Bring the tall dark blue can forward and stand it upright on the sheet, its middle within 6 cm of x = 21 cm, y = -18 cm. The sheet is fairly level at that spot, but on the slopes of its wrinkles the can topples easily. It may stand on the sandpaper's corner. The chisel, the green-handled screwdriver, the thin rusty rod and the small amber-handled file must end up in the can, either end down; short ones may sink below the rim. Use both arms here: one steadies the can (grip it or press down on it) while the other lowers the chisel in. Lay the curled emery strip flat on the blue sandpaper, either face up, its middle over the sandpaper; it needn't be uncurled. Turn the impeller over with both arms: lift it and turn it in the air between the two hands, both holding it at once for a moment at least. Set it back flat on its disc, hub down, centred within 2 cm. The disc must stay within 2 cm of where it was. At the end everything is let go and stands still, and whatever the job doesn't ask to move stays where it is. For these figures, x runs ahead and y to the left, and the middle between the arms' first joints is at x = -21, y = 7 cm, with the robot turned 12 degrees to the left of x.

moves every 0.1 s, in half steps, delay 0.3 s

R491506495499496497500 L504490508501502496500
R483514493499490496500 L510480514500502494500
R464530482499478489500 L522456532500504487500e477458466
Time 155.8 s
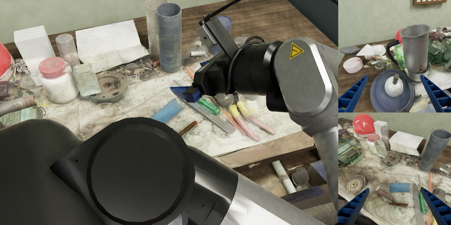C552 R510617366441559554568500573101e555592265 L324615276494528596600504505101e381624194

R447542475498470485500 L530440545502506482500e466440456
R434550471496464480500 L544432555498512479500
R428556467496460478500 L549420564500516479500
R425558464496456478500 L556420568504524493500
R425558464496458480500 L562424570510530503500
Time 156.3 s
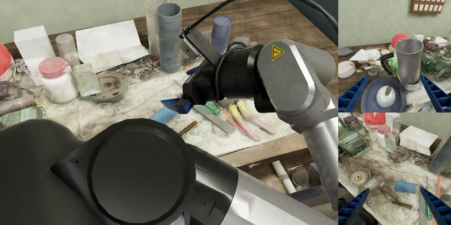C552 R502624362438566544555496584101e557592269 L329604284501527596600492502101e375617189

R425556464496458480500 L572430571512536514500e422472534
R425556464496456478500 L579434571516542524500e421472547
R425556464496456478500 L581436571517544526500
R426556462496456478500 L577436570518544524500
R433552467498460480500 L579436571517546526500
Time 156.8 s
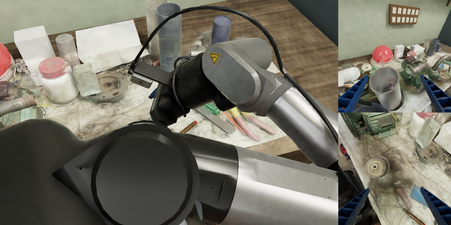C552 R484639353441579518519491598101e560586287 L345584301525521594597493476101e356608195

R441546469497464482500 L579436571517546526500
R461534477498474487500 L569444561516540524500
R480520490499484489500 L559452552512534521500
R490510497500492494500 L543466538508522513500
L526478525506514508500
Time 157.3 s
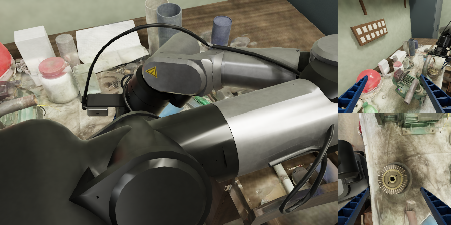C552 R467652345452588498484494599101e556572316 L365568319557517581578521441101e335597213

L512490510503508505500
L504496501
hold
hold
hold
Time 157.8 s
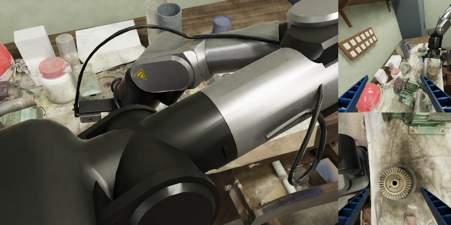C552 R465654344456590495478495597101e551565324 L373562326567519572565532431101e329588225

R498508499500500506500
R496518499498500514500
R493532496495502515500
R486540498496502513500
R484530497498500508493
R486518498497500503493
R492508498499500502476
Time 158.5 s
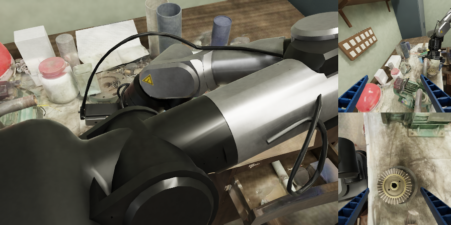C552 R464659344449586494479494598101e553570322 L373562326567519572565532431101e329588225

R496502499500500500479
R499500497500500500480
R499500497500500500488
R499500497500500500488
R501500498500500500488
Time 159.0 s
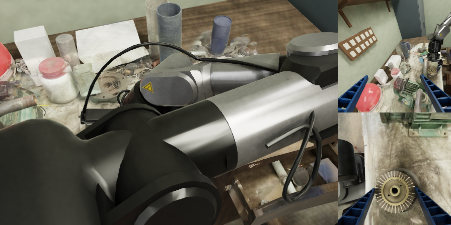C552 R462662344447584494479494598078e553577322 L373562326567519572565532431101e329588225

R501500498
hold
R498490499498498506490 L513500504
R498478499496498511490 L527500506501504503500
R508456509495504522490 L560504508501508504500
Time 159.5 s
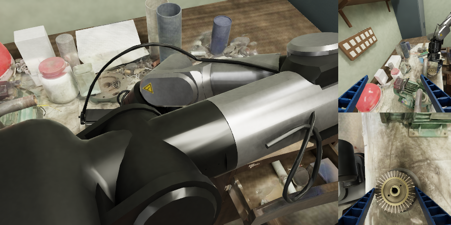C552 R462662344447584494479494598078e553576321 L373562326567519572565532431101e329587225

R515440511492506531490 L586504514502510507500
R536426520491512537490 L610506517501514511500
R546410527488518545490 L622506519501518511500
R559402539488524545490 L629506517503518511500
R566400544486524544490 L629504517503518511500
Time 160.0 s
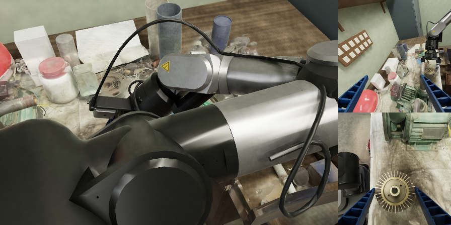C552 R463651344431572489479495598078e557576313 L387562329570520568560535428101e328583230

R568398544487524542490 L629504517503518511500
R568398544487526542490 L631502518503518511500
R565398541489524543490 L629504515507520513500
R563400539489524543490 L627504516508520513500
R544400528491522548490 L614506523521516515500
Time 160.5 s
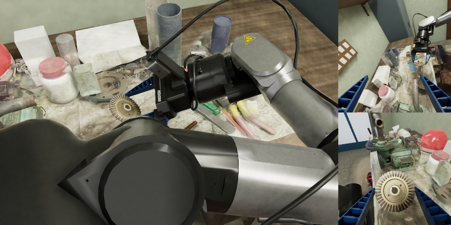C552 R477625352407537497498504600078e560590292 L419563335577526558546540421101e327571248

R527400521497520551490e491524468 L605508526533514516500
R503400509500520554490e485534462 L594516527543514517500
R487408500502520555490 L585518529551514518500e546532575
R481418494504516549490 L581522529553512517500e550550570
R481424494505512544490 L580524531554512515500
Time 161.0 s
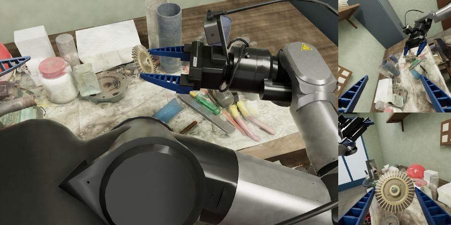C552 R488598359401494514513514598078e557598284 L447565342581526553529561426101e336567275

R487446496505508531490 L577532528544512514500
R491466495502506520490 L571538528534508511500
R496484499501504511490 L568542525521506507500
R498494499 L564546522510504503500
R502498501 L556536522e556552528
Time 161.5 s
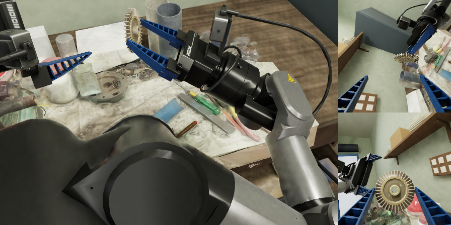C552 R484580358412458524519517597078e550610276 L467570351583513554511592462101e350577292

L550530522e554544523
L538514520
L528508517
L519502508500500500484
L512500502500500500484
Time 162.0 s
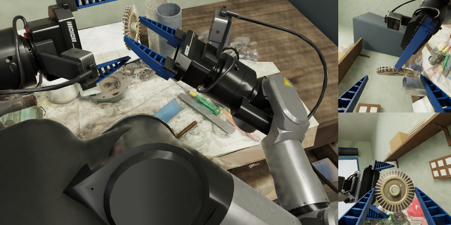C552 R484579358414455525519517597078e549611275 L482579357584511553508595469101e363588300

L506498500500500500474
L503498499500500500482
L503500499500502500483
L503502499500502500484
L501502498500500500484
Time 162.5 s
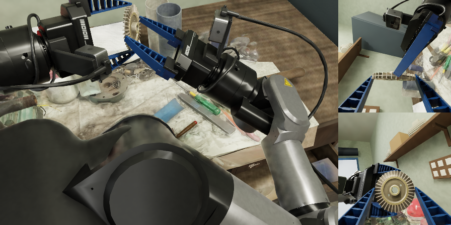C552 R484579358414455525519517597078e549611275 L485579359584511554508595469078e367589302

hold
hold
hold
hold
R499500502500500500505
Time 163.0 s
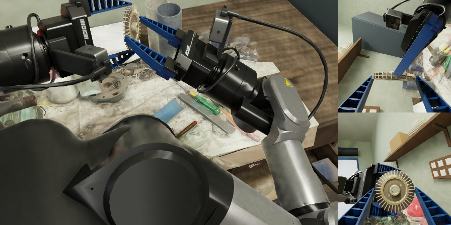C552 R484579358414455525519517597078e549611275 L485579359584511554508595469078e366589302

hold
R502500501500500500514
R504502499500500500511
R521514494501500498517
R537524488499500497511 L500494500
R552536500497504495507 L501498498
R557544511497506491500 L501502496504502501490
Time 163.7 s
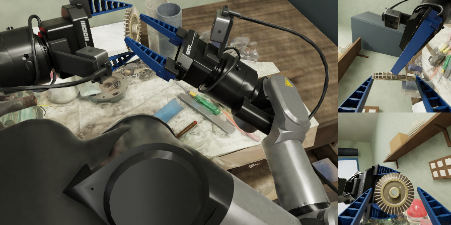C552 R485579358414455525519517597091e549611275 L485580359584511554508595469078e366589301

R545550537491510481500 L498520485515508511490
R532552558489514474500 L498540474523512520490
R526552571488516471500 L497562461534516532490
R522554578487516469500 L499576449544520539490
R519554579487516469500 L496584444547522544490
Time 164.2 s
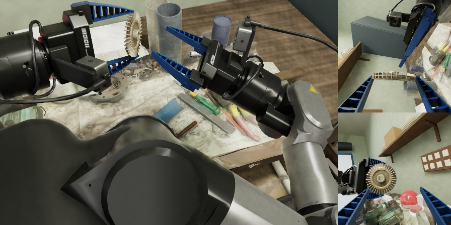C552 R497589362412465532527519595099e551608276 L485582357585511551501597476078e365588301

R519552579487516469500 L497586442547524544490
R517554579487516469500 L497586442549524545490
R517556579487516467500 L497588442549524545490e496496499
R519556579487516469500 L491588453545522545490e501492503
R518554577487516469500 L483588466541516544490
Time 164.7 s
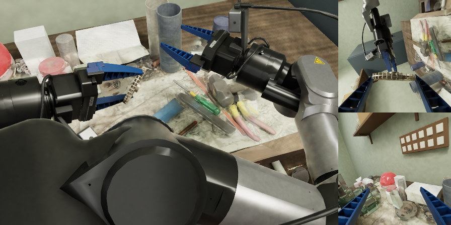C552 R503602383413494548547519586099e557599285 L485602343588524541465592520078e360583299

R518554577487516469500 L468590490535510549490
R518556577487516469500 L455594509530506553490
R520556577485516466500 L441594534527500554490
R518554577485514466500 L433596546523496555490e531476516
R516550570488514471500e486458567 L432592550521494553490e535494517
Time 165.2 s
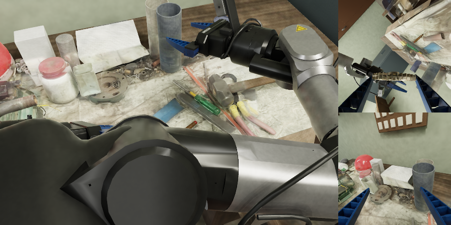C552 R508615405425524561565513575099e560588297 L480626335579546541439555557078e361579300

R516546564489512474500e482464564 L438588546521494548490
R509532545493508481500 L451572535515496538490
R506518529496504486500 L467556525511496526490
R503514509496502492500 L483534516507498513490e510528503
R501506503 L494520506e497530497
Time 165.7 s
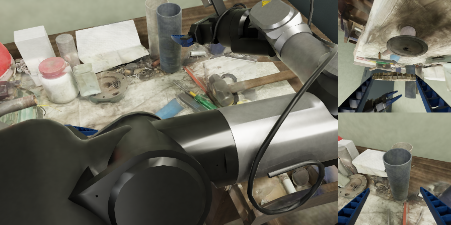C552 R513627424443548567577503564099e557576313 L464650345550567554422510561078e369574304

R501506498 L496506505
R501504498 L498498506
R501504498 L498496506
R501504496 L498498506
R501504496 L498498506
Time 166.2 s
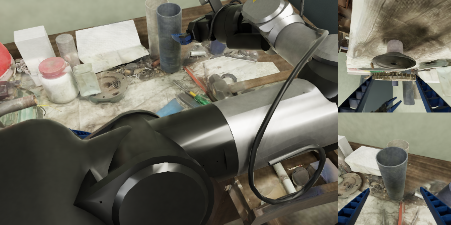C552 R513629426446551567578500563099e556574316 L461657347544569557421501561078e372578305

L499498504
hold
hold
hold
R491506510 L499502502
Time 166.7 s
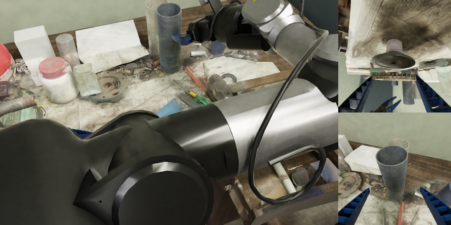C552 R513629426446551567578500563099e556574317 L461657347544569557421501561078e372578305

R482510517503500499500 L499504502
R466516535506500495500 L500510500
R454524548506498495500 L501516498
R450522554 L499520497
R451518556 L499518497e495532494
R464510543502500501492 L499516497e494534494
R472504531502500501492 L501512498
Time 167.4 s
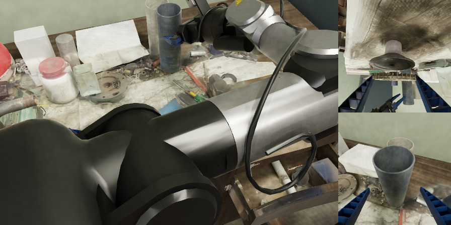C552 R507635433447552567577497563099e552577323 L461658348544569558420500561078e372580305

R487502515500500500466 L500508500
R494498505500500500470 L501506498
R501498503500500500470 L501506498
R501500503500500500476 L501506498e497520495
R501500503503500499476 L501504498e497518495
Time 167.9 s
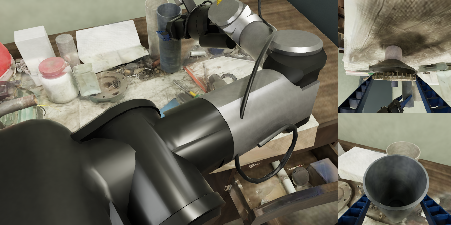C552 R500638441447551568577497563077e546582331 L461661348544569557420501560078e370585304

R500500500503500499476 L501504498
L498504499
hold
hold
hold
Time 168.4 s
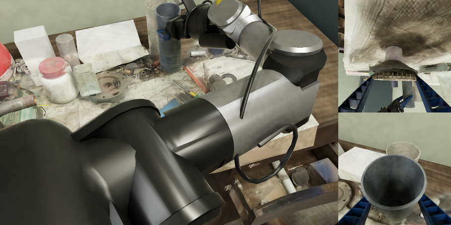C552 R500638441447551568577496563074e546582331 L461661348544569557420501561078e370587303

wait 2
R502498501
R502496501 L499502497
R503484497 L499502497499498502514
R503472497
R505450497 L501490498500500500515
R506436495 L499480496500500500506
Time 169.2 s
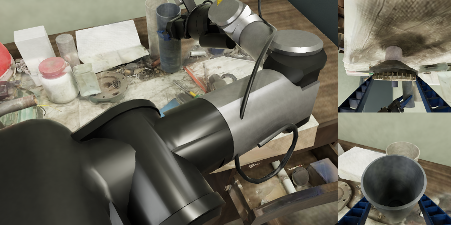C552 R500638441447551568577496563074e547582331 L461661348544569557421500561078e370587303

R502436488499498504490 L500456492499500497508e485484495
R495442482495496509490 L502440486495500494506e478476495
R486450472491494516490 L518430474483494480500
R480456464490490520490 L532424464472490468500
R474466456486488525490 L550424453461488457500
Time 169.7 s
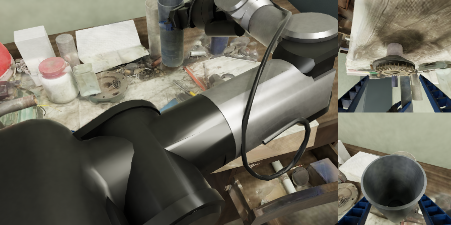C552 R501627437445552566577499564074e549573328 L461657346544570556420502560099e368585303

R471468453483488528490 L560428448453486450500
R469470453480488530490 L554426454449480449500
R468468454482488530490 L544420466446476452500e483530486
R468468454483488528490 L524406489445470460500e487512490
R469468453482486530490 L510394509444464464500
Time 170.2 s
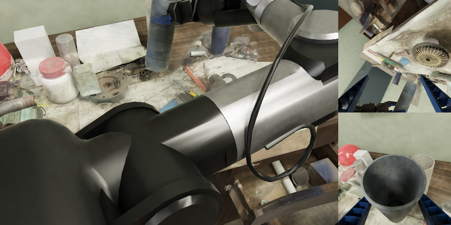C552 R495618426429547552567524570074e551571325 L471639334564567538423549542100e362581301

R469466453482486530490e502528494 L496382526444462470500
R466466454482488530490 L490380532443462474500
R464464455484488531490 L488376538445460475500
R464468453484488531490 L487378536443460474500e510474507
R460474460485490527490 L481394540445458475500e509484505
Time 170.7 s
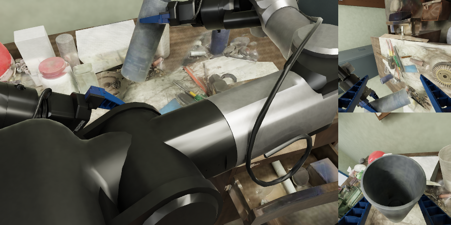C552 R487612412413535535549551570074e552576324 L475614333576560525443580483100e359580299

R454478467488494524490 L476412543445456475500
R445486475492498519490 L457456556450452478500
R443492480493502517490 L441492568455448482500
R441494482495504515490 L426530577457444483500
R441496482495504515490 L419552584459442485500
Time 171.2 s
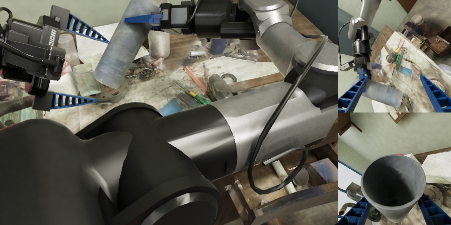C552 R477608402405519525531569566074e552582322 L469589344579555526480564426100e360574299

R441494482495504515490 L415562585458442487500e487534490
R438496483493504515490 L415558585458442487500e495532494
R445496483493502515490 L426552576460448486500
R450494485496502513490 L436546566466454487500
R465492491499502510490 L455536545475468492500
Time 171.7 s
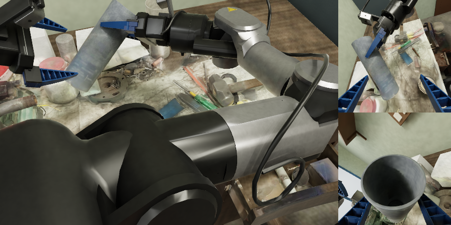C552 R463609398405509529525575561074e553588319 L449598366569557545534529410100e354577296

R475490492500500508490 L473522527484480497500
R487490496 L491510510492492500500
R493490496
R498492499 L503500497
R497492501 L503498497
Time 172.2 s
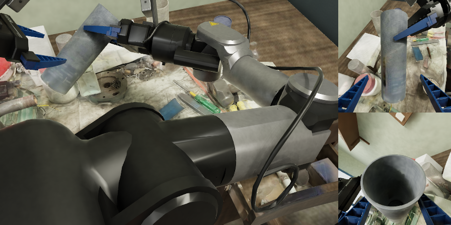C552 R454609396405503531521579558074e552593318 L436607379559563551563504422100e355579296

R497492501 L503498497
R498494499
hold
hold
L508508507503500499500
L515516513503500497500
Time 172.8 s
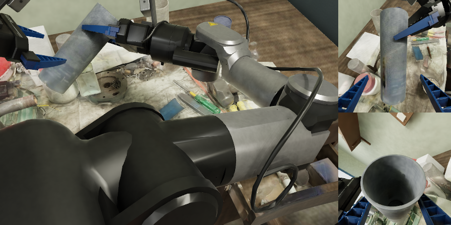C552 R453609396405502530520579558074e551594318 L436607379558564551563504422100e356580297

L524540524504502495500
L533552535504502493500
L538554533
L537548530
L526532523500500500490
L516520515500500500490
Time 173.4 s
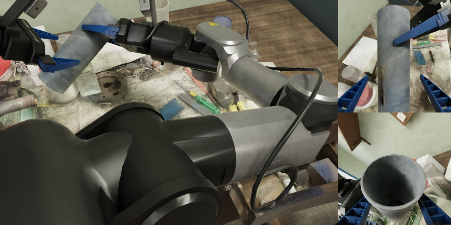C552 R453608396405502530520579558074e551594318 L443614385562559552562505421100e360585299

L506510508500500500466
L501504503500500500471
L500502500500500500471
L502502501500500500476
L502502501500500500476
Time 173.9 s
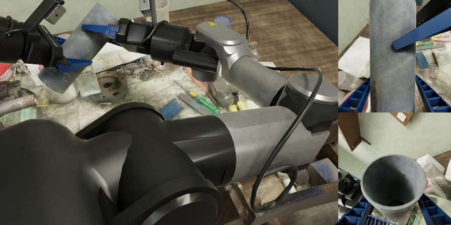C552 R453608396405502530520579558074e551594318 L448620389562559552562504421076e366588302

L501502498500500500476
hold
hold
hold
R500498500
R500498500500500500514
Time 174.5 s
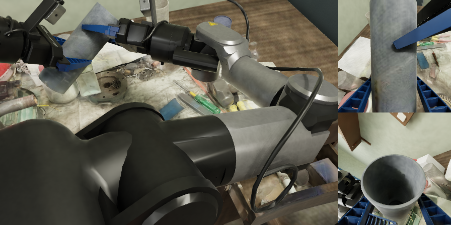C552 R453608396405502530520579558074e552594318 L448620389562559552562504422074e366588302

R503500499500500500506
R519500493501500498521
R535504490499500497515 L499494504
R564512484500500492510 L498494506
R590520480500502487500 L501494504
R609536486502506473495 L501494503
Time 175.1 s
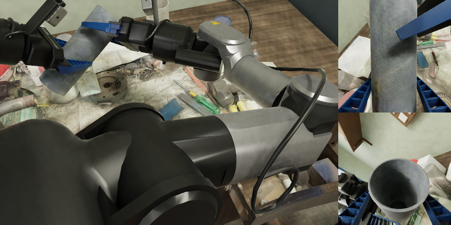C552 R454607395405501530519579558088e552593318 L448621389562559552561504421074e366588302

R621550489504506459494 L501494503
R626564497501510448485 L501496503
R630572507501518444488 L500496500
R626578518497526449482e512450462
R622580525493532454487
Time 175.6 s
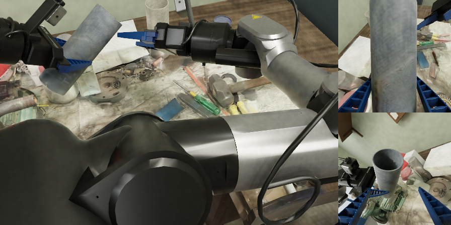C552 R479612391407520532536571560090e559581307 L448621389562559552562504421074e366588302

R612578537488536457482
R603580545484540457488
R589584557481540454483
R583586563476538451488
R568580559478528449484
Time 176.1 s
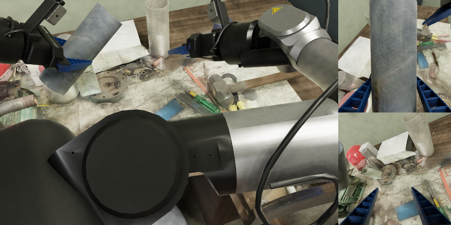C552 R509630399436556552576550541062e560567303 L448620389562559552562504421074e366588302

R543560536486514464489
R539558537485514466495
R537546535488514471500
R530554539490510472494
R538572541489512469494
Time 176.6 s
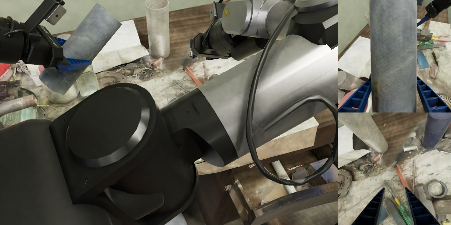C552 R525646414476581553597522510039e550555321 L448620389562559552562504421074e366588302

R524564524493506477500
R515546507495502488500
R513524498
R509510497
R509504499
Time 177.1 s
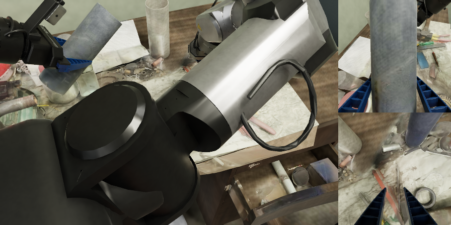C552 R530658423498588548600502500034e541560336 L448620389562559552562504421074e366588302

R509506499
R509506499
R507504498
R504502499
hold
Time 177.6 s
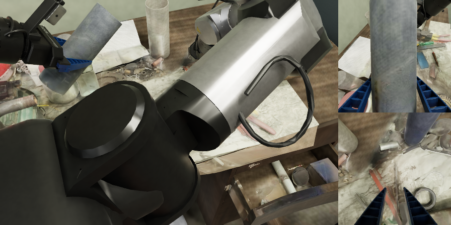C552 R531661423500588547600500499034e540561337 L448620389562559552562504421074e366588302

hold
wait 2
R500506500500498500494
R500512500500498500494
R501526498500498500488
R501536498500496500490
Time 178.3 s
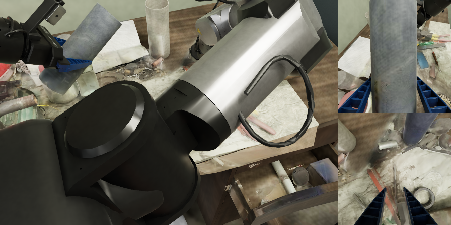C552 R532662422500588547600500499034e540561337 L448620389562559552562504421074e366588302

R501542496498498499494
R503542497
R501532498
R503522499
R500510500
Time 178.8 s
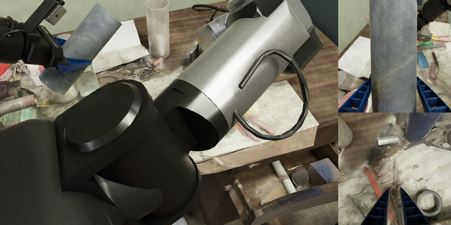C552 R532669423499588547600500502019e538564340 L448620389562559552562504421074e366588302

R501504498
hold
hold
hold
hold
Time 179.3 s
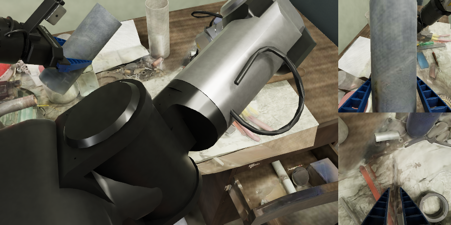C552 R532673423499588547600500502019e536566342 L448620389562559552562504421074e366588302

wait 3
R501504498
R501506498
R501508498
R499510496
R499510496
R501512496
R502512494
R500500500500500500500
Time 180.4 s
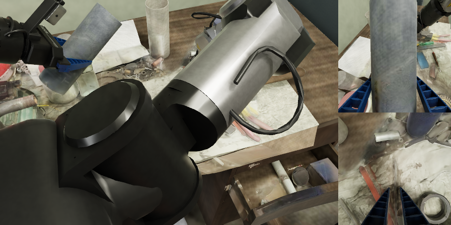C552 R532673423499588548600500502019e536567342 L448620389562559552562504421074e366588302

R500500500
hold
hold
R500502500500500500481
R500504500500500500481
R500504500500500500493
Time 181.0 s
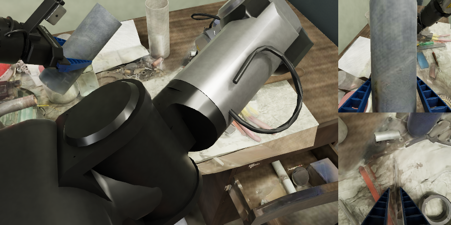C552 R532674423499588548600500502019e536567342 L448620389562559552562504421074e366588302

R500502500500500500495
R499502497500498500495
R499502497498498499495
hold
hold
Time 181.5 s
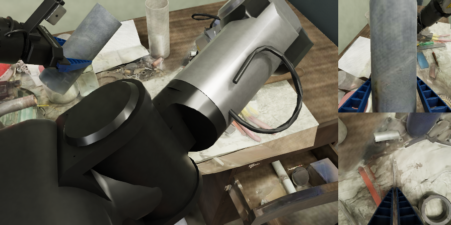C552 R532674423499588548600501502005e536567342 L448620389562559552562504421074e366588302

hold
hold
R500488500
R500472500
R499436504504496495495
R497408510505490491495
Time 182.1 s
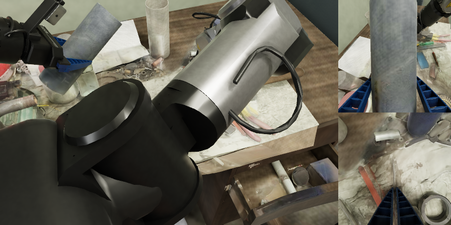C552 R532674423499588547600500502005e536567342 L448620389562559552562504421074e366588302

R496396513508476481495
R493396517511464472495
R486404517514450462495
R484410518516442455495
R481414513514440454495
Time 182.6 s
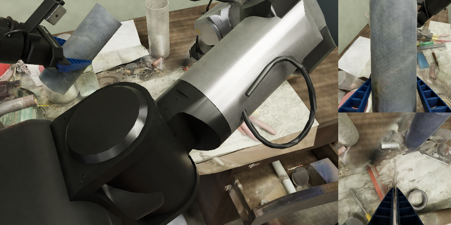C552 R533657422504588548598488515005e541559336 L448620389562559552562504421074e366588302

R481414513514440456495
R477412512514436460495
R472410510514434462495
R467406506515432467495
R461402505513430471495
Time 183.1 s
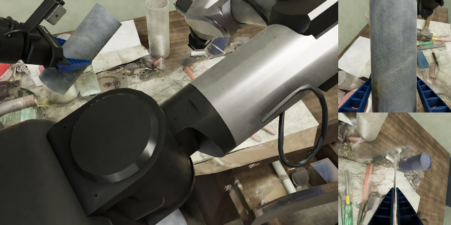C552 R530636424509579561562448559005e547555327 L448620389562559552562504421074e366588302

R451400504514430475495
R443404501515434478495
R464434501510458487495
R451434497510458488495
R426420490512436483495
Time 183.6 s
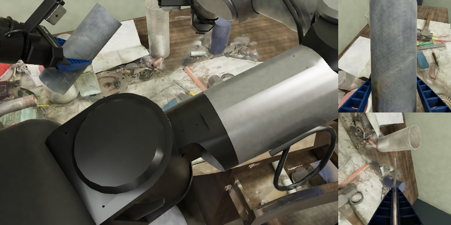C552 R519615424488573568497432573005e553555317 L448620389562559552562504421074e366588302

R405406487516432482495
R400408486515434478495
R400420486513442479495
R408430486512450481495
R434450490509466486495
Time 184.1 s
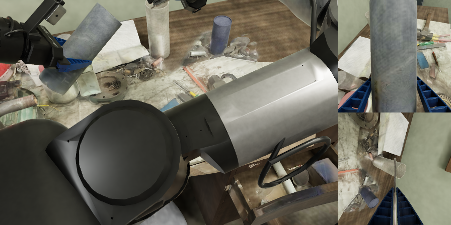C552 R501598420465572561449431552005e553554317 L448620389562559552562504421074e366588302

R458464495507480492495
R481480500503490497495
R492488504
R501492504
R501492503
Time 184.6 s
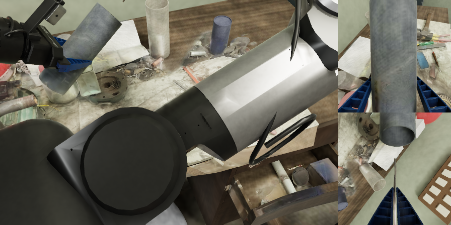C552 R484587416456574551426438526005e547551324 L448620389562559552562504421074e366588302

R501492503
R501492504
R499494502
R499496502
hold
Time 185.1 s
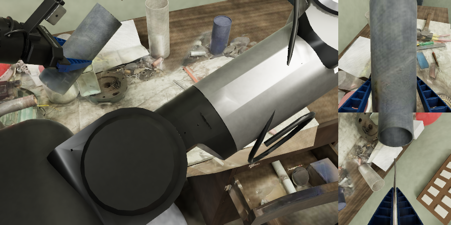C552 R483586416456574551426438526005e547551325 L448620389562559552562504421074e366588302

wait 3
R488512492496500501495
R474524483489498501495
R452550466479494502495
R438566458470494503495
R442566459472494502495
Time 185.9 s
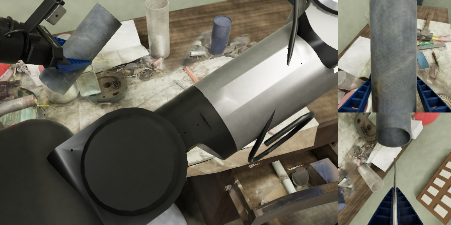C552 R482586416455574550427437526005e546550326 L448620389562559552562504421074e366588302

R450558466477494501495
R456552472481496500495
R462548475483496501495
R473536479487496500495
R485526487492498500495
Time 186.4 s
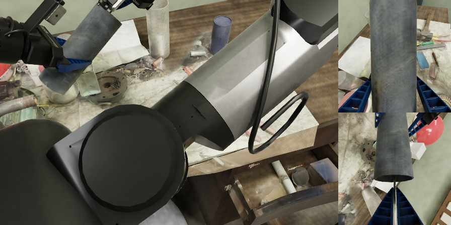C552 R467600407451581531427442535005e541549331 L448620389562559552562504421074e366588302

R492514493
R499508497
hold
hold
hold
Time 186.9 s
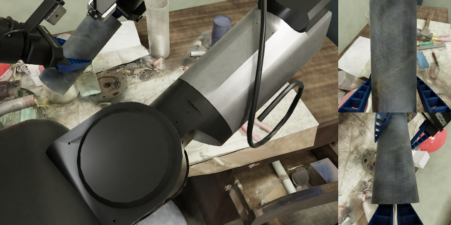C552 R462606403449583524426444538005e538549334 L448620389562559552562504421074e366588302

R501504498
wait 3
R500500500500500500514
hold
hold
R501500498500500500496
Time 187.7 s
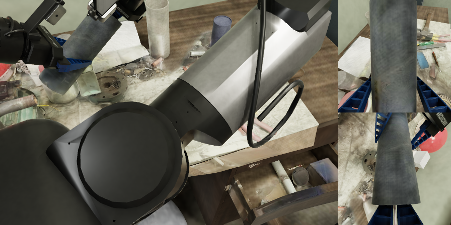C552 R462606403450583524426444538006e538549334 L448620389562559552562504421074e366588302

hold
hold
R509492505
R517484512
R536464526
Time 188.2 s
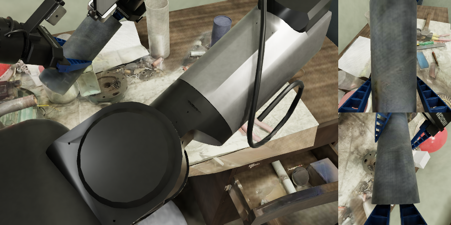C552 R462606403450583524426444538013e538549334 L448620389562559552562504421074e366588302

R549450536
R559458531497504501505
R562474521494504500505
R564514497486506498506
R562548475480508496500
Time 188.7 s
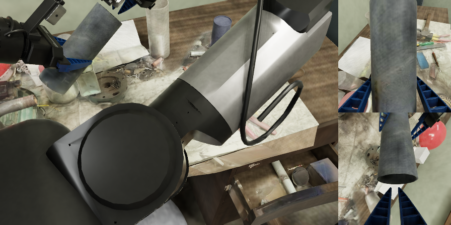C552 R471600407450584522426445539013e538549334 L448620389562559552562505421074e366588302

R564580457473510494506
R563594446471510493505
R563602440469510492507
R563602438468510494505
R563600440469510492506
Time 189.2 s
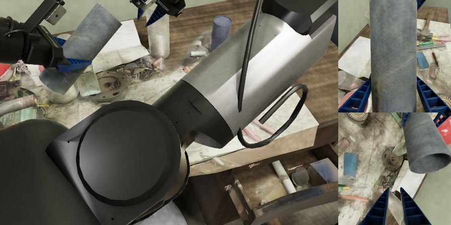C552 R486610402454588510427455552022e540550333 L448620389562559552562504421074e366588302

R563602440469510492500
R563602440469510492506
R565602439469510492505
R562602442469510492506
R561604446471510491500
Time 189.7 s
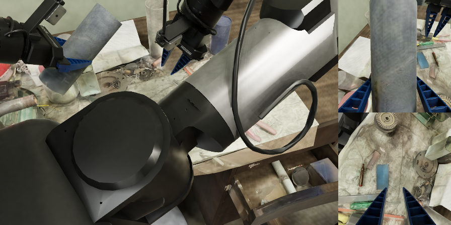C552 R501635386458590488430476567031e542554332 L448620389562559552562504421074e366588302

R549596457477508493500
R538586466483506495500
R524564482491504495500
R515544492495502496500
R505520497
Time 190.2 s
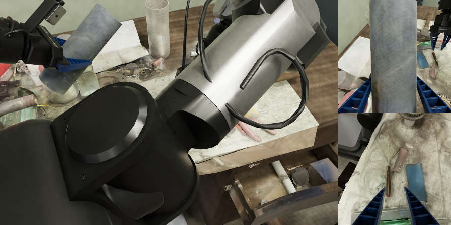C552 R514659373460587470434496575038e538561339 L448620389562559552562504421074e366588302

R504506499
hold
hold
hold
hold
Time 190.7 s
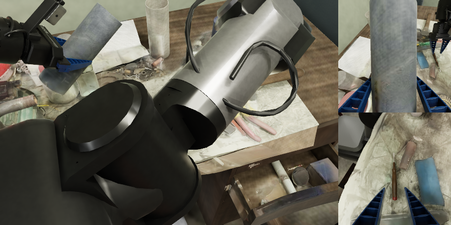C552 R516667372461586467435500576038e535566342 L448620389562559552562504421074e366588302

R498506499499500497496
R497510497497500495500
R497522497495500494489
R497532497495500494491
R499532496497500497495
R503526497
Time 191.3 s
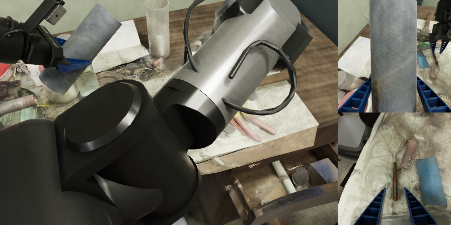C552 R516668371463587467435502576035e535567343 L448620389562559552562504421074e366588302

R503514499
hold
hold
hold
hold
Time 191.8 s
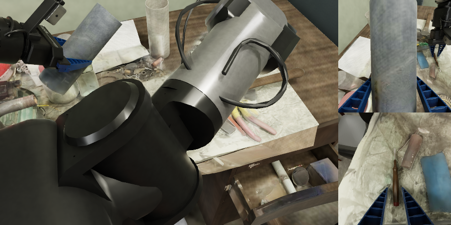C552 R516674370465587464435505576026e532571345 L448620389562559552562504421074e366588302

hold
R499502502
R499504502
R500506500
R500506500
R500506500
R500508500
R500500500
hold
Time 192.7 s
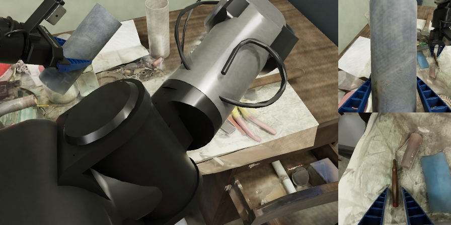C552 R515675371465587465436505576026e532572345 L448620389562559552562504421074e366588302

hold
hold
R502502501500500500474
R502502501500500500474
R501502498500500500487
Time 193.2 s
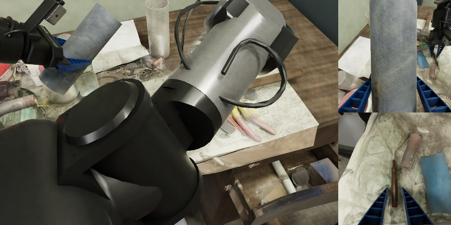C552 R515675371464587465435505576026e532572345 L448620389562559552562504421074e366588302

R501502498500500500489
R501502498500500500489
R500502500500500500489
R500488500
R500474500
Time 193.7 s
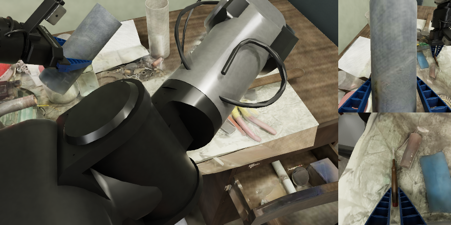C552 R515675371464587465436504576012e532571345 L448620389562559552562504421074e366588302

R500442515503502497490
R499418525508502496490
R495398549515500492490
R497390564519502487490
R489386576524500489490
R488388578527500487490
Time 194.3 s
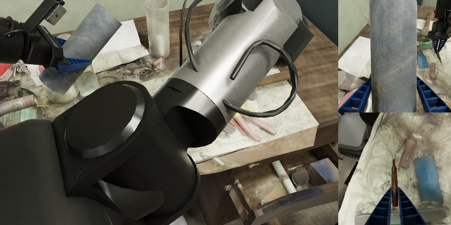C552 R516663374468589467437506577012e535563342 L448620389562559552562504421074e366588302

R483386581533498494490
R478384579538494499490
R472384575541490502490
R465384573546488506490
R455384565549484511490
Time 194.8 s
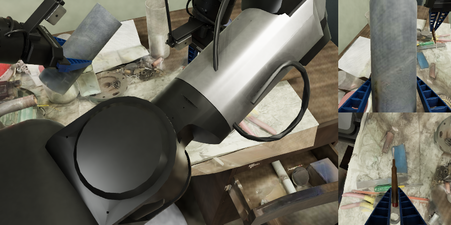C552 R516635392480597489437495577012e539553336 L448620389562559552562504421074e366588302

R445384562552482516490
R432388556551478518490
R424394548549476517490
R416408535539476516490
R411422525531478514490
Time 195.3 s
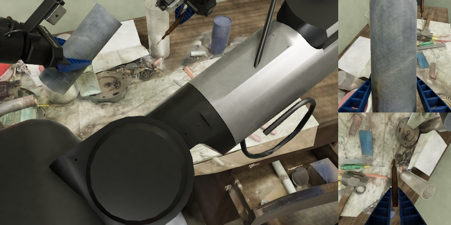C552 R506607409471592527430461559012e544551328 L448620389562559552562504421074e366588302

R411460504516482509490
R413492483502484507490
R422528469488488505490
R431552460480492502490
R443558461479494500490
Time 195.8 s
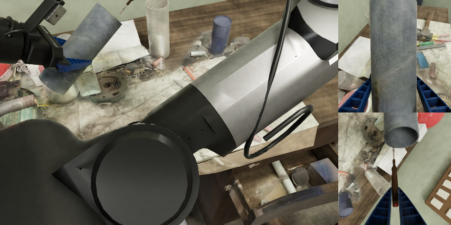C552 R484589415454578543427439532012e545550327 L448620389562559552562504421074e366588302

R450552466479494500490
R460544473483494501490
R469536480485496502490
R479524487489498501490
R487516494494498500490
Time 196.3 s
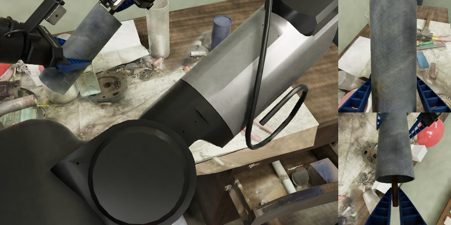C552 R467601406450582527426443536012e539547332 L448620389562559552562504421074e366588302

R494508498
hold
hold
hold
R500500500500500500505
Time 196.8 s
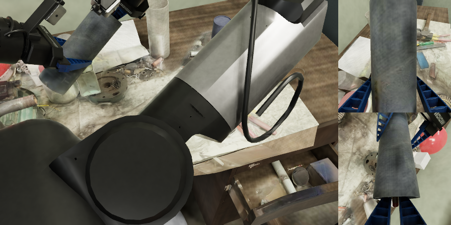C552 R463605404449584520426445539012e536547335 L448620389562559552562504421074e366588302

hold
R500500500500500500514
R500500500500500500506
R500500500500500500507
R502498501
R514488509
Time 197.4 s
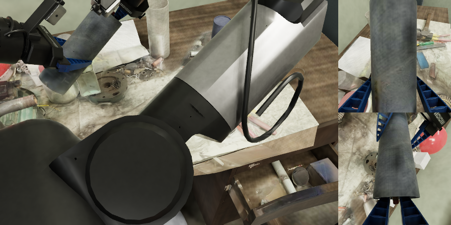C552 R463605404449584520426445539018e536547335 L448620389562559552562504421074e366588302

R524478516
R541458530
R556446536499502502500
R559462531492514506500
R559484520482524509500
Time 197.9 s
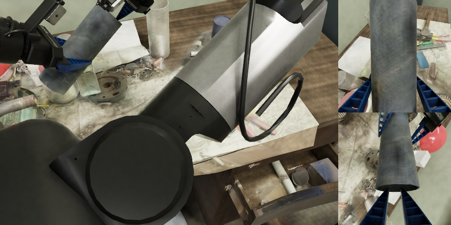C552 R467603406449584519425446539022e536547335 L448620389562559552562504421074e366588302

R552528495468536509508
R547560477459546510508
R541584456456546507510
R537594447456544505506
R529600434460534500508
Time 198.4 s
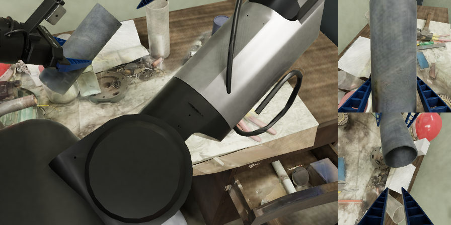C552 R481600410447583516440450562027e536547335 L448620389562559552562504421074e366588302

R527602427464526495506
R518602422471516491508
R515602419476512490506
R508600413480508492507
R507600410481506492505
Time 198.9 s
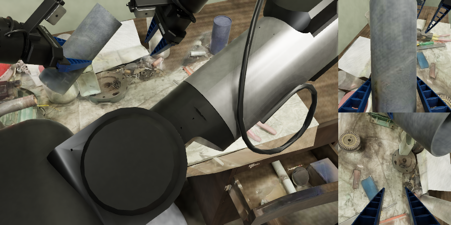C552 R489624394450586503466477591041e543552331 L448620389562559552562504421074e366588302

R503600409483504493506
R503600411485502493500
R502592427489502496505
R503586444490502497500
R504564466492500498500
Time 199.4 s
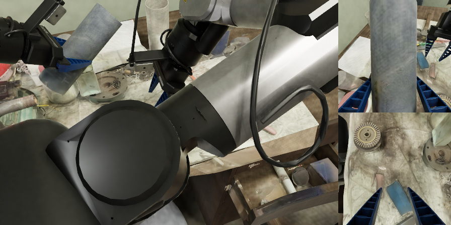C552 R490650373456589492471494596051e546555328 L448620389562559552562504421074e366588302

R504544480
R503522497
R503508497
hold
hold
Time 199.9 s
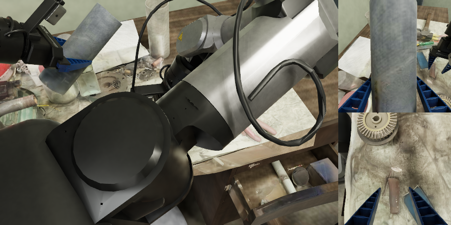C552 R490666364457589487472500596054e544556332 L448620389562559552562504421074e366588302

hold
R499504497508500502493
R499510497517500505493
R499522496519500506488
R497532495519500506491
R500530494510500503495
R502524492
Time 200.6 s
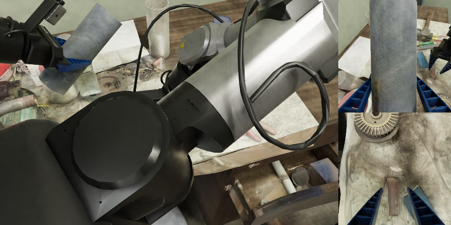C552 R490668364456589493472493596048e545557330 L448620389562559552562504421074e366588302

R500514500
R500504500
hold
hold
hold
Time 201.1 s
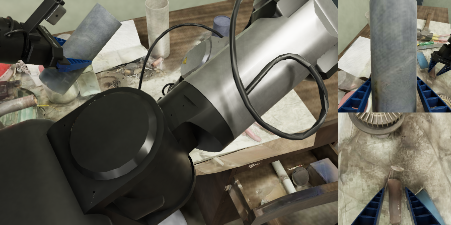C552 R490674363454589500472485595040e545558331 L448620389562559552562504421074e366588302

R499502502
R499504502
R499506502
R500506500
R503508499
R500500500
R500500500
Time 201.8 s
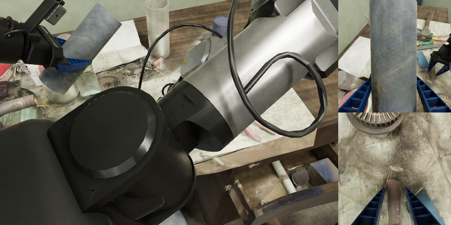C552 R489675364453588501472484595040e544558332 L448620389562559552562504421074e366588302

hold
hold
R500500500502500501472
R500500500502500501472
R501502496500500500484
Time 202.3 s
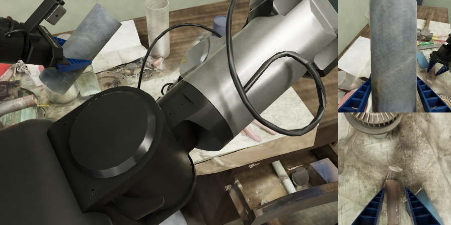C552 R489675364454589501472485595039e544558332 L448620389562559552562504421074e366588302

R503502499500500500490
R503502499500500500490
R503500499500500500490
R503490499
R501482498
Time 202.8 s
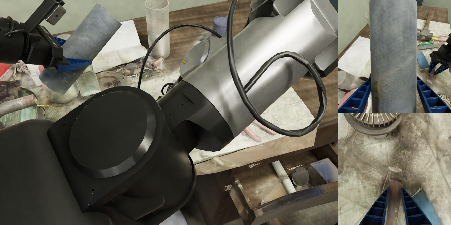C552 R489675364453588502472483595023e544558332 L448620389562559552562504421074e366588302

R500468513498494499490
R505458525496488499490
R516468557493478496490
R523484574489466495490
R526498579488464492490
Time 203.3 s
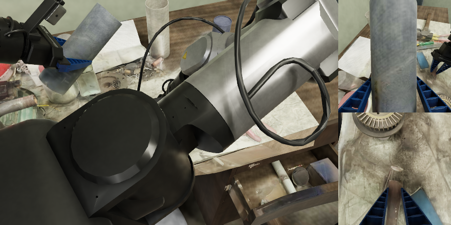C552 R490672363454589498470486594023e545557330 L448620389562559552562504421074e366588302

R528506572487468490490
R519518548492480493490
R510526528497490497490
R506522508
R499516504
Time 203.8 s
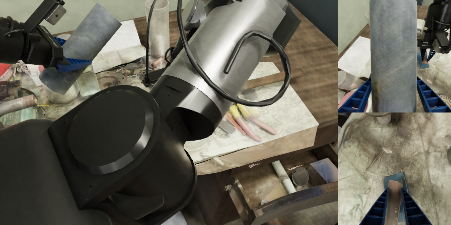C552 R496668380463590476443499582023e529562346 L448620389562559552562504421074e366588302

R498508499
hold
hold
hold
hold
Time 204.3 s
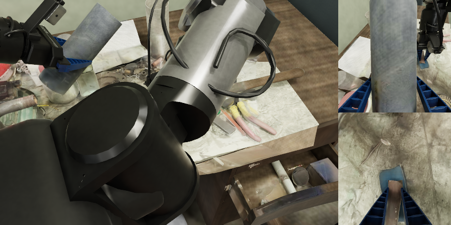C552 R497672382465590473441501581023e524567350 L448620389562559552562504421074e366588302

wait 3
R499498502500500500505
hold
R500496500500500500514
R500494500500500500508
R500474500500502500512
R500456500497504501508
R492440504494518506511
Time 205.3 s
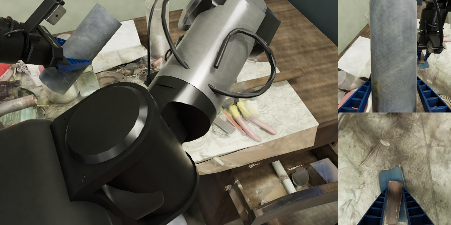C552 R497672383465590474441500580030e525566349 L448620389562559552562504421074e366588302

R488432505489532509507
R482434505483548514512
R477440507478560516509
R480444504476566518514
R480446504475566519510
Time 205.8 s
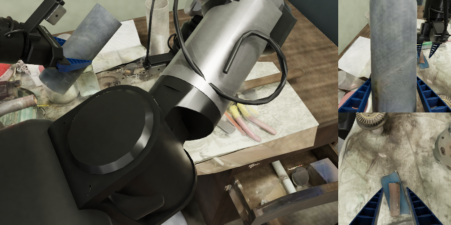C552 R495658383455586475457504590046e529561345 L448620389562559552562504421074e366588302

R480446504477564514513
R480448502475562505509
R477444499476562497510
R480448498478552491507
R481458500487534496500
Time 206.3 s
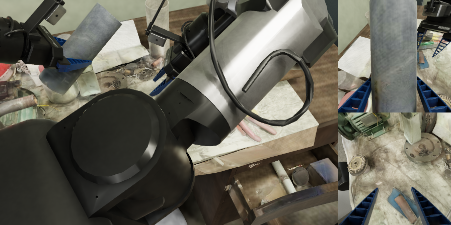C552 R489645384434575492515524596067e540557335 L448620389562559552562504421074e366588302

R478454504490540499506
R481454500486552498506
R481458500494536500500
R480456502498536512507
R478448504497554522506
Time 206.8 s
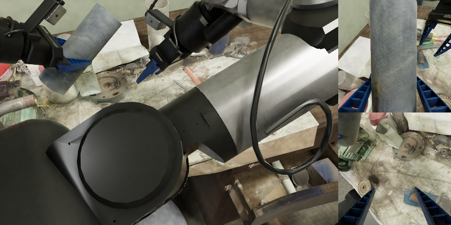C552 R486636384438578505553538576078e550556324 L448620389562559552562504421074e366588302

R476442503501550538509
R472440504508538549506
R475446507505528558508
R470446508506518563506
R471448514504510556507e507580479
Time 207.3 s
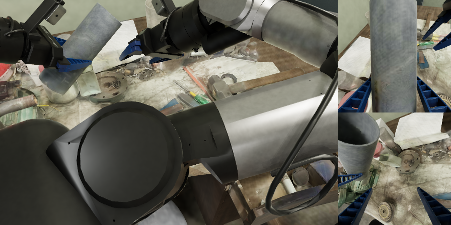C552 R479621385431564533571555544090e558562308 L448620389562559552562504421074e366588302

R466448515504502547500
R475460513502500528500
R478470510502500513500
R488486505
R494498500
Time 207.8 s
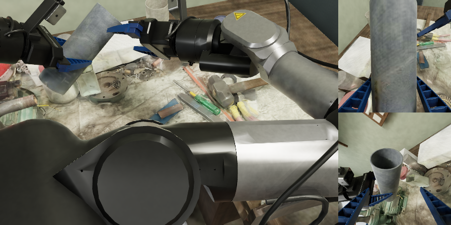C552 R472607388414526543544581539100e561578299 L448620389562559552562504421074e366588302

hold
hold
hold
R488502505497498501500
R479506508
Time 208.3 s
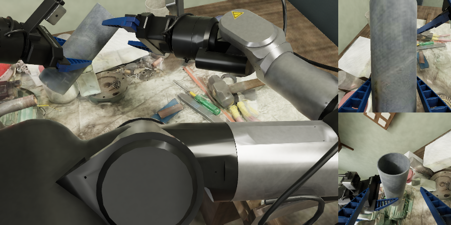C552 R470605389413522544541582540100e560580301 L448620389562559552562504421074e366588302

R461510519500496500500
R446514525499494502500
R442512526
R444510525
R459506517500500500488
R474504511500500500488
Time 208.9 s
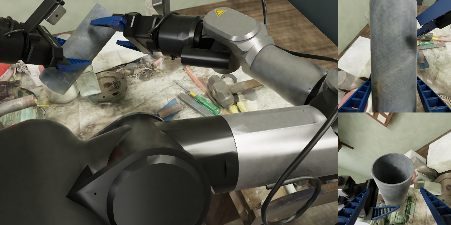C552 R461607393411521541539583540100e558580309 L448620389562559552562504421074e366588302

R488502505500500500466
R497498503500500500472
R499500502500500500473
R500500500500500500476
R502500501500500500476
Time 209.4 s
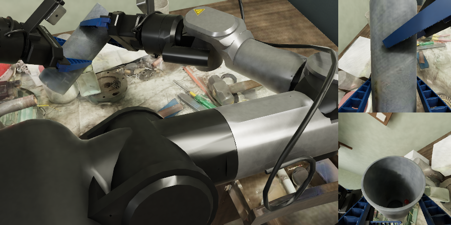C552 R454609396411521541538583540075e555581316 L448620389562559552562504421074e366588302

R502500501500500500476
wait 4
L500500500500500500514
hold
L490492493500500500519
R496496499 L480486483499500502510
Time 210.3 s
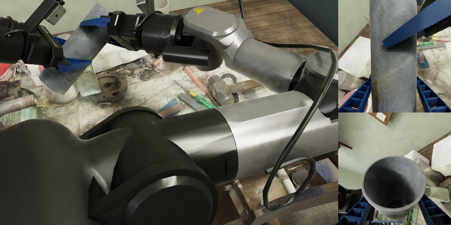C552 R454609396411521541538583540074e555581316 L448620389562559552562504421075e366587301

R499498497503498499490 L465472472499500502508
R501498496 L455460463500502500500
R509504492511496493490 L463452465508510502487
R514510488517492486490 L478448468515516507486
R523518480523490480490 L503446476525526508465
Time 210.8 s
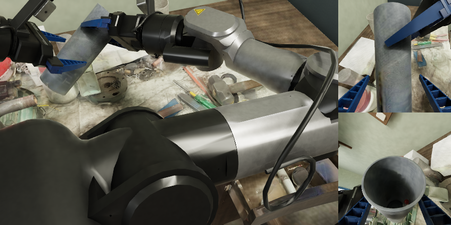C552 R454609396411522541539583541074e556581316 L444614385562559552561505421097e361585299

R528520477529488475490 L520444483532534510472
R531522474531486476490 L529444486532534510460
R531522474531486476490 L533442487532536510469
R531524476531488474490 L530450491529534509462e522498515
R531522474531488474490 L525456493527528508476e524500516
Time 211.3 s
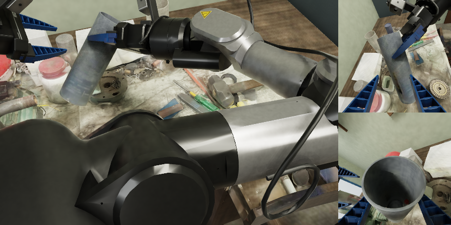C552 R459613391412529538547565560074e557580312 L443600378570552549541527413053e356582297

R531522474531486474490 L518470495517520505480
R531522474531486474490 L512480495510512503490
R531522474531488476490 L504494499504504501500
R531524476531488476490
R525526481523490480490
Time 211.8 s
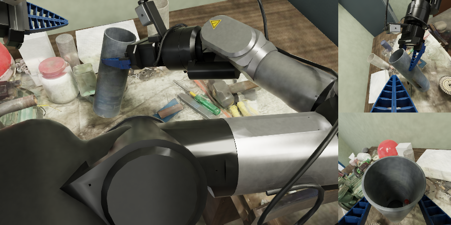C552 R467620385415539536549531581074e560580304 L450588376578547541515550415000e360581299

R517528484517492484490 L500504500
R509528490511494491490 L500504500
R504530493
R503522499
R501514503
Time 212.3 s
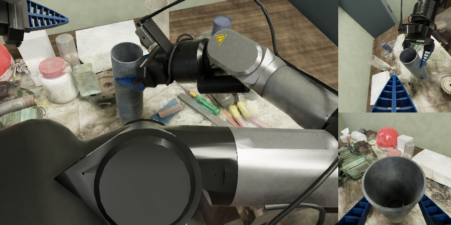C552 R473626380419546538544504590074e561582297 L450587376578547541514551415000e360580300

R499504502
hold
hold
hold
hold
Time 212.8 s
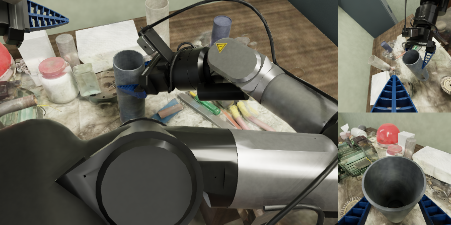C552 R474631379420546537543503590074e561584296 L450587376578547541514551415000e360581300

R499502502
R499504502
R500506500
R500506500
R499506502
R501506503
R502506501
R500508500
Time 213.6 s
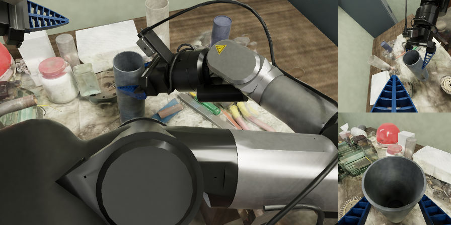C552 R474632379420546537543503590074e561585296 L450587376578547541514551415000e360581300

R500510500
R500500500
R500500500500500500490
hold
hold
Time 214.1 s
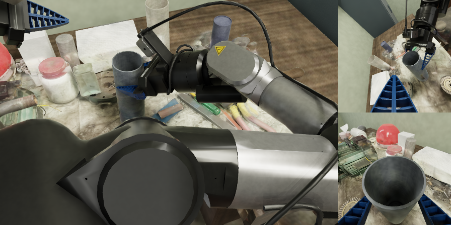C552 R474632379419545538543502590074e560586296 L450587376578547541514551415000e360581300

hold
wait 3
R500500500500500500508
hold
R501500498500500500515
R503500499500500500515
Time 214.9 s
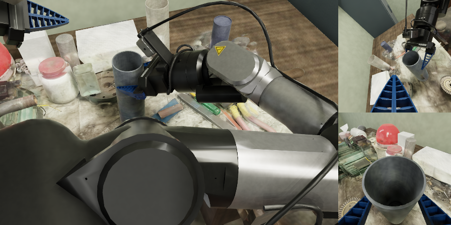C552 R473632380419545538543502590074e560586296 L450587376578547541514551415000e360581300

R518502491500500500519 L504504501501502503500
R532504485500500500511 L510508503505504506500
R560504475498502499507 L525514506510508509500
R580504466 L535520509513510512500
R598518468500512494495 L547530510516512515500
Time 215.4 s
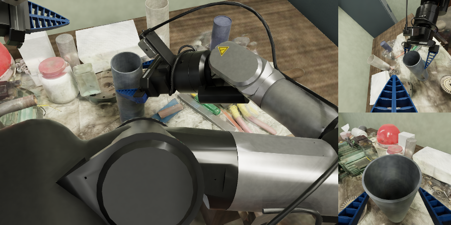C552 R475632378419545537543502590095e560586293 L450588376578548541513551415000e361581300

R605530472499518489494 L553534512519514519500
R613546474494524486484 L555536511517516520500
R620558483491530482487 L554534515517516520500
R623562490489528482480 L545536512514512515500
R623560496485526481486 L533538508512508510500
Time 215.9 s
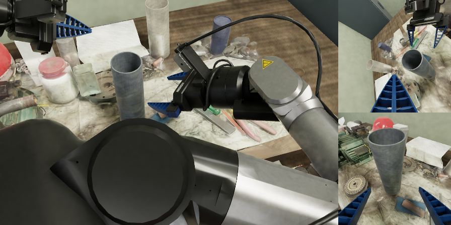C552 R497636371425549543550500587091e560588277 L461596379575553539497563422000e369581304

R618560503484520483481 L517538505508506507500
R615562508484512485487e506506529 L508536502
R587564510487508488488 L502524501
R563560513492504491493 L500516500e494494498
R532550506 L500506500e492486500
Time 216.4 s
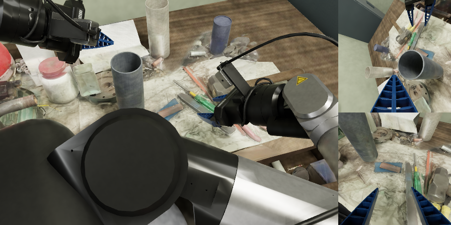C552 R528651370444565551567500574061e559585272 L469606381573557539483569430000e377582307

R514538502
R503520499 L500496500
R501508498 L500496500
L500496500
hold
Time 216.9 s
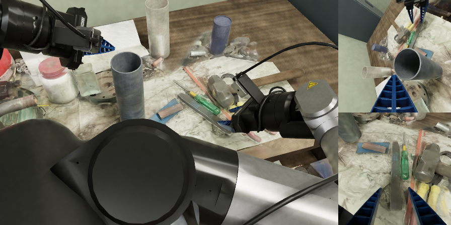C552 R539663372449571549569500572052e559589278 L469609381573557538483569430000e376582306

hold
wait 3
R501504498500500500494 L499506497
R502508501500502500494 L497512497
R502518501500502500489 L493524496
R502526501500502500491 L491530495
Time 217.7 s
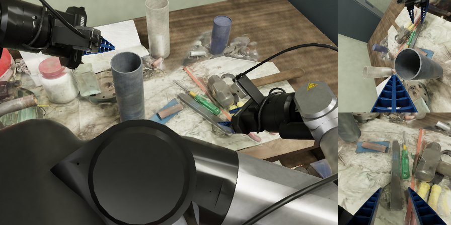C552 R539664371449571549569500572051e559590278 L469609381573557539483570430000e376582306

R502530501500500500493 L493528496
R499532502 L496524499
R497524501 L498516499e494496498
R499516502 L498512499e496492501
R501506503 L497506501
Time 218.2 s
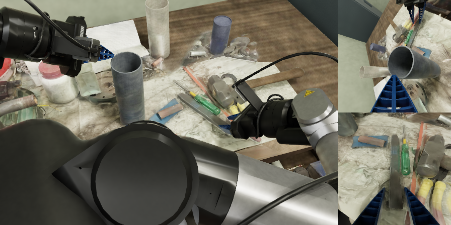C552 R540670371449571549569500572037e559593279 L468614380573557539483570430000e374584305

L500504500
L500504500
L498504499
L498504499
L500504500
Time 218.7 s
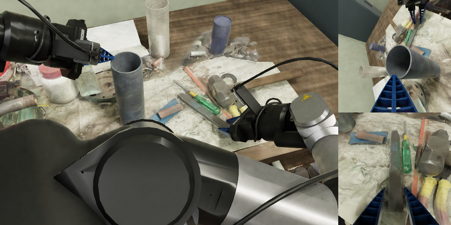C552 R540673371449571549570500572037e558595280 L468615380573556539483570430000e373584305

L500504500
L499504497
L499504497
R499502502 L498504499
R499504502
R500508500
R501508498
R501508498
R500508500
R500500500
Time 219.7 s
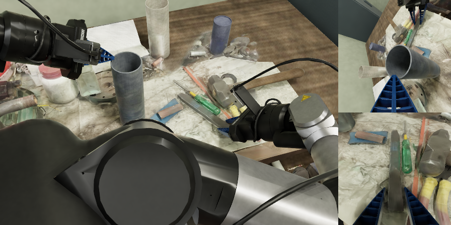C552 R540673372449571549569500572037e558596280 L468615380573556539483570430000e373584305

R500500500
hold
hold
R500502500500500500463
R500504500500500500463
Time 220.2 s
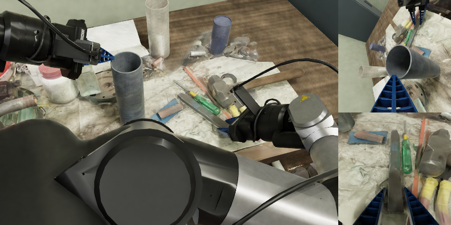C552 R539674372449571549570500572037e558596280 L468615380573556539483570430000e373584305

R500504500500500500472
R501502498500500500472
R501502498500500500472
hold
hold
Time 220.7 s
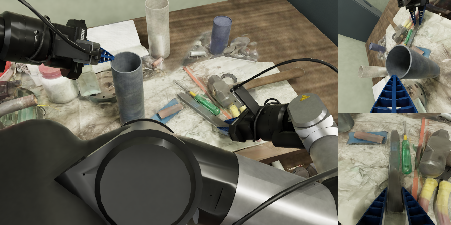C552 R539674372449570549569500572028e558596281 L468615380573556539483570430000e373584305

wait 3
R501492498497500495490
R501484498495500488490
R502460501491496474490
R501442504488494463490
R504432514493480454490
R509432519499470449490
R515438534510460447490
R517446541518450449490
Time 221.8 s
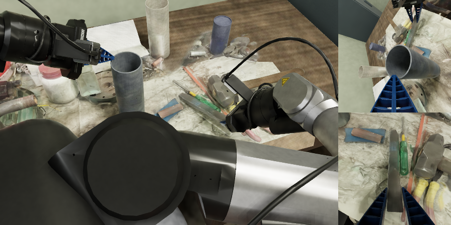C552 R540666373465583543567490574028e561579283 L468615380573556539483570430000e373584305

R515452545522446455490
R512454548524444455490
R505456550527442460490
R499460550529440467490
R500460548532442472490
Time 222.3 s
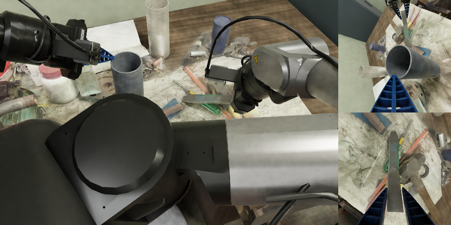C552 R546653381488589545519458589028e561564290 L468615380573556539483570430000e373584305

R498458547531442474490
R492446539534442477490
R488436532535444482490
R492452520523466493490
R486432519527464494490
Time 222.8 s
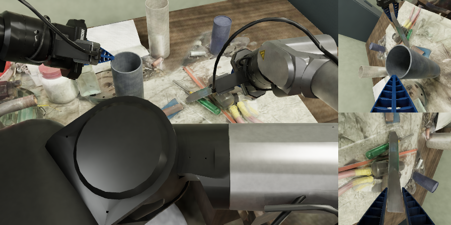C552 R546643392484579559455440567028e562567287 L468615380573556539483570430000e373584305

R476406511537444488490
R475386513542440492490
R475382513542440492490
R469380507540444492490
R464382501538446491490
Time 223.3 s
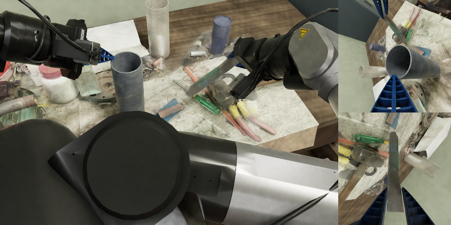C552 R542627394462566565425437520028e561580282 L468615380573556539483570430000e373584305

R451384489536450490490
R441384482535456490490
R431384472533458489490
R426384469531460489490
R421394465531462487490e505456512
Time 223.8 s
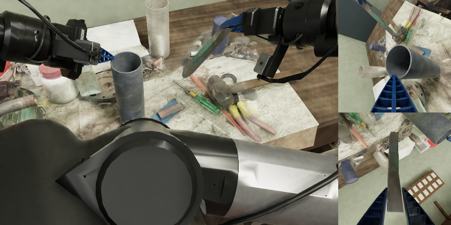C552 R532601391436551558424448461028e561584290 L468615380573556539483570430000e373584305

R418404462531462487490e504450508
R411432458526468483490
R401448455527472481490
R403464455524476482490
R410474459521480486490
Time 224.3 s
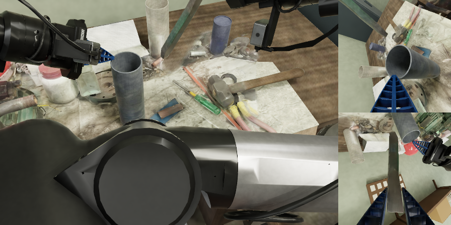C552 R513576382423546545440472425028e562577294 L468615380573556539483570430000e373584305

R434484471516486490490e502480494
R455486482513490493490e500478492
R481494492505496497490
R492492498
R498492499
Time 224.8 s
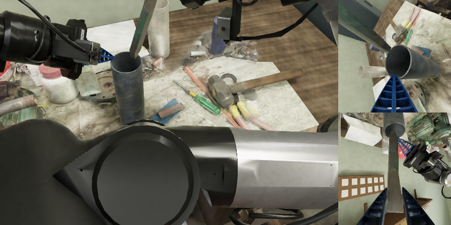C552 R492570373422549539452493413028e562574294 L468615380573556539483570430000e373584305

R497492501
R497492501
R497492501
R498494499
hold
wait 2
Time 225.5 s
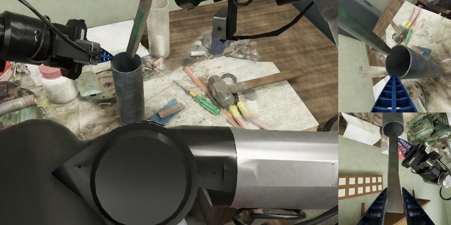C552 R491570372422549539453494412028e562573294 L468615380573556539483570430000e373584305

hold
R493510502501498498490
R486520506499496497490
R469544511495494494490
R459560517495492490490
R455578515492494485490
R457586518489496482490
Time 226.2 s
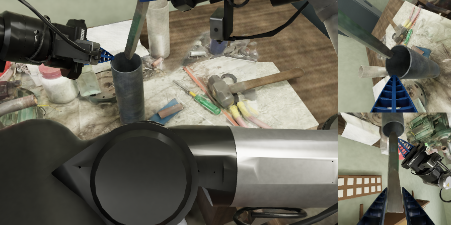C552 R488572373422549538454495411028e562572295 L468615380573556539483570430000e373584305

R462592509489498480490
R469594505493498481490
R477594501497498484490
R479592500497500484490
R485568495497500489490
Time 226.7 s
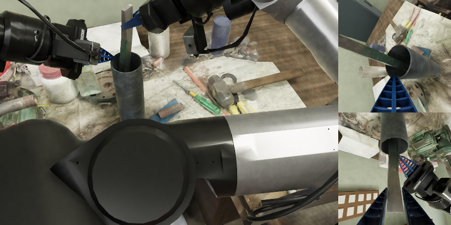C552 R478592378428562532456496410028e560568301 L468615380573556539483570430000e373584305

R489546495498498493490
R496524499
R501510498
hold
hold
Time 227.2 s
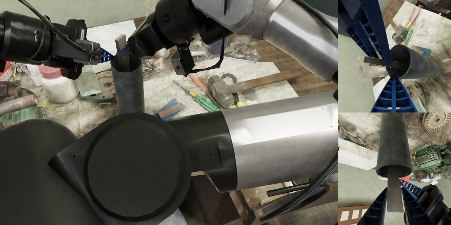C552 R474608379434568532456500410028e560565304 L468615380573556539483570430000e373584305

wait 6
R500508500
R500514500
R498518499
R498518499
R498518499
R496518499
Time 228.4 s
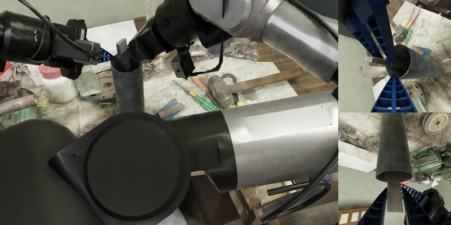C552 R474611379435569531457499410028e560565304 L468615380573556539483570430000e373584305

R496518499
R498518499
R498518499
R498518499
R496518499
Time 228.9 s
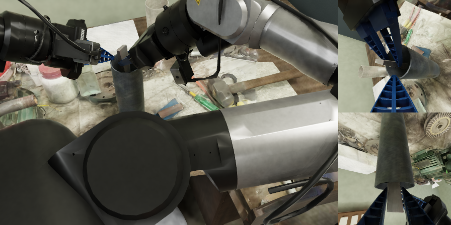C552 R473615379435569531456499410028e560565304 L468615380573556539483570430000e373584305

R496516499
R498510499
hold
hold
hold
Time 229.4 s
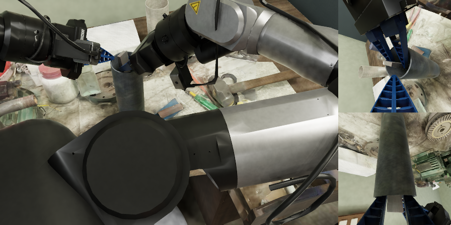C552 R473620379435569531457499410028e559565305 L468615380573556539483570430000e373584305

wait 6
R498500499498500499514
hold
R503498499500500500506
R508500496
R518486491
R527470487498502499500
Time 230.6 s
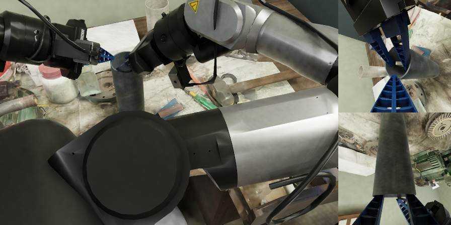C552 R472619379434569531457499410038e559565305 L468615380573556539483570430000e373584305

R543464490490516505500
R557468493482530509500
R569492500470554516500
R576510505460570521500
R580526504455576524500
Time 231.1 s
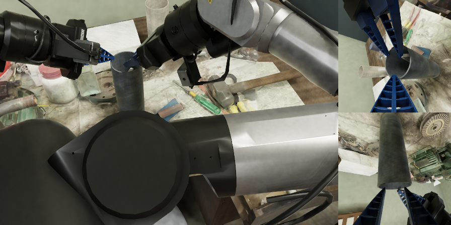C552 R479613377435569532450493414037e561566299 L468615380573556539483570430000e373584305

R584530507452582525500
R582536505452584527500
R582536505452582527500e494476471
R577544501460580534500e494488465
R572546504471580539500
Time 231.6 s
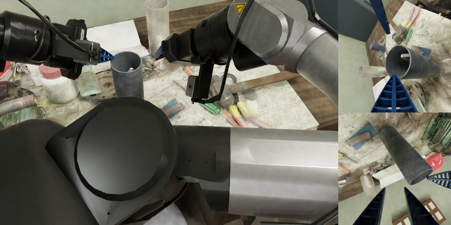C552 R499616379446570546416452475037e561564285 L468615380573556539483570430000e373584305

R564558497476576551500
R556562494480570557500
R548566494475564566500
R540562498472558571500
R537562503466556569500
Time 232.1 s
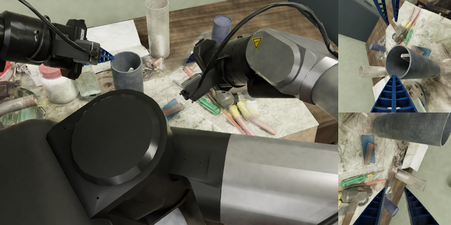C552 R516626381456566561451426546037e560563276 L468615380573556539483570430000e373584305

R532562504461554565500
R530570503458556554495
R530576505455558545495e507484544
R525578501459546529500
R522578505467534517500
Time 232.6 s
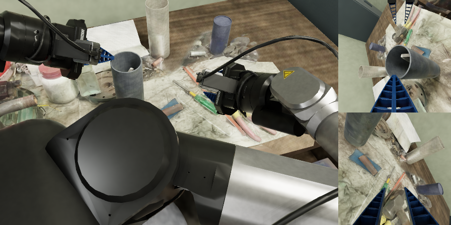C552 R527642382454558568532440573036e560574274 L468615380573556539483570430000e373584305

R514560502481518509500
R508542502491506501500
R502520501
R498506499
R499502497
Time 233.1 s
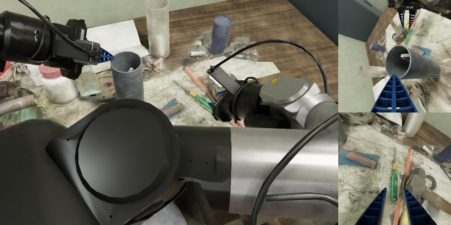C552 R533659384464567565566469569032e562571285 L468615380573556539483570430000e373584305

R499502497
R499504497
R499502497
hold
hold
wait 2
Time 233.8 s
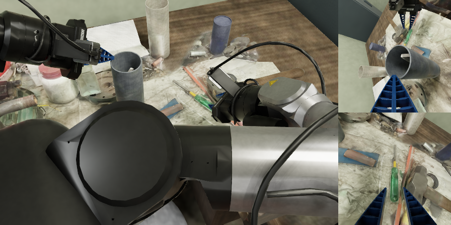C552 R533660384464568564566470569032e562572287 L468615380573556539483570430000e373584305

R502508501499502502500
R503514503
R506528506497504501500
R507540511497506501500
R505544510
R504544508
R503534505
R501524504
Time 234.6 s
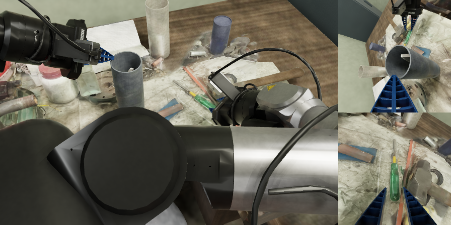C552 R534667385465568564569472567032e562576289 L468615380573556539483570430000e373584305

R501514504
R503506503
R503502503502500501479
R504502501500500500480
R500500500500502500478
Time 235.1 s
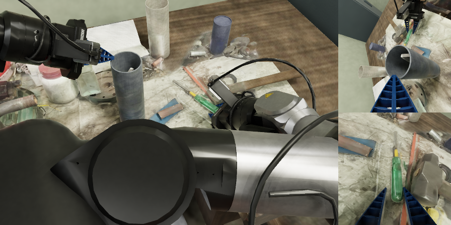C552 R534674386465568564569472567031e561583290 L468615380573556539483570430000e373584305

R500500500500502500478
R501502498500500500478
hold
hold
hold
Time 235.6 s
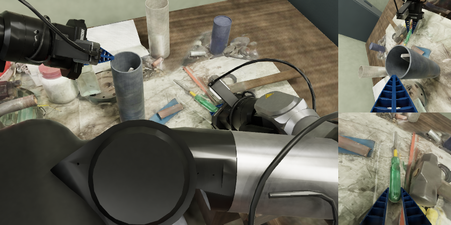C552 R535674386465568564569472567022e561583290 L468615380573556539483570430000e373584305

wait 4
R497486497
R495470494
R494438498504492493490
R497416501511484485490
R508404513520470469490
R518402522529460454490
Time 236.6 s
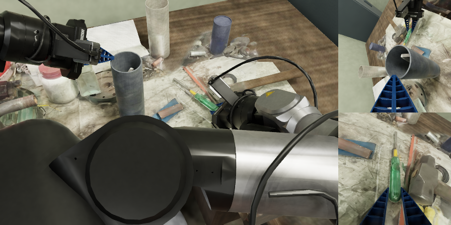C552 R534669385465568565568471567022e562579289 L468615380573556539483570430000e373584305

R523402532533454447490
R524404537536450446490
R527402542538448445490
R528400544538450445490
R520400538539450447490
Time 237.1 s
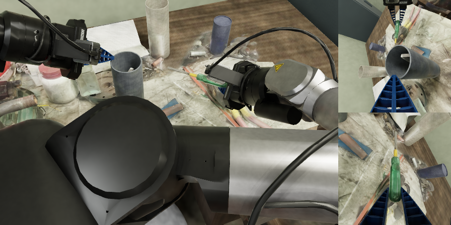C552 R538646390467565568525436573022e562569284 L468615380573556539483570430000e373584305

R513400531539450449490e500544494
R498404514541452450490
R480404498543450450490
R463410478540446454490
R454408471541444456490
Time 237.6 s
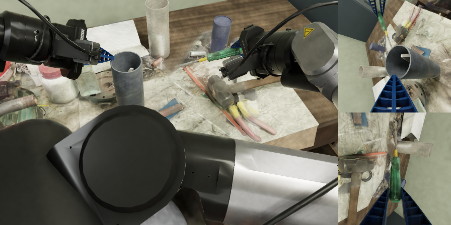C552 R543623398465559573455421542022e561576280 L468615380573556539483570430000e373584305

R447404469539440462490
R443400468536438465490
R439392473536438473490
R433388473536436480490
R425392472536442486490
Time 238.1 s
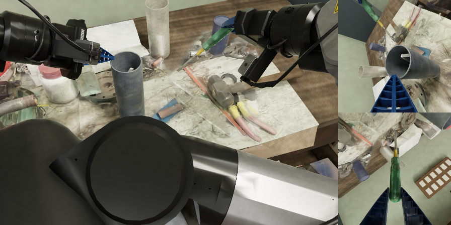C552 R533600391448550569419444480022e561583279 L468615380573556539483570430000e373584305

R420396473536450492490
R408420465534458492490
R399440460530464491490e500486513
R397462455525470487490e502482501
R404482458522478484490
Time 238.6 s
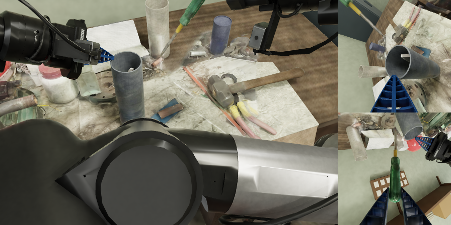C552 R514575383424541551437472428022e561581292 L468615380573556539483570430000e373584305

R431492466516484488490
R455494478509490492490
R478494489504496495490
R491496495
hold
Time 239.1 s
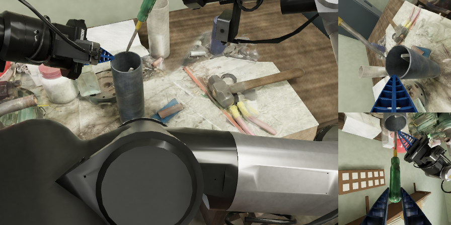C552 R492568374419540542452493413022e562579293 L468615380573556539483570430000e373584305

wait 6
R491508501499498496490
R482518503500498492490
R464542510497496484490
R450560512494494477490
R447576515491494474490
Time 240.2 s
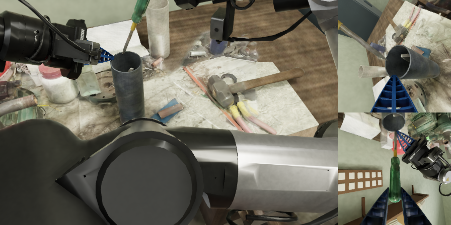C552 R489569373419543541453496412022e561577295 L468615380573556539483570430000e373584305

R450584518487496475490
R461588517483496480490
R471590518482496484490
R485568514487500490490
R493546510492500493490
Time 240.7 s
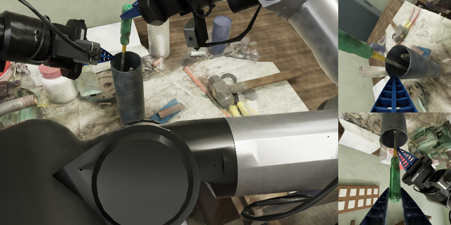C552 R478586377428561534456498410022e560570302 L468615380573556539483570430000e373584305

R496522505
R499508502
hold
hold
hold
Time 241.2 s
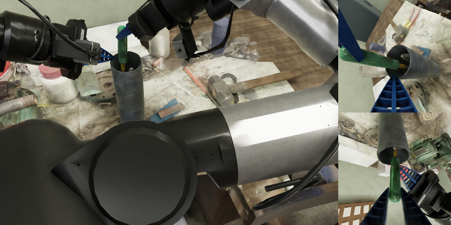C552 R474598380432568528457494410022e559565307 L468615380573556539483570430000e373584305

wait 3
R500508500
R500516500
R501520498
R501520498
R499520497
R499520497
R499518497
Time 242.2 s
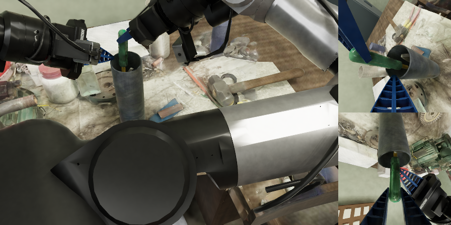C552 R474601380432568528456494410022e559565307 L468615380573556539483570430000e373584305

R498518499
R498520499
R499520497
R501520498
R501520498
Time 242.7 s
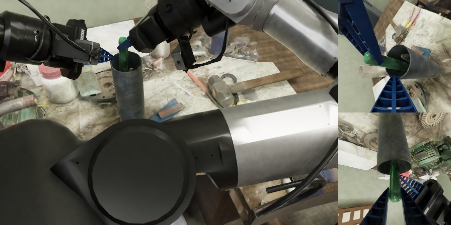C552 R474606380432568528456494410022e559566306 L468615380573556539483570430000e373584305

R499520497
R499520497
R499520497
R499520497
R499520497499500502490
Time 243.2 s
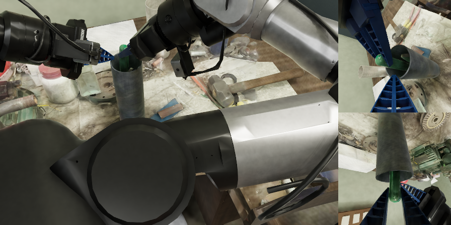C552 R473611379432568528456494410022e559566306 L468615380573556539483570430000e373584305

R501520498
R501520498
R499520497
R499520497
R499520497
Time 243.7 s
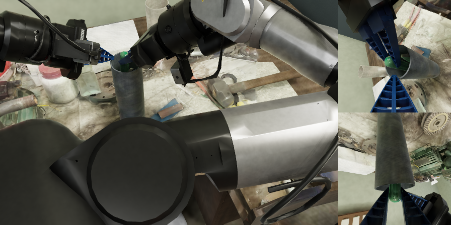C552 R473616379432567528456494410022e559567305 L468615380573556539483570430000e373584305

R499512497
R499506496
R501502498
hold
hold
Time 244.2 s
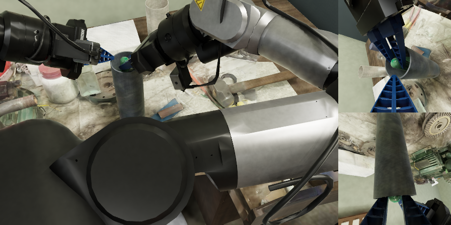C552 R473619379432567528456493410022e559567306 L468615380573556539483570430000e373584305

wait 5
R500500500500500500514
hold
R500498500500500500506
R503500499
R512486495 Le497488501
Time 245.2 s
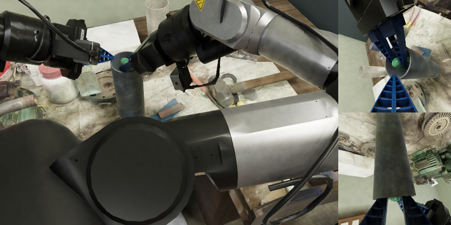C552 R473620379432568528456493410023e559567306 L468615380573556539483570430000e373584305

R519472491 Le497486501
R535456490501500503506 L498498499
R548450488499500502506 L498494499
R562450490502502501523 L490482497499500502514
R571456488504502501520 L484468497500500500508
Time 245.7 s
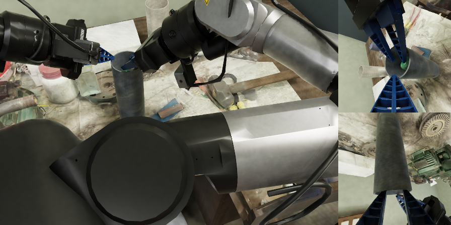C552 R476616377432568527457493410031e560568303 L468615380573556539483570430000e372582305

R571466488501502503529 L476446495503500499525
R566474491501502503519 L467434492503500499520
R545482495502502501516 L463432493503500497535
R528488496500502500508 L463436493503500497525
R511492497 L473450494503500499521
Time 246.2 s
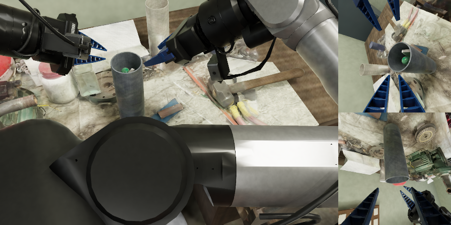C552 R493607373432568527457493410067e562573294 L463610379572558538482568429021e370579304

R504496501 L484462497503500499510
L496478499503500499505
L502486501
L504488501
L502488501
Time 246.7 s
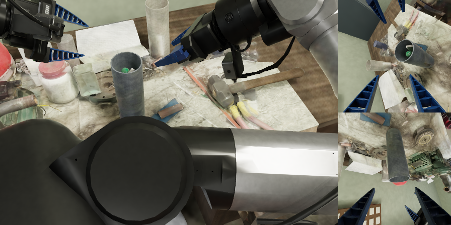C552 R498605372432568527457493410079e562574292 L456600377572558538482568429059e364574302

L502490501
L502490501
L502492501
L502494501
hold
hold
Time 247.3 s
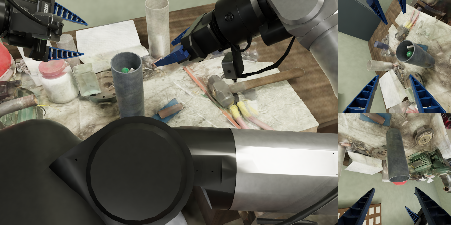C552 R498605372432568527457493410079e562574292 L456599377572557538483569430059e364574302

hold
hold
hold
hold
hold
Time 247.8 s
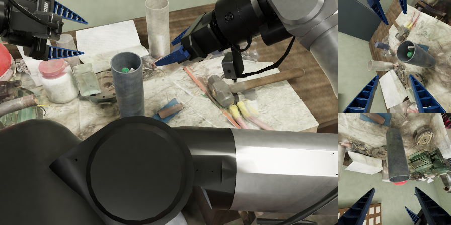C552 R498605372432568527457493410079e562574292 L456598377572557539483569430059e364574302

hold
hold
hold
hold
hold
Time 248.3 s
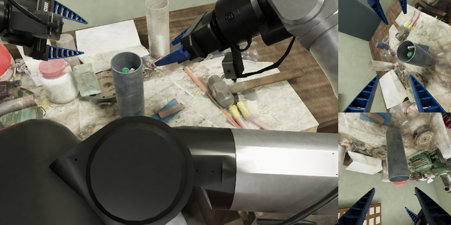C552 R498605372432568527457493410079e562574292 L456598377572557539483569430059e364574302

hold
hold
hold
hold
hold
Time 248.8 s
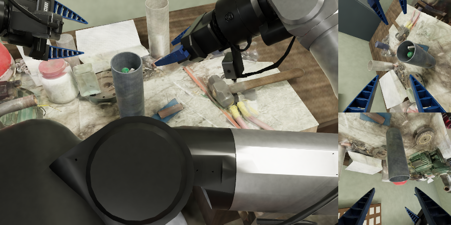C552 R498605372432568527457493410079e562574292 L456598377572557539483569430059e364573302

done
